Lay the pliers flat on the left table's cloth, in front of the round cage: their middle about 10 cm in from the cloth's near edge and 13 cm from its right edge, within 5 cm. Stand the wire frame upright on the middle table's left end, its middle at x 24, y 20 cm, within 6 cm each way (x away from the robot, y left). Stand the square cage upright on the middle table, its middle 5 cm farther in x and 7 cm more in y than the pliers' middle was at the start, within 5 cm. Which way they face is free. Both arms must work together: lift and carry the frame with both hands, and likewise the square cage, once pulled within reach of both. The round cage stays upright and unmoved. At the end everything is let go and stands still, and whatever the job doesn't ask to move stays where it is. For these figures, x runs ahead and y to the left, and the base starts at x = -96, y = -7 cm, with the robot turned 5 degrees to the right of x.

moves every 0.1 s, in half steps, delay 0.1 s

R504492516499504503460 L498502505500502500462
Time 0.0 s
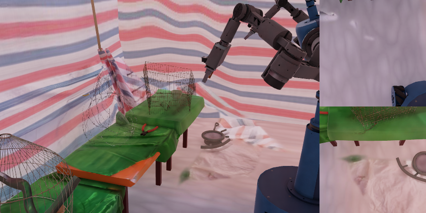C520 R641574776439575523538503593068 L549588575465592516540499592068 E500546

R510490530497506503460 L497504510500504500462
R525476566490514508482 L494508522499508503487
R535464598486520512500 L491512530499512503500
R554462616481524516500 L491516536499514503500
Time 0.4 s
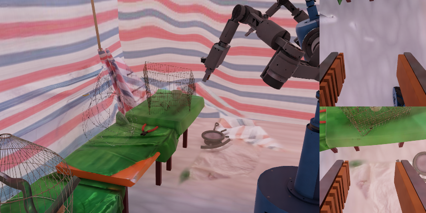C520 R644569787436573524545510589026 L548590578465592516544501590030 E500546

R569466621479524517500 L491518541499516503500
R583480620476524521500 L491520542499516503500
R590490617472524522500 L493520542500516504500
R600508608471524525500 L493520542500516504500
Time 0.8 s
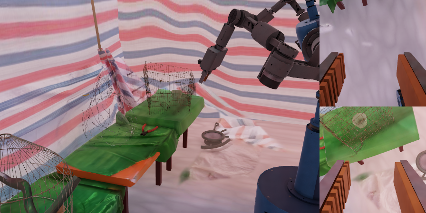C520 R659563813430568524557532576026 L546594586465592519553503585030 E500546

R605522600470522527500 L495520541499514503500
R611544587467520531500 L498520542499516503500
R611560576466518533500 L498520542499516503500
R607582560465518536500 L499520541499514503500
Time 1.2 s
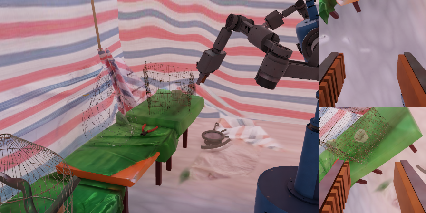C520 R682569833420556521557560556026 L545598595465591522562505578030 E500546

R600596546464516538500 L499520541499514503500
R584608531465516540500 L501520540501516502500
R567614520465516540500 L503522540502516504500
R543620510465516542500 L503522540502514504500
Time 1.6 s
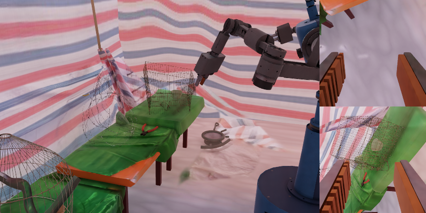C520 R702589842409536519540587530026 L545603604466590526570506571030 E500546

R531622502467518541500 L505520539501514502500
R511626495467518541500 L508520540501514502500
R495628493465520540500 L508522540501514502500
R474630494463520537500 L508522540501516502500
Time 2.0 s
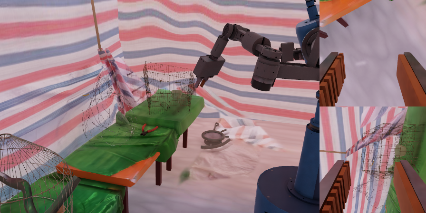C520 R707615843404511526512599502026 L546607613467590530577508563030 E500546

R458634493462520533500 L510520539502516504500
R435624488458520528500 L511520539502514504500
R418616484453518523500 L511520539501514502500
R403612484452516515500 L511520539501514502500
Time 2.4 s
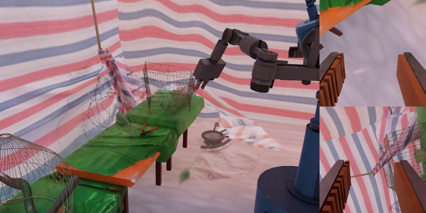C520 R698639842408499538489596476026 L548611620468589533583509555030 E500546

R394606483449514508500 L513520538502514504500
R395592487449512497500 L515520537502514504500
R403580495448508489500 L515520537503514501500
R404570481450504484500 L517520536503514501500
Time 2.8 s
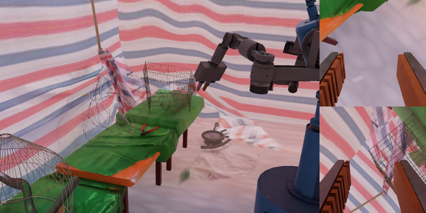C520 R676662837412509547478579443026 L551616628470588537588510547030 E500546

R403562464450502479500 L518518538503512501500
R407542441454498478500 L518518538503512503500
R410528422459494478500 L519518536502514504500
R417508402462490477500 L521518535501514502500
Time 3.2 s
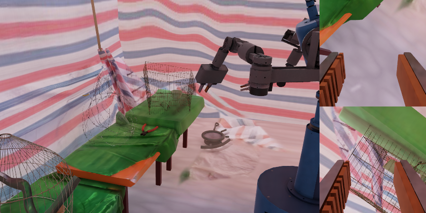C520 R652676827417541537487551415026 L555621637473587542592511537030 E500546

R424494388466486475500 L521518537503512501500
R438478381470482475500 L523518536503512503500
R447468375475480476500 L523518536503514503500
R460456371481476475500 L523516536503514501500
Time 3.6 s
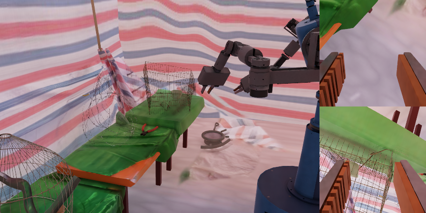C520 R635673801423562515505528404026 L560625645476585546595512528030 E500546

R469450370483474475500 L523516534504512500500
R472444378486474476500 L525516535505512502500
R474440383486474477500 L526516532503512503500
R467436393486476476500 L527514534503514503500
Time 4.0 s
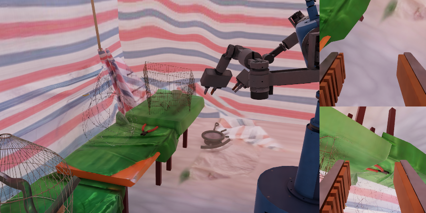C520 R628662773435575492527513404026 L565629652479584550597513520030 E500546

R459432404488478477500 L527514534503514501500
R440420412487480479500 L528514532504512500500
R425412418485482480500 L530514531505512502500
R433408422489482483500 L527512528503510503500
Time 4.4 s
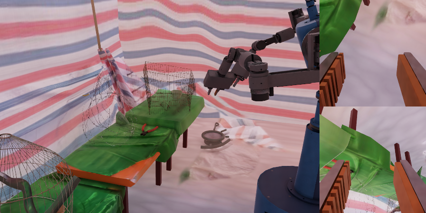C520 R620648754449583476541499409025 L570631659483582554598513512030 E500546

R450410425491482484500 L526510526503510501500
R471436449495488489500 L518506518503508501500
R485460467498492494500 L511504511
R495486487498496496500 L504502505
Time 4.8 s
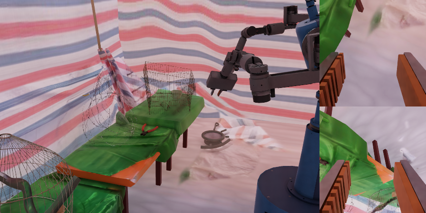C520 R608629739462586465551488415025 L576634664485581557599514505030 E500546

hold
R502506504
R503506503
R503506503
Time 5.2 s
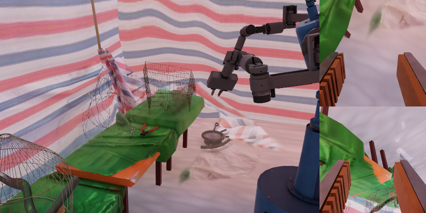C520 R607628738463586464551487415025 L576634664485581557599515505030 E500546

R501504502
hold
R501502502
R502502504
R503504503
R503504501
R501504502
R501504502
R501504502
R501504502
R501504502
R503504501
R503502501
R501502502
hold
B505500502
B510501502
B514501503
B518502503
B519502503
B519503503
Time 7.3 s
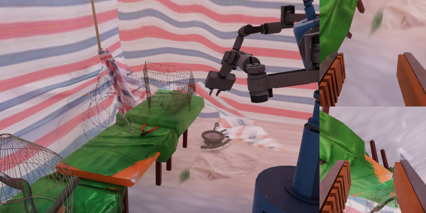C520 R604628739463586464551487415025 L574634665485581557599515505030 E500546

B519503503
B519503503
B519502503
B519502503
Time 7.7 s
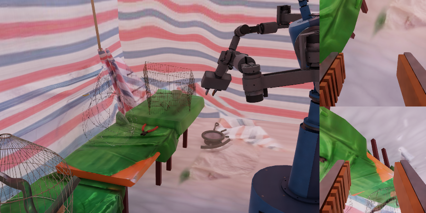C520 R598628740463586464552487416025 L568634665485581557599515506030 E500546

B519502503
B519503503
B518503503
B518503503
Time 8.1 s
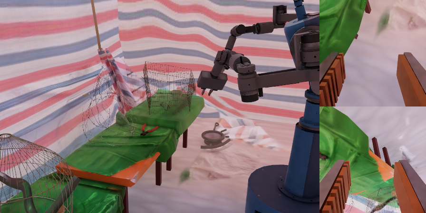C520 R592628740464586464552487416025 L563634666484581557599515507030 E500546

B518503503
B519502503
B519502502
B519502502
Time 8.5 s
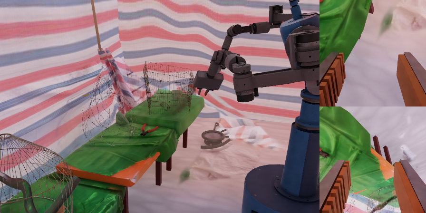C520 R587628741464586464553487416025 L558634667484581557599515507030 E500546

B519503503
B519503503
B519503503
B519503503
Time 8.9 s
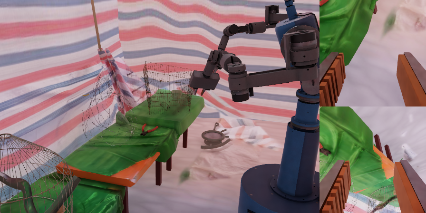C520 R582628742464586463553487417025 L553634667484581556599515508030 E500546

B519502503
B519502503
B519502503
B519503503
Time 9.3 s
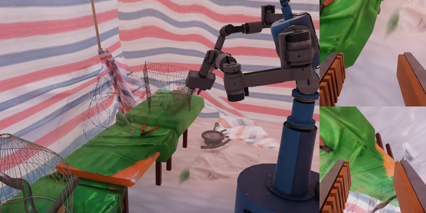C520 R576628743464586463554487417025 L547634668483581556599515508030 E500546

B519503503
B519503503
B519502503
B519502503
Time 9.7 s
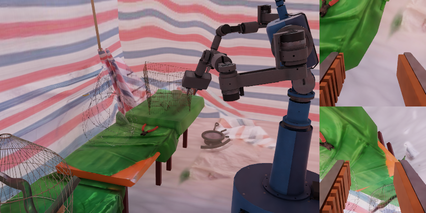C520 R571628743465586463554487417025 L543634668483581556599515509030 E500546

B518502503
B518503503
B518503503
B519503503
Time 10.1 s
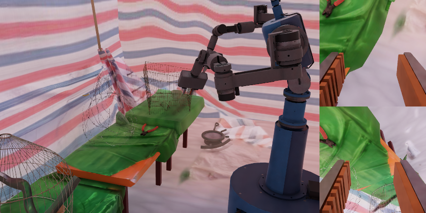C520 R565628744465586463555487418025 L537634669483581556598515509030 E500546

B519503503
B519502503
B519502503
B519502503
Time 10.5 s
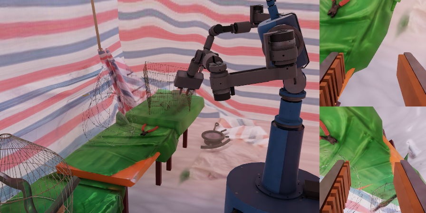C520 R559628745465586462555487418025 L532634669482581556598515510030 E500546

B519503503
B519503503
B519503503
B519502503
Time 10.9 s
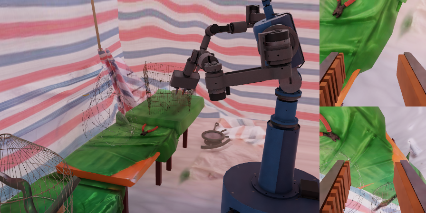C520 R554628745465586462556487418025 L528634670482581556598515511030 E500546

B519502503
B519502503
B519503503
B519503502
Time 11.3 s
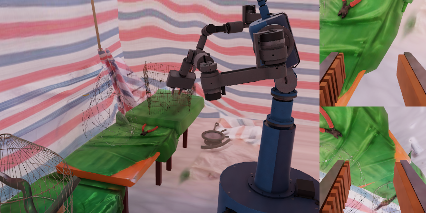C520 R548628746465586462556487419025 L522634670482581556598515511030 E500546

B519503502
B519502503
B518502503
B518502503
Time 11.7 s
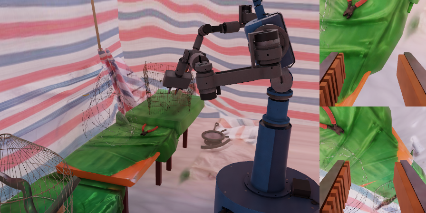C520 R543628746466586462557487419025 L517634671481581556598515512030 E500546

B518503503
B519503503
B519503503
B519502503
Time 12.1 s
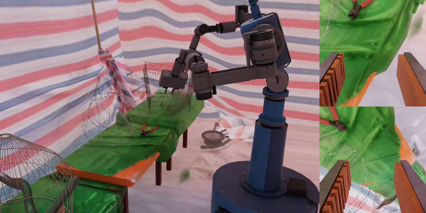C520 R538628747466586462557487419025 L512634671481581556598515512030 E500546

B519502503
B519502503
B519503503
B519503503
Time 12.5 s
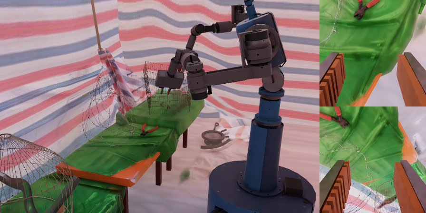C520 R532628747466586462558487419025 L507634671481581556598515513030 E500546

B519503503
B519502503
B519502503
B519502503
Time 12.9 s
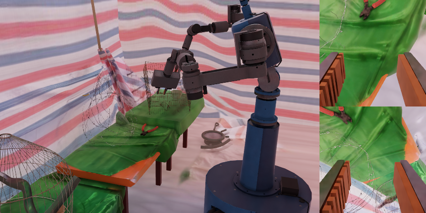C520 R527628748466586461558487420025 L502634671480581555598515513030 E500546

B519503503
B519503503
B519503503
B519502503
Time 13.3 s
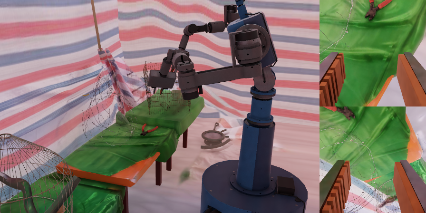C520 R520628748467586461559487420025 L496634672480581555598515514030 E500546

B518502503
B518502503
B518503503
B519503503
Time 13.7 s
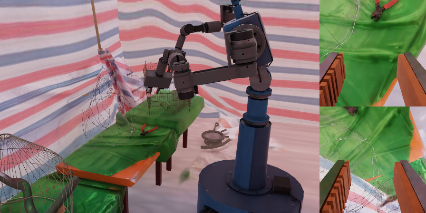C520 R515628748467586461559487421025 L491634672480581555598515515030 E500546

B519503503
B519502503
B519502503
B519502502
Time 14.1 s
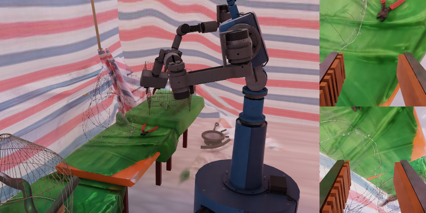C520 R509628749467586461560487421025 L486634672479581555598515515030 E500546

B519502503
B519503503
B519503503
B519503503
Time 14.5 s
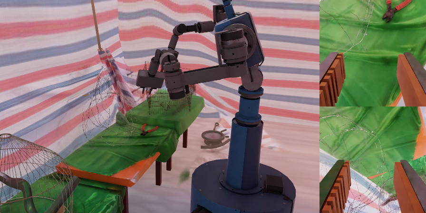C520 R504628749467586461560487421025 L481634672479581555598515516030 E500546

B519502503
B519502503
B519502503
B519502503
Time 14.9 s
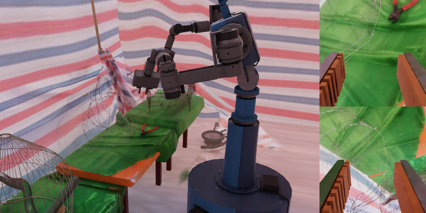C520 R498628749468586460561487422025 L476634673479581555598515516030 E500546

B519503503
B519503503
B519503503
B519502503
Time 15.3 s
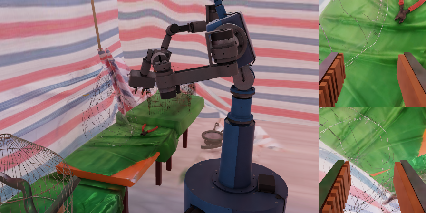C520 R493628750468586460561487422025 L471634673478581555597515517030 E500546

B519502503
B519502503
B519502503
B519503503
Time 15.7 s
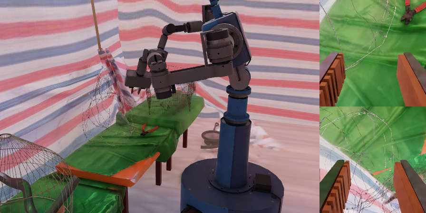C520 R487628750468586460562487422025 L466634673478581555597515518030 E500546

B519503503
B518503503
B518502503
B518502502
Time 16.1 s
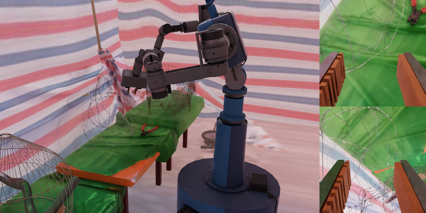C520 R482628750468586460562487423025 L461634673478581554597515518030 E500546

B519502503
B519502503
B519503503
B519503503
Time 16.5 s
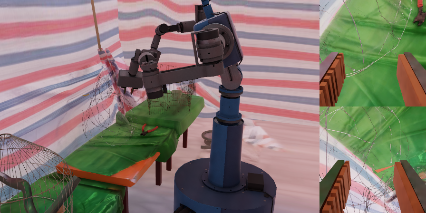C520 R476628750468586460562487423025 L455634673477581554597515519030 E500546

B519503503
B519502503
B519502503
B519502503
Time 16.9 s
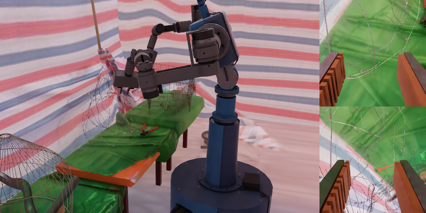C520 R470628750469586459563487423025 L450634673477581554597515519030 E500546

B519502503
B519503503
B519503503
B519503503
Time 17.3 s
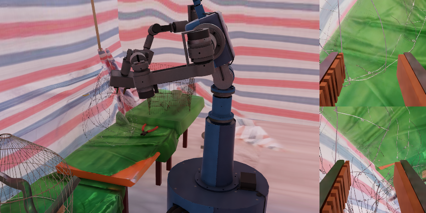C520 R465628750469586459563487424025 L445634673477581554597515520030 E500546

B519502503
B519502503
B519502502
B519502502
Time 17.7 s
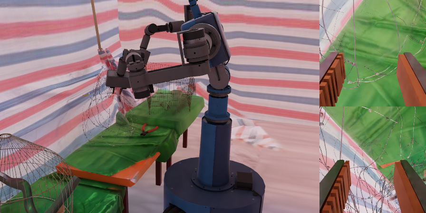C520 R460628750469586459564487424025 L441634673476581554597515520030 E500546

B519502503
B519502503
B519503503
B514502502
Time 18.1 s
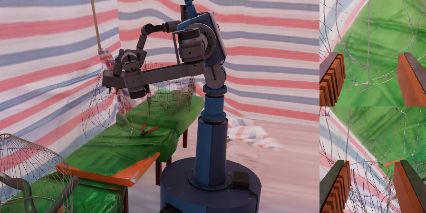C520 R454628751469586459564487425025 L435634673476581554597515521030 E500546

B509502501
hold
hold
hold
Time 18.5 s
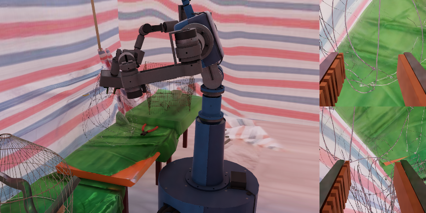C520 R451628751470586459564487425025 L432634673476581554597515521030 E500546

hold
R496506501 L498504502
R494514501498500498500 L499508504
R485532499491502496500 L500518508496500501500
R479546499488504494500 L501526512492500500500
R475558497486506491500 L502532518492502500500
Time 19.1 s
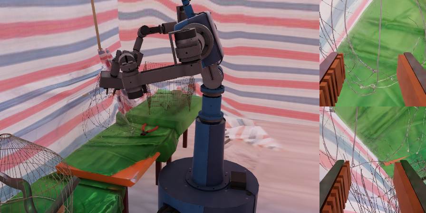C520 R448632751471585456563483425025 L432636674476581553597515521030 E500546

R470564496483506489500 L500536520492502500500
R470566492481506490500 L500538520494500499500
R471566490482508492500 L499538521496500501500
R477560481488504494500 L496534517
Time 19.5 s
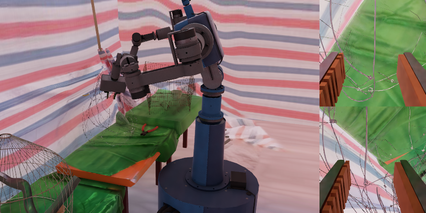C520 R442644751473581448559472425025 L431643677476584549597516520030 E500545

R482552475 L493528516
R489534478 L496520511
R494520483 L500512508
R496508493 L499506504
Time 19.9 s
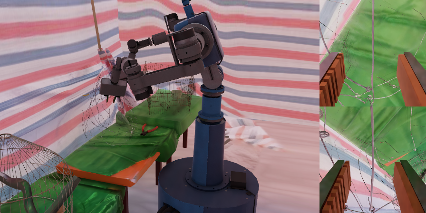C520 R438654747475579445557466426025 L430649680476585547597517520030 E500545

hold
hold
hold
R499504496 L498504502
R497508495 L499508506
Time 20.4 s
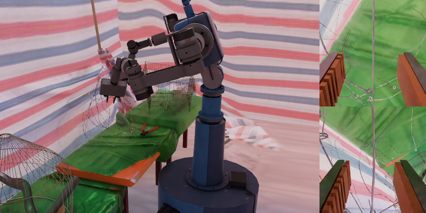C520 R438656747475579445557466425025 L430650681476585547597517520030 E500545

R495516487 L497516513
R494524481 L494526518
R493526479 L494528518
R491526479 L496528517
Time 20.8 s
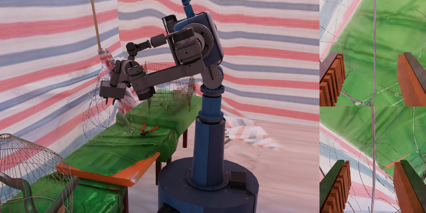C520 R437659744475579445557466425025 L428654683475585547597517520030 E500545

R492520483 L497520513
R497514488 L498514509
R499506494 L499506504
hold
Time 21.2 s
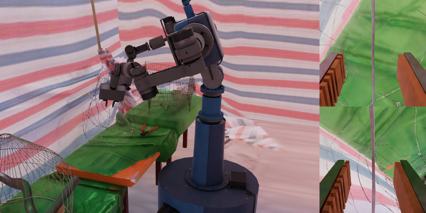C520 R435663741475579445557466425025 L428658685475585547597517520030 E500545

hold
hold
R500500500500500500475 L500500500500498500470
R500500500500500500475 L500500500500498500470
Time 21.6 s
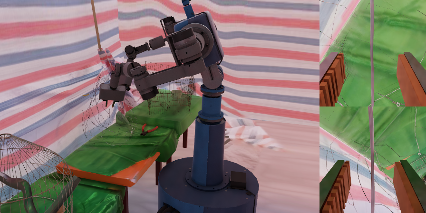C520 R435663741475579445557466425014 L428658686475585547596517520018 E500545

L500500500500500500495
hold
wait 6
R500494500 L500494500
R500488500 L500488500
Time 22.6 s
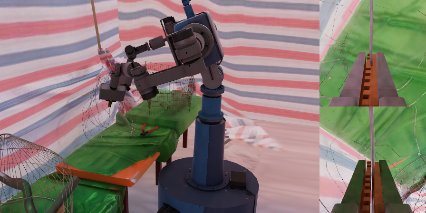C520 R435663741475579445557466425001 L428658686475585547596517520000 E500545

R500474500 L500474500
R500462500 L500460500
R499458494 L496458493
R497460486500502500499 L493462485500502500500
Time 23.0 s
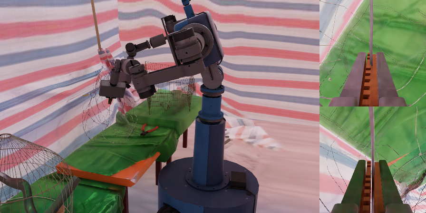C520 R436658740475579444557466425001 L428652685476585547597517520000 E500545

R497474486 L491474488
R498484492 L494484491
R499494496 L497492495
hold
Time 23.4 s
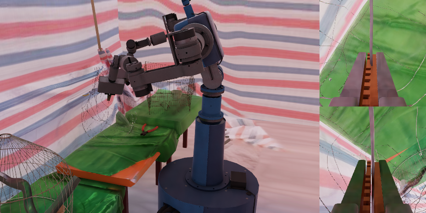C520 R435653738475579445556465425001 L427647683476585547597517519000 E500546

hold
hold
R500500490500502502499 L496500491500502500500
R497500478500504502499 L491500479500504500500
R492500455500506500499 L480500455500508500500
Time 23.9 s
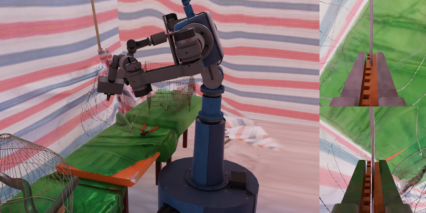C520 R435652737474579445555466424001 L426647682477585548597517518000 E500546

R489500433500510500499 L471500435500510500500
R487500415500512500499 L461500419500510500500
R485500407500512500499 L460502413500510500500
R484500401500510500499 L457502409500512500500
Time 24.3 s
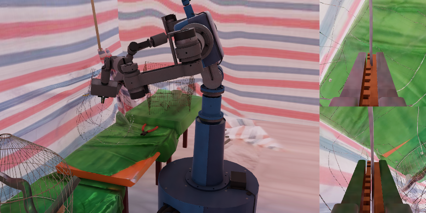C520 R433652722469579448549466420001 L420647668480585550598517510000 E500546

R486498401500510502499 L457500409500512500500
R486498401500510502499 L457500409500512500500
R486500401500510502499 L459500411500512498500
R485500399500510502499 L460500413500512500500
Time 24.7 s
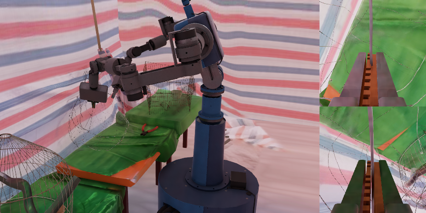C520 R429652702464580451540466415001 L411647649485584551599517501000 E500546

R485500399500510502499 L460500413500512500500
R485500399500510500499 L460502413500512500500
R485502399500510500499 L458504413500510500500
R490516408500510500499 L462518424500510500500
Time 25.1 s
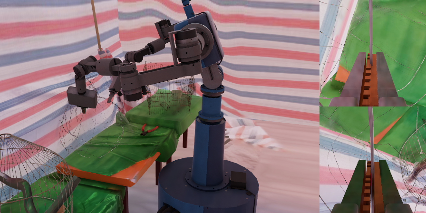C520 R425652682460580454533466412001 L402647631490585552598517491000 E500546

R490530420500508502499 L469530435500508500500
R495536452 L483536463
R501536477 L495538487
R501526494 L500528498
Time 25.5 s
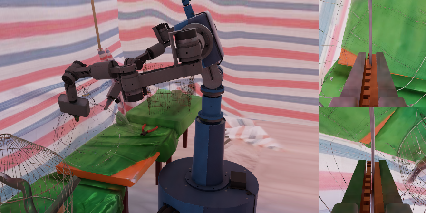C520 R423659668457579456529466410001 L397654619493585552598517486000 E500545

R502518498 L500518500
R500510500 L498510500
R500506500 L500506502
hold
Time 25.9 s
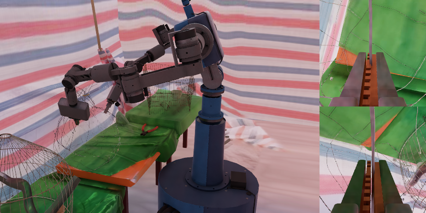C520 R423662668457579457529467410001 L397657619493585552598517486000 E500545

hold
hold
hold
R500500500500500500520 L500500500500502500528
R500500500500500500520 L500500500500502500528
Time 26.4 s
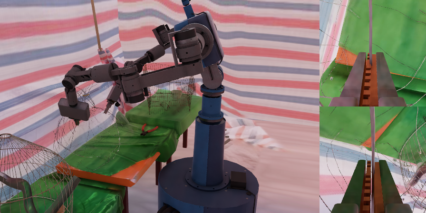C520 R423662668457579457529467410007 L397657619492585552598517487009 E500545

R500500500500502498508 L500500500500500500512
hold
hold
hold
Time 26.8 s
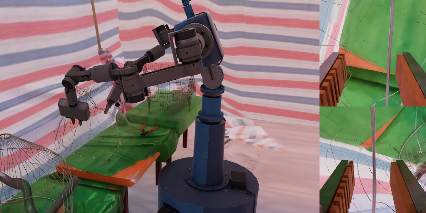C520 R423662668457579456529466410021 L397657619492585553598517487029 E500545

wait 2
R501496504 L500496498
R503492505 L499492496
R507482511 L498482492
R509474514 L499474486
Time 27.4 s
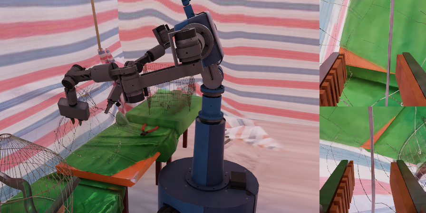C520 R425662668458580456528465410021 L397656618492585553598517487029 E500545

R513466524 L500468480
R518460527 L501462475
R520448543502504498500 L514454472498506498500
R520436555503508493500 L530448471494510499500
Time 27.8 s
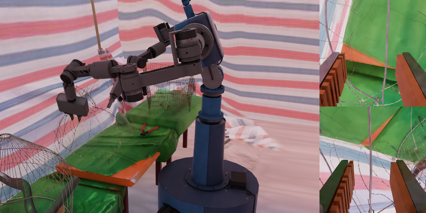C520 R429654672458580456527465410021 L398649614493585553598517486029 E500546

R512428573502520481500 L563468490484518502500
R506424583502530473500 L589490505476528503500
R511414577501532469500 L602500514473534506500
R521406567499532467500 L602506516472534510500
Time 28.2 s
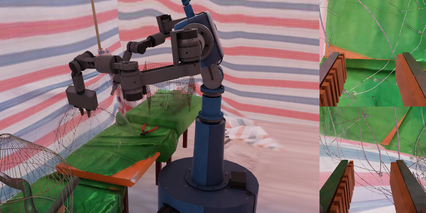C520 R432639687465587464506464407021 L413644613500591541594514468029 E500546

R531400555497528468500 L603508520475534510500
R541398544495524470500 L603510522479534509500
R544408531496520474500 L595510522485530507500
R542418523497516478500 L584508520489526507500
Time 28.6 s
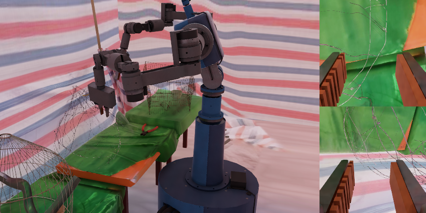C520 R440619698480592468479464409021 L435645618502597525582513444029 E500546

R532442513497510486500 L558504512493518504500
R518464506498506492500 L536502506497512503500
R509484502 L515500505
R502496502
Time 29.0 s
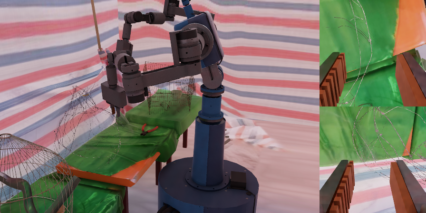C520 R446608700487594467469465412021 L446646620502598521574513434029 E500546

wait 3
B502495495
B503491489
B504486485
B504482482
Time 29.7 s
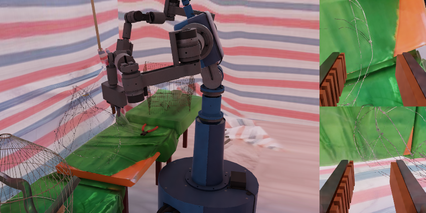C520 R446608702486594467468465412021 L446646622502598521574513434029 E500546

B505481480
B505481480
B505482480
B505482480
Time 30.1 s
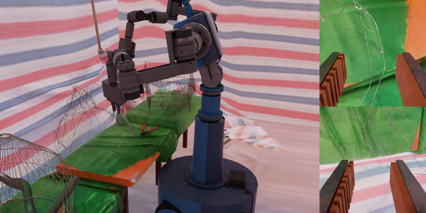C520 R448608712485594468465465413021 L445646632503598521571513431029 E500546

B505482480
B505482480
B505482480
B505482480
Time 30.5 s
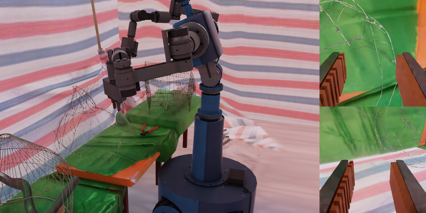C520 R451608721484594469461465415021 L445646641503598521568513428029 E500546

B505482480
B505482480
B505482480
B505482480
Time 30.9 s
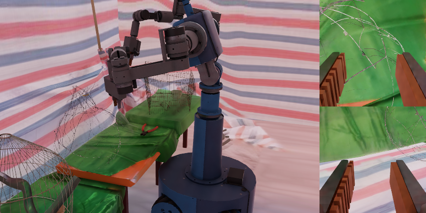C520 R453608731483594469458465416021 L444646651504598520565513425029 E500546

B505482480
B505482480
B505482480
B505482480
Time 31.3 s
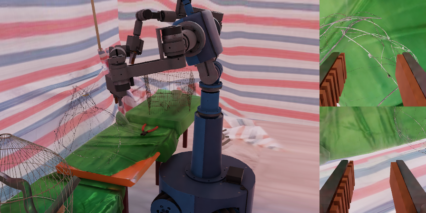C520 R457608740481594470455465418021 L444646661505598520562513423029 E500546

B505482480
B505482480
B505481480
B505481480
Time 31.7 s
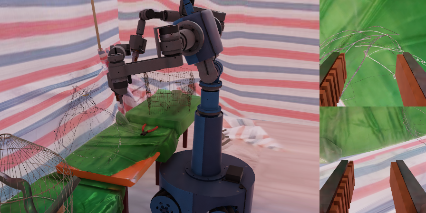C520 R460608750480594471452465420021 L445646671506598520559513421029 E500546

B505481480
B505482480
B505482480
B505482480
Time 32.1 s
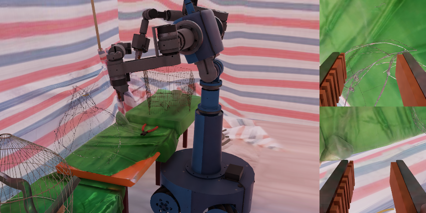C520 R464608758479594471449465422021 L446646679506598520557513419029 E500546

B505482480
B505482480
B505482480
B505482480
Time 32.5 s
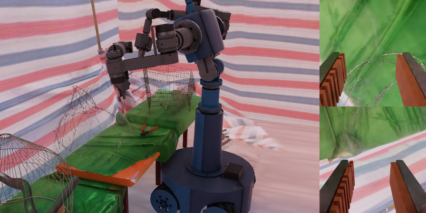C520 R469608768478594472445465424021 L447646690507598519553513416029 E500546

B505482481
B505482480
B505482480
B505482480
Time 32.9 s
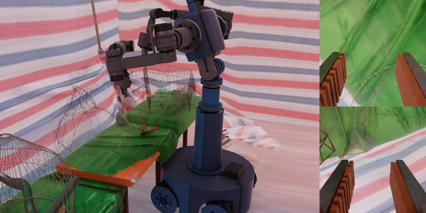C520 R474608776477594473442465426021 L449646700508598519550513414029 E500546

B505482480
B505482480
B505482480
B505482480
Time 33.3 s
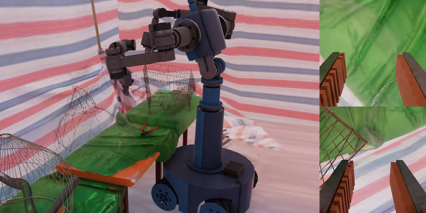C520 R479608785476594474440465429021 L451646709509598519546513412029 E500546

B505482480
B505482480
B505482480
B505482480
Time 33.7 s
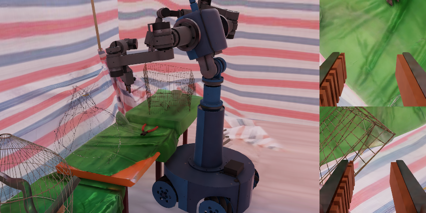C520 R484608793475594475437465431021 L454646719510598518543513410029 E500546

B505482480
B504487486
B503492492
hold
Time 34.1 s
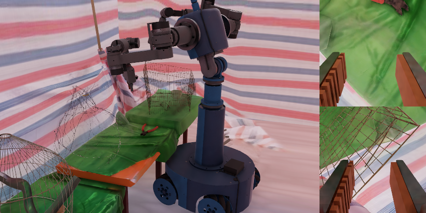C520 R490608801474594476434465433021 L456646727510598518539513409029 E500546

hold
hold
hold
L502514503498496501514
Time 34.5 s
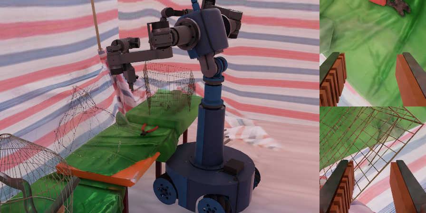C520 R490608801474594476434465434021 L457646728510598518539513409029 E500546

L505528506497494500514
L518558514494488499500
L530584519492480499500
L547598521492480499500
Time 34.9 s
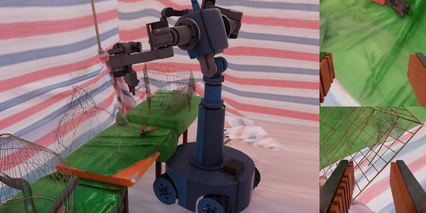C520 R490608801474594476434465434021 L459655730509599515546509412043 E500546

L556604520490480500500
L568602518492480499500
L575596515493480498500
L581592513493482498500
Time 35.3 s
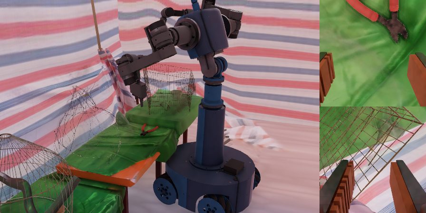C520 R490608801474594476434465434021 L471677734507599510561503421043 E500546

L585590512494484499500
L567590511497488500500
L547594512499492498500
L526578508
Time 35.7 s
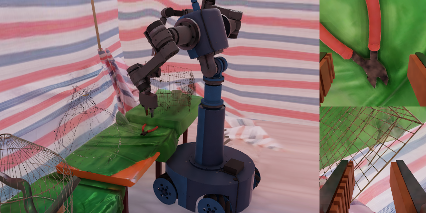C520 R490608801474594476434465434021 L485696736507599507569500428043 E500545

L514558502
L504536499
L504520499
L503508500
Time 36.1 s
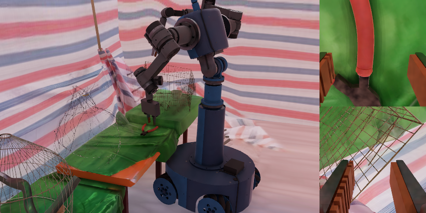C520 R490608801474594476434465434021 L488708737507599507570500429043 E500545

hold
hold
hold
L497508500500502500500
L496516501
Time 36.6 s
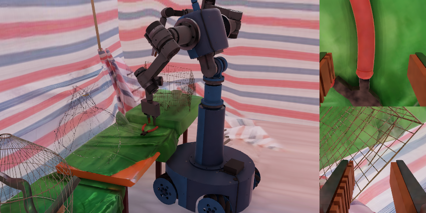C520 R490608801474594476434465434021 L488708737507599507570500428043 E500545

L494534502500504500500
L493548501
L498544501
L502536503
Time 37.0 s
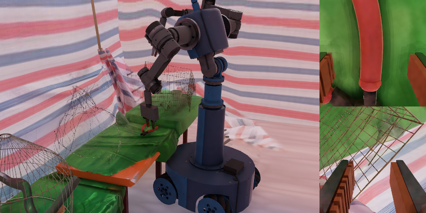C520 R490608801474594476434465434021 L486715737507600507568500427043 E500545

L505524504
L505516504
L501510502
L501506502
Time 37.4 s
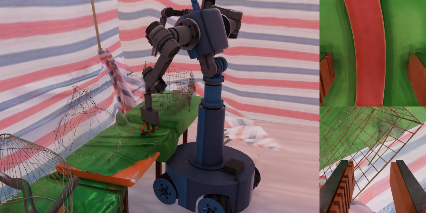C520 R490608801474594476434465434021 L487721737507599507568500427043 E500545

hold
hold
hold
hold
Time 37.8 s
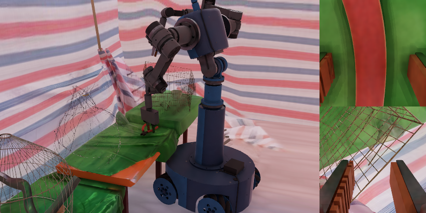C520 R490608801474594476434465434021 L487722737507599507568500427043 E500545

L500498500500502500460
L500498500500502500460
L500500500500500500483
L500500500500500500483
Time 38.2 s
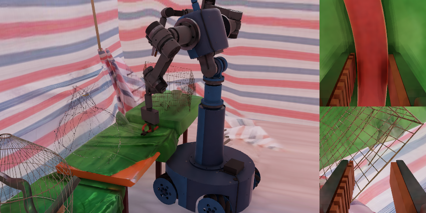C520 R490608801474594476434465434021 L487722738508599507568500426018 E500545

L498500501500500500483
hold
hold
hold
hold
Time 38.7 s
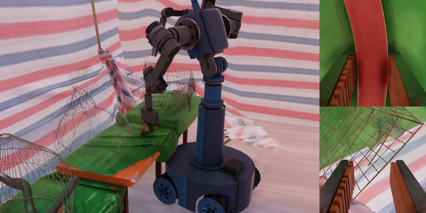C520 R490608801474594476434465434021 L487722738508599507568500426018 E500545

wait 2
L499496498
L496494495
L491490489
L491486485
L485474481
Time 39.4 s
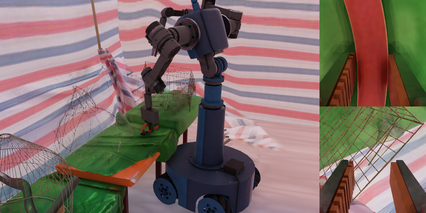C520 R490608801474594476434465434021 L487720736508599508568500426018 E500545

L484462479
L482448476
L482438476
L483440478
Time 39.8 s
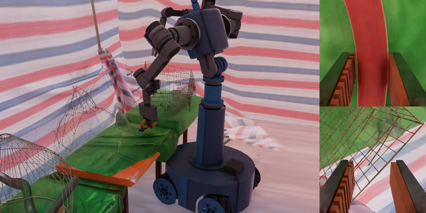C520 R490608801474594476434465434021 L484711732508599508568500426018 E500546

L484446479
L489462486
L494478492
L498490497
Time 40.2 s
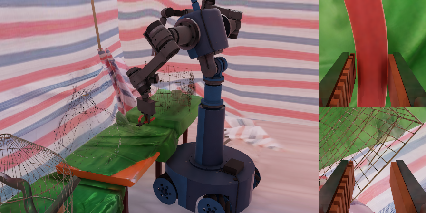C520 R490608801474594476434465434021 L481701729508599508567500426018 E500546

hold
hold
hold
L500502487503504498490
L499504473504510495490
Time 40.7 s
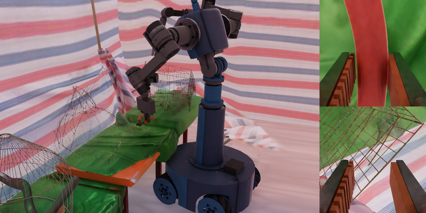C520 R490608801474594476434465434021 L481701728508599508567500426018 E500546

L499502440509520488490
L501500413515528483490
L502494389516526485490
L507488380516524485490
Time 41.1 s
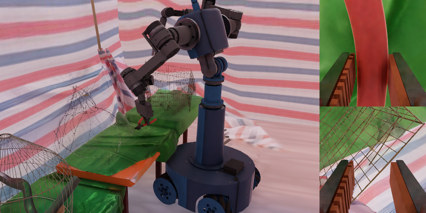C520 R490608802474594476434465434021 L482700714519597513553501415018 E500546

L508492374512516486490
L510496373509508488490
L510498373505504491490
L508498371501500492490
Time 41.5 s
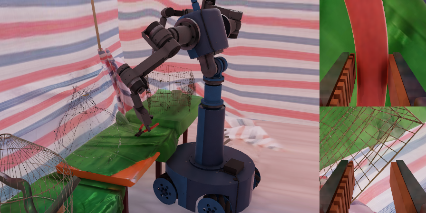C520 R490608802474594476434465434021 L484699688530593519542505409018 E500546

L507498373499496493490
L504496372496492495490
L501492372494492499490
L500488373496494501490
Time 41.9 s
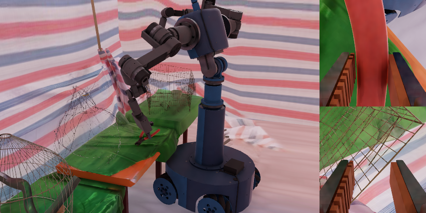C520 R490608802474594476434465434021 L486698661534592519544502410018 E500546

L497484383494494502490
L496480391492494503490
L498484426495496504490
L497490454
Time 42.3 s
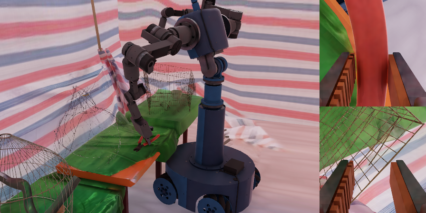C520 R490608801474594476434465434021 L486695638532593517547500412018 E500546

L500496480
L499498493
hold
hold
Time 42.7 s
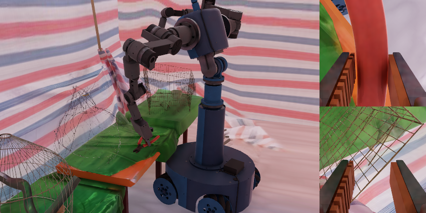C520 R490608801474594476434465434021 L486694634531594517548500412018 E500546

hold
B501505501
B501510502
B501514503
B500518503
B500518504
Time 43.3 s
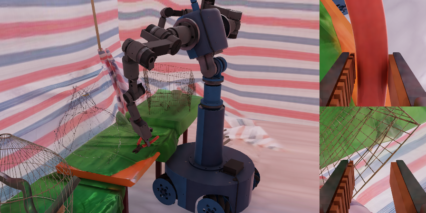C520 R489608800474594476434465433021 L484694632531594517548500412018 E500546

B500519504
B500519504
B500519504
B500519504
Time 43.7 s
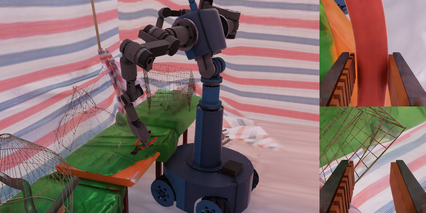C520 R485608795474594476435465433021 L482694628531594517549500413018 E500546

B501518504
B501518504
B501518504
B500519504
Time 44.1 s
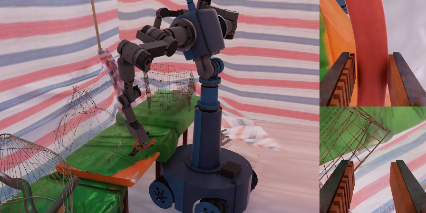C520 R481608791474594476435465432021 L480694623531594517550500413018 E500546

B500519504
B500519505
B500519505
B500518504
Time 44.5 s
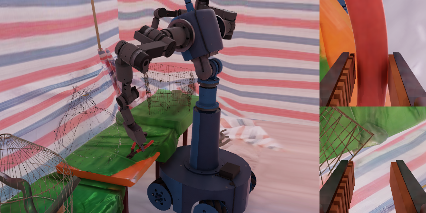C520 R478608786474594476436465432021 L478694618531594518551500414018 E500546

B500518504
B501518504
B501519504
B501519504
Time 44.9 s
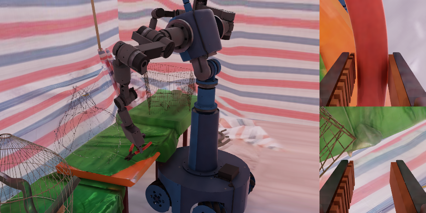C520 R474608781475594475436465431021 L475694614530594518551500414018 E500546

B500519504
B500519504
B500518504
B500513503
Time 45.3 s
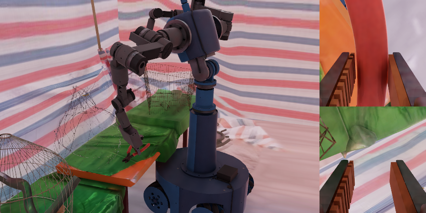C520 R471608776475594475437465431021 L473694609530594518552500415018 E500546

B501508502
hold
hold
hold
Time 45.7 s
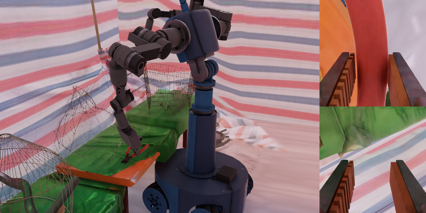C520 R469608774475594475437465431021 L472694607530594518552500415018 E500546

hold
L491506491497496500490
L485512482496492501490
L464524459490484502490
L447536439485476503490
L433538425485470503490
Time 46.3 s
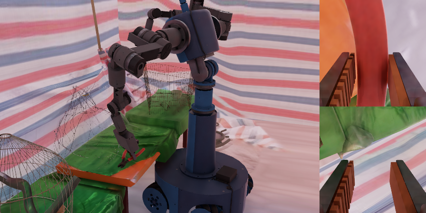C520 R469608774475594475437465431021 L466698600528595515560496420018 E500546

L426538420483466504490
L421536419485464506490
L419532420486462508490
L417532424488458511490
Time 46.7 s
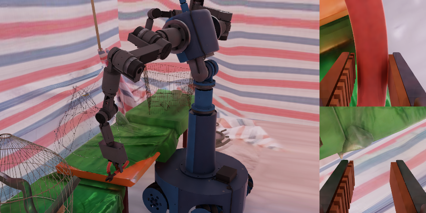C520 R469608774475594475437465431021 L450706583520597510578490439018 E500546

L416532430493456515490
L424534441496454515490
L429536448496452515490
L455554463499468508490
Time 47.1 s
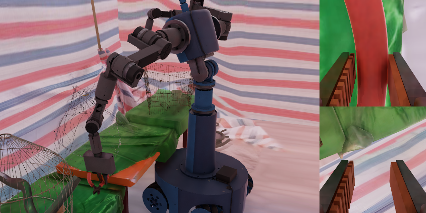C520 R469608774475594475437465431021 L433713568507599509595496468018 E500546

L477570477500484503490
L492572496500492500490
L501566504
L504548509
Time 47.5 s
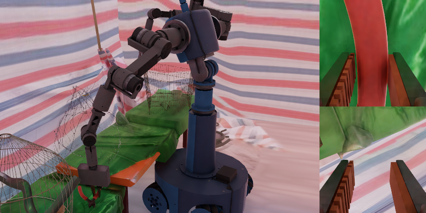C520 R469608774475594475437465431021 L427726563502600509598499479018 E500546

L504530509
L502518506501500502490
L502512503
L502508503
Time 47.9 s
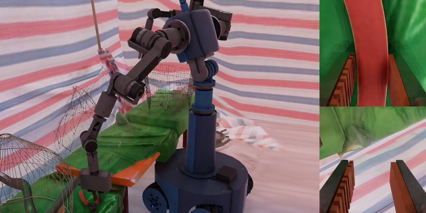C520 R469608774475594475437465431021 L428732565502600509598500479018 E500546

L501506502
hold
hold
hold
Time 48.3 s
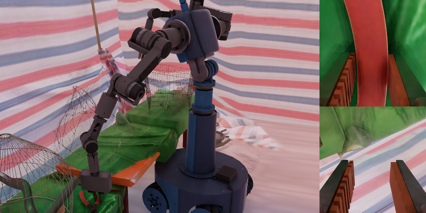C520 R469608774475594475437465431021 L428733565502600509598500479018 E500546

hold
L498500501500500500517
L498500501500500500517
L500500500500500500511
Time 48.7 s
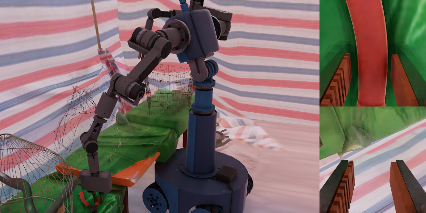C520 R469608774475594475437465431021 L428733565502600509598500479029 E500546

hold
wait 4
R498500501 L499494498
R500500503 L498488497
R502500506499502498500 L495472493
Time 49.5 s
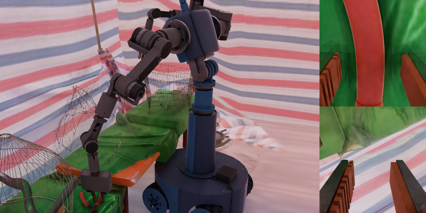C520 R469608774475594475437465431021 L429733565503599510598499479034 E500546

R502502510498504497500 L496460491
R504502512 L506446505502502499500
R504502512499504498500 L519436523505504497500
R502504513496506498500 L543444558510508490500
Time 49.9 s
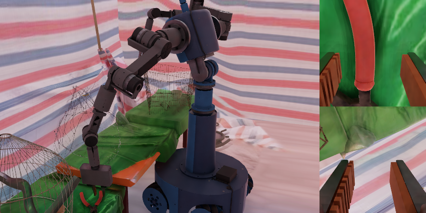C520 R469608776476594475435465432021 L431723567505599511598498478034 E500546

R503504515496506498500 L568458589514510485500
R504504517498506497500 L578462604517512486500
R505504518497506495500 L580462603517512486500
R507504520495508496500 L581460602515512487500
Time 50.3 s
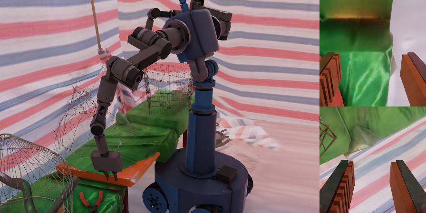C520 R470609779477594474432465436021 L445714585516596521595491471034 E500546

R507504520495508496500 L581456602515514487500
R506506523497508495500 L582450599518514487500
R507506524497508495500 L582448599518514487500
R508506526494510495500 L579448601516512488500
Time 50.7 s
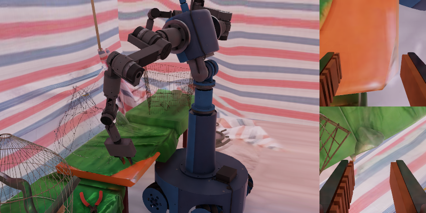C520 R471609783478593472428465440021 L460706605526592530592487462034 E500546

R510508528494510495500 L574448605516512488500
R511508529494510495500 L565450610516510488500
R514508530494512495500 L560452617516510488500
R514508530493512493500 L552456622515510490500
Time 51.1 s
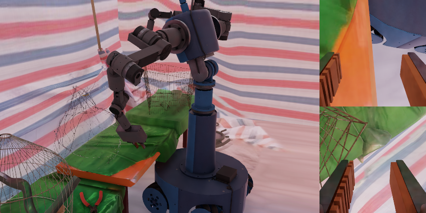C520 R473611790479593469422466448021 L477693630538584539587483453034 E500546

R513508532493512493500 L545458627511510492500
R515508531492512496500 L532464632511508495500
R515510531492512496500 L521468637509506496500
R515508531493512493500 L507472639506504501500
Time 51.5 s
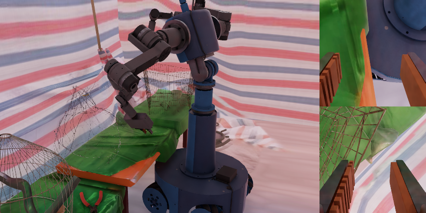C520 R476613796480592466417466456021 L485686654544579543583482448034 E500546

R516508530493512493500 L500476639505504504500
R518508529492512496500 L493474639505500507500
R516508530492512496500 L488472640501496509500
R516508530493512493500 L485468640502494510500
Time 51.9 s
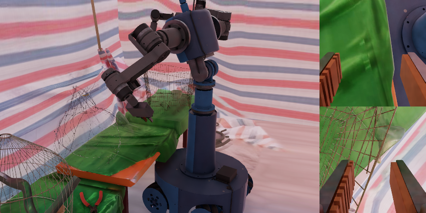C520 R479615803481591462411468467021 L485680687542578545584484448034 E500546

R517508527493512493500 L484464638502492510500
R520508528492512496500 L486458634504490512500
R520508528492512496500 L489452635505490514500
R519508531491512494500 L496442630506488513500
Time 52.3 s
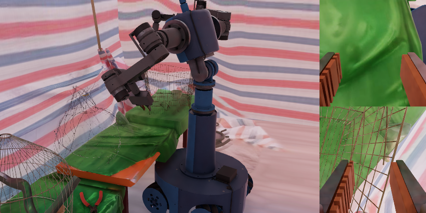C520 R483616809481589459408470476021 L481672715532581549589492455034 E500546

R520508528491512494500 L502434628508486511500
R521506527492512496500 L506426623511486512500
R520506528492512496500 L512420618511484512500
R520506528492514496500 L519414611512484511500
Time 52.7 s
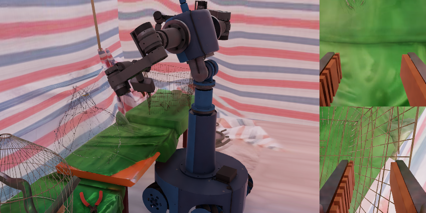C520 R487618815481587455405472486021 L481658742519580557594501466034 E500546

R521506527492512496500 L526408606514484510500
R522506528492512496500 L531402600517484507500
R520506525492512496500 L539398595520484508500
R522506524492512496500 L542402581519484506500
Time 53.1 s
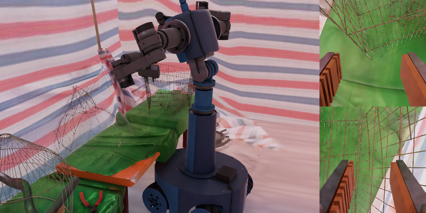C520 R491619820479585452403475497021 L487638764506574567598510480034 E500546

R520506522492510496500 L545406568518486505500
R514504517495508496500 L534434545514492502500
R507502510 L523460526508496501500
R503502505 L509482513
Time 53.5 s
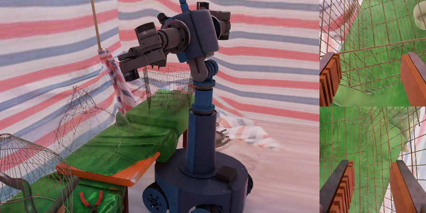C520 R495620825478584450403478505021 L494622776499566575599514490034 E500546

L505494504
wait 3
B499496501
B498492501
B497487502
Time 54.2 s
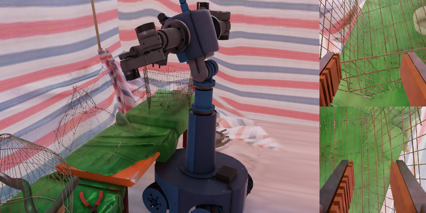C520 R495620825478584449403478505021 L495621777498565576599514491034 E500546

B496484502
B495482502
B495482502
B495482502
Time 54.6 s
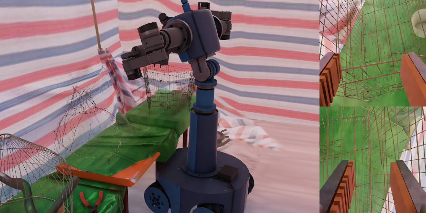C520 R497620827479584449403478504021 L498621779498565576599514491034 E500546

B495482502
B495482502
B495482502
B495482502
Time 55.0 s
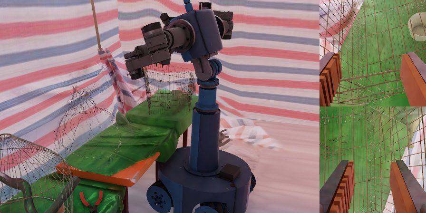C520 R500620830479584449403478504021 L501621782497565576599514491034 E500546

B495482502
B495482503
B495482503
B495482502
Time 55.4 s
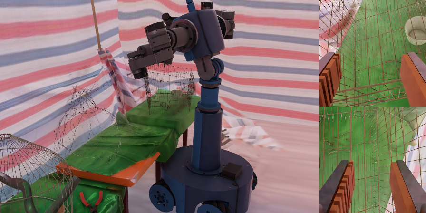C520 R503620833479584449403478504021 L504621785497565576599514492034 E500546

B496482502
B496482502
B496482502
B495482502
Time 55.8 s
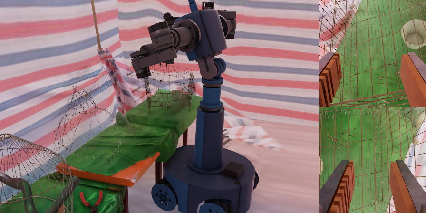C520 R506620836479584449403478503021 L507621788497565576599514492034 E500546

B495482503
B495482503
B495482503
B495482502
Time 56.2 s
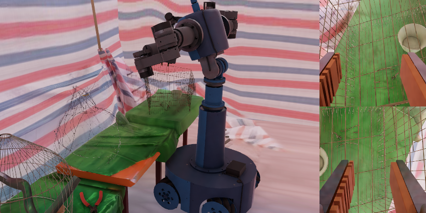C520 R509620839480584449403478503021 L511621791496565576599514493034 E500546

B495482502
B495482502
B495482502
B495482502
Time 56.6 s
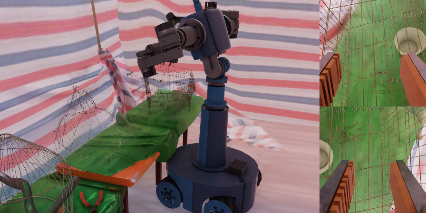C520 R512620842480584449403478502021 L514621794496565576599514493034 E500546

B495482502
B495482502
B495482503
B495482503
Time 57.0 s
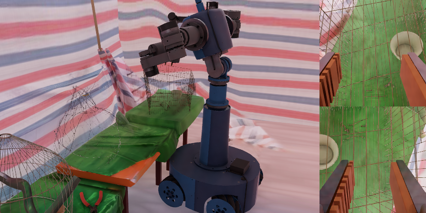C520 R515620845480584449403478502021 L517621797496565576599514494034 E500546

B495482502
B495482502
B495482502
B495482502
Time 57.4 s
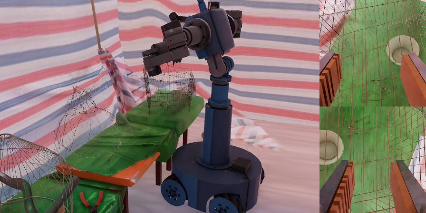C520 R518620847480584449403478502021 L520621799495565576599514494034 E500546

B495482502
B497487502
B498491501
hold
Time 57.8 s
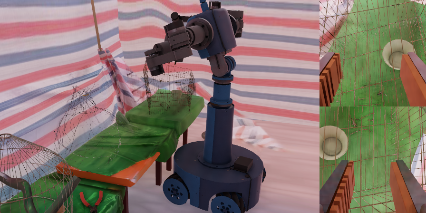C520 R521620850480584449403478501021 L523621802495565575599514494034 E500546

hold
hold
hold
R502506499 L498508501500498500487
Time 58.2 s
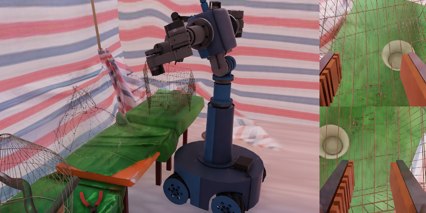C520 R521620851480584449402478501021 L523621803495565575599514495034 E500546

R504516500498500501500 L498514501500498500487
R508536502496500500500 L497532499499498498500
R513550501496500500500 L494546499499496498500
R507556500496500500500 L494552499
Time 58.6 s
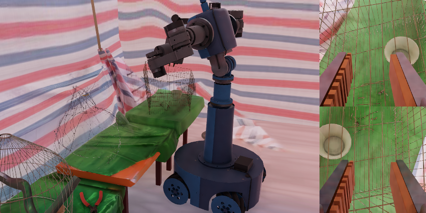C520 R522624851480583447403478501021 L522625802494566575599514497021 E500545

R503558501 L496552500
R499542498 L497536499
R497526499 L497522499
R497512499 L500510500
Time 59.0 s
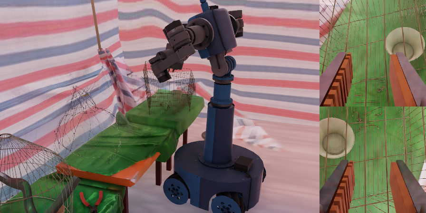C520 R523635851480581445403478502021 L521635802493566575599513498021 E500545

hold
hold
hold
R497500499 L503502501
R496500500 L507502500
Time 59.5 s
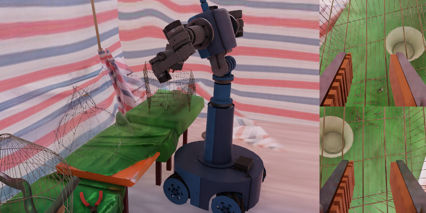C520 R523637851480581446403477502021 L521636802493566575599513498021 E500545

R497506499 L504506500
R497510499 L500510500
R496514500 L497514499
R494518499 L497516499
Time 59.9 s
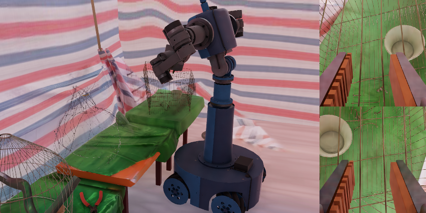C520 R522638851480581446403477502021 L521637802493566575599513498021 E500545

R496518498 L497516499
R496516498 L498516501
R497514499 L500512500
R497512499 L499510498
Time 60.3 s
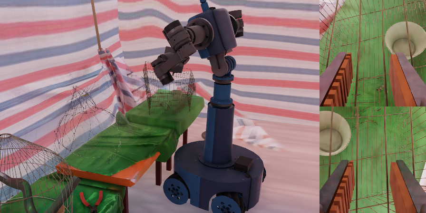C520 R521642851480581446403477502021 L521641802493566575599513498021 E500545

R497506499 L497506499
hold
hold
hold
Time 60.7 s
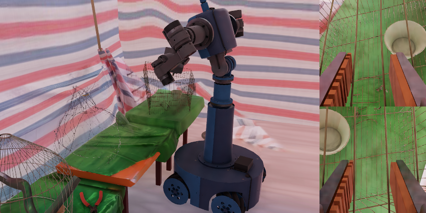C520 R521643851480581446403477502021 L521641802493566575599513498021 E500545

R500498500500498500479 L500500500500500500479
R500500500500498500479 L500500500499500498479
R500500500500500500483 L500500500500500500483
R500500500500500500483 L500500500500500500483
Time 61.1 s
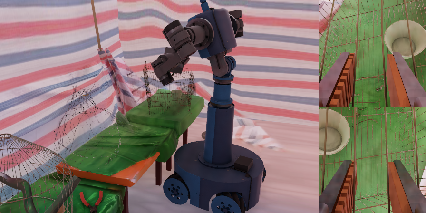C520 R521643851480581445403477501018 L521641802493566575599513498018 E500545

R500500500500500500483 L500500500500500500483
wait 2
R500494500 L500496500
R500490500 L500492500
R498482501 L500484500
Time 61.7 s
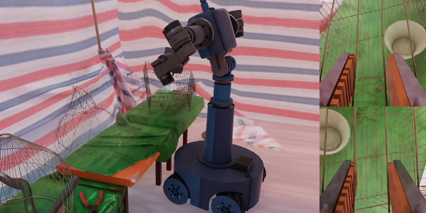C520 R521643851480581445403477501018 L521641802493566575599513498018 E500545

R500476500 L500474500
R497470495 L497468495
R495464492 L495464492
R493472490 L492472488
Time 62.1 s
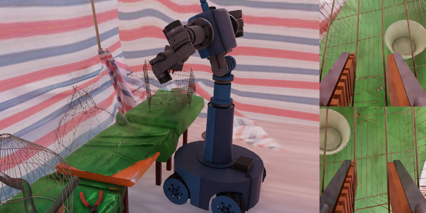C520 R521639850481581445402478502018 L521637802493567574599512498018 E500545

R492484488 L492484488
R496492493 L494492494
L497496499
hold
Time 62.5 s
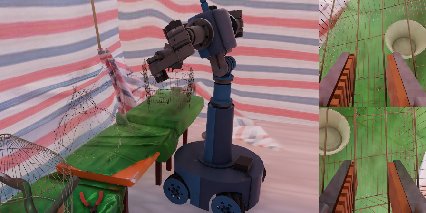C520 R520635848481581445402478502018 L520633800493567574599512498018 E500545

hold
R495500492 L493498490
R491500482500502500490 L488498482500502500490
R481500460500506500490 L470500460500506500490
R474500441500510500490 L458502442500510500490
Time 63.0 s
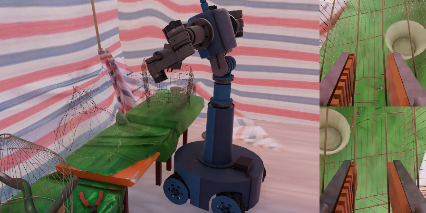C520 R518635845480581446402478503018 L518633796494567574599512497018 E500545

R468500428501510502490 L446502428500510500490
R465500420501510502490 L442502421500510500490
R462500420499510503490 L441500419501512502490
R462500420498510501490 L441500419500512500490
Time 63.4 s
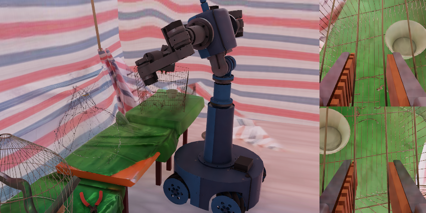C520 R512635830476582448403478511018 L507634781501567575599512488018 E500546

R464500419500512500490 L441502419500512500490
R463500417501510502490 L441502419500512500490
R462500415501510502490 L441502419500512500490
R462500415500510500490 L438500419501510502490
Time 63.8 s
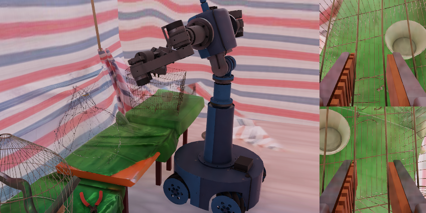C520 R504636812471581450404479520018 L495634764508566574597512479018 E500546

R463500417500510500490 L440500422500510500490
R464500419501510502490 L443502423500510500490
R465500420501510502490 L445500426500510500490
R466500422501510502490 L447500429500508500490
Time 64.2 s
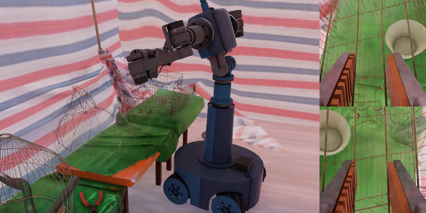C520 R496636794467581452406479528018 L483634748514566574595513470018 E500546

R465500423501508502490 L446500430500508500490
R466500422500508500490 L447500429499510498490
R464500418498510501490 L446500428499510498490
R463500417499510503490 L445498426500508500490
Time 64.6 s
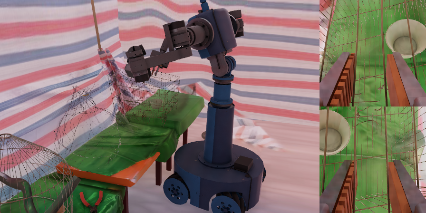C520 R489636778463582455409479536018 L472635733520566572592513463018 E500546

R462500412501510502490 L442498425502510499490
R463500410500510500490 L440500422501510497490
R461508411500510500490 L441508424499510498490
R461516411501510502490 L441516424500510500490
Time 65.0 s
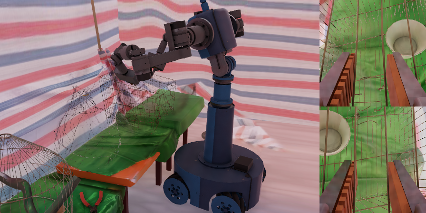C520 R481637760459581458413479544018 L460635717526566570588513455018 E500546

R472542430501508502490 L458542442500506500490
R482566450500504500490 L472566461499504498490
R493564474 L487564480
R501554490 L495552496
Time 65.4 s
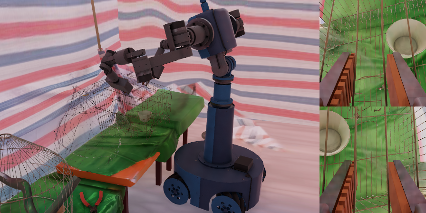C520 R475647747457581461415479548018 L452645705530567568586513450018 E500546

R500536500 L501536502
R499520498 L501522502
R499512498 L500512500
R500510500 L500510500
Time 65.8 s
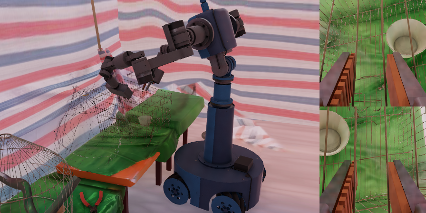C520 R475654747457581461415479548018 L452652705530567568586512450018 E500546

R500508500 L500508500
R500504500 L500504500
hold
hold
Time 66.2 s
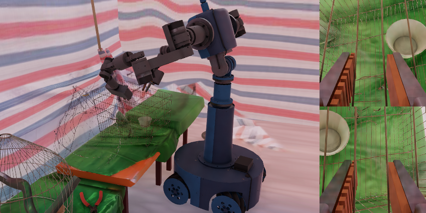C520 R475655747457581461415479548018 L452654705530567568586512450018 E500546

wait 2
R500498500500500500514 L499500503500500500514
L499500503500500500505
hold
R500500500500500500496
R498500501500502500495
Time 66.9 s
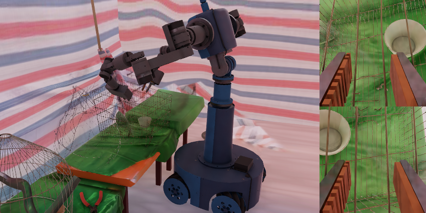C520 R475655748457582461415478548025 L452654705530567568586512450022 E500546

hold
hold
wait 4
R502496499 L500496500
R502494499 L502492499
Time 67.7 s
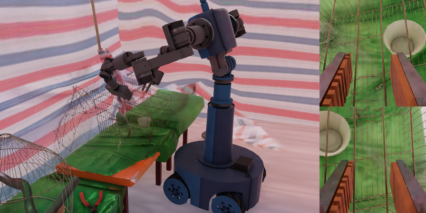C520 R475655747457581461415478548021 L452654705530567568586512450022 E500546

R502486499 L502486499
R503480501 L502480499
R504476500 L502476499
R504474500 L502472499
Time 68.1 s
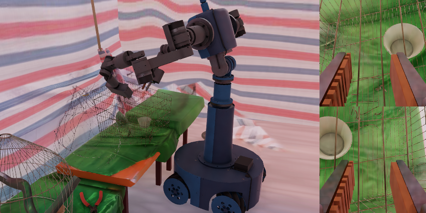C520 R476652747457581461415478548021 L452651705530567568586512450022 E500546

R508460497 L503458498
R511448498 L505446497
R511446498 L504444495
R511446498 L507444496
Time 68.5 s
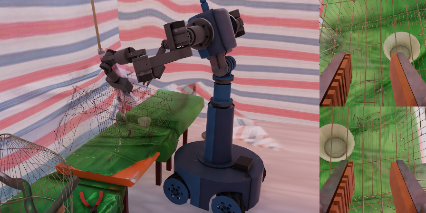C520 R477643746457581461415478548021 L453641705530567569586513451022 E500546

R508460497 L505460497
R503476501 L501476497
R501490502 L500488500
hold
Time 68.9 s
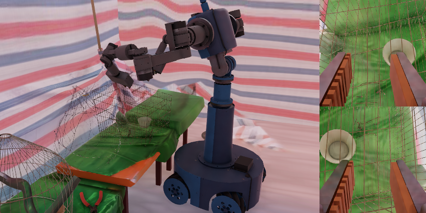C520 R479636745456581461415478548021 L454634704530567569586513451022 E500546

hold
hold
hold
hold
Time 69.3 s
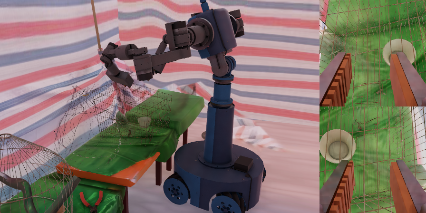C520 R479636745457581461415478548021 L454634704530567569586513451022 E500546

hold
hold
hold
hold
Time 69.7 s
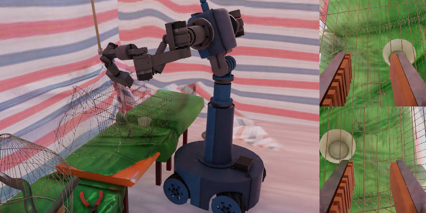C520 R479636745457581461415478548021 L454634704530567569586513451022 E500546

hold
hold
hold
hold
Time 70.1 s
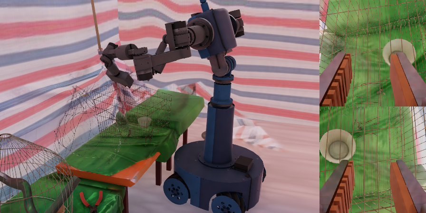C520 R479636745457581461415478548021 L454634704530567569586513451022 E500546

done
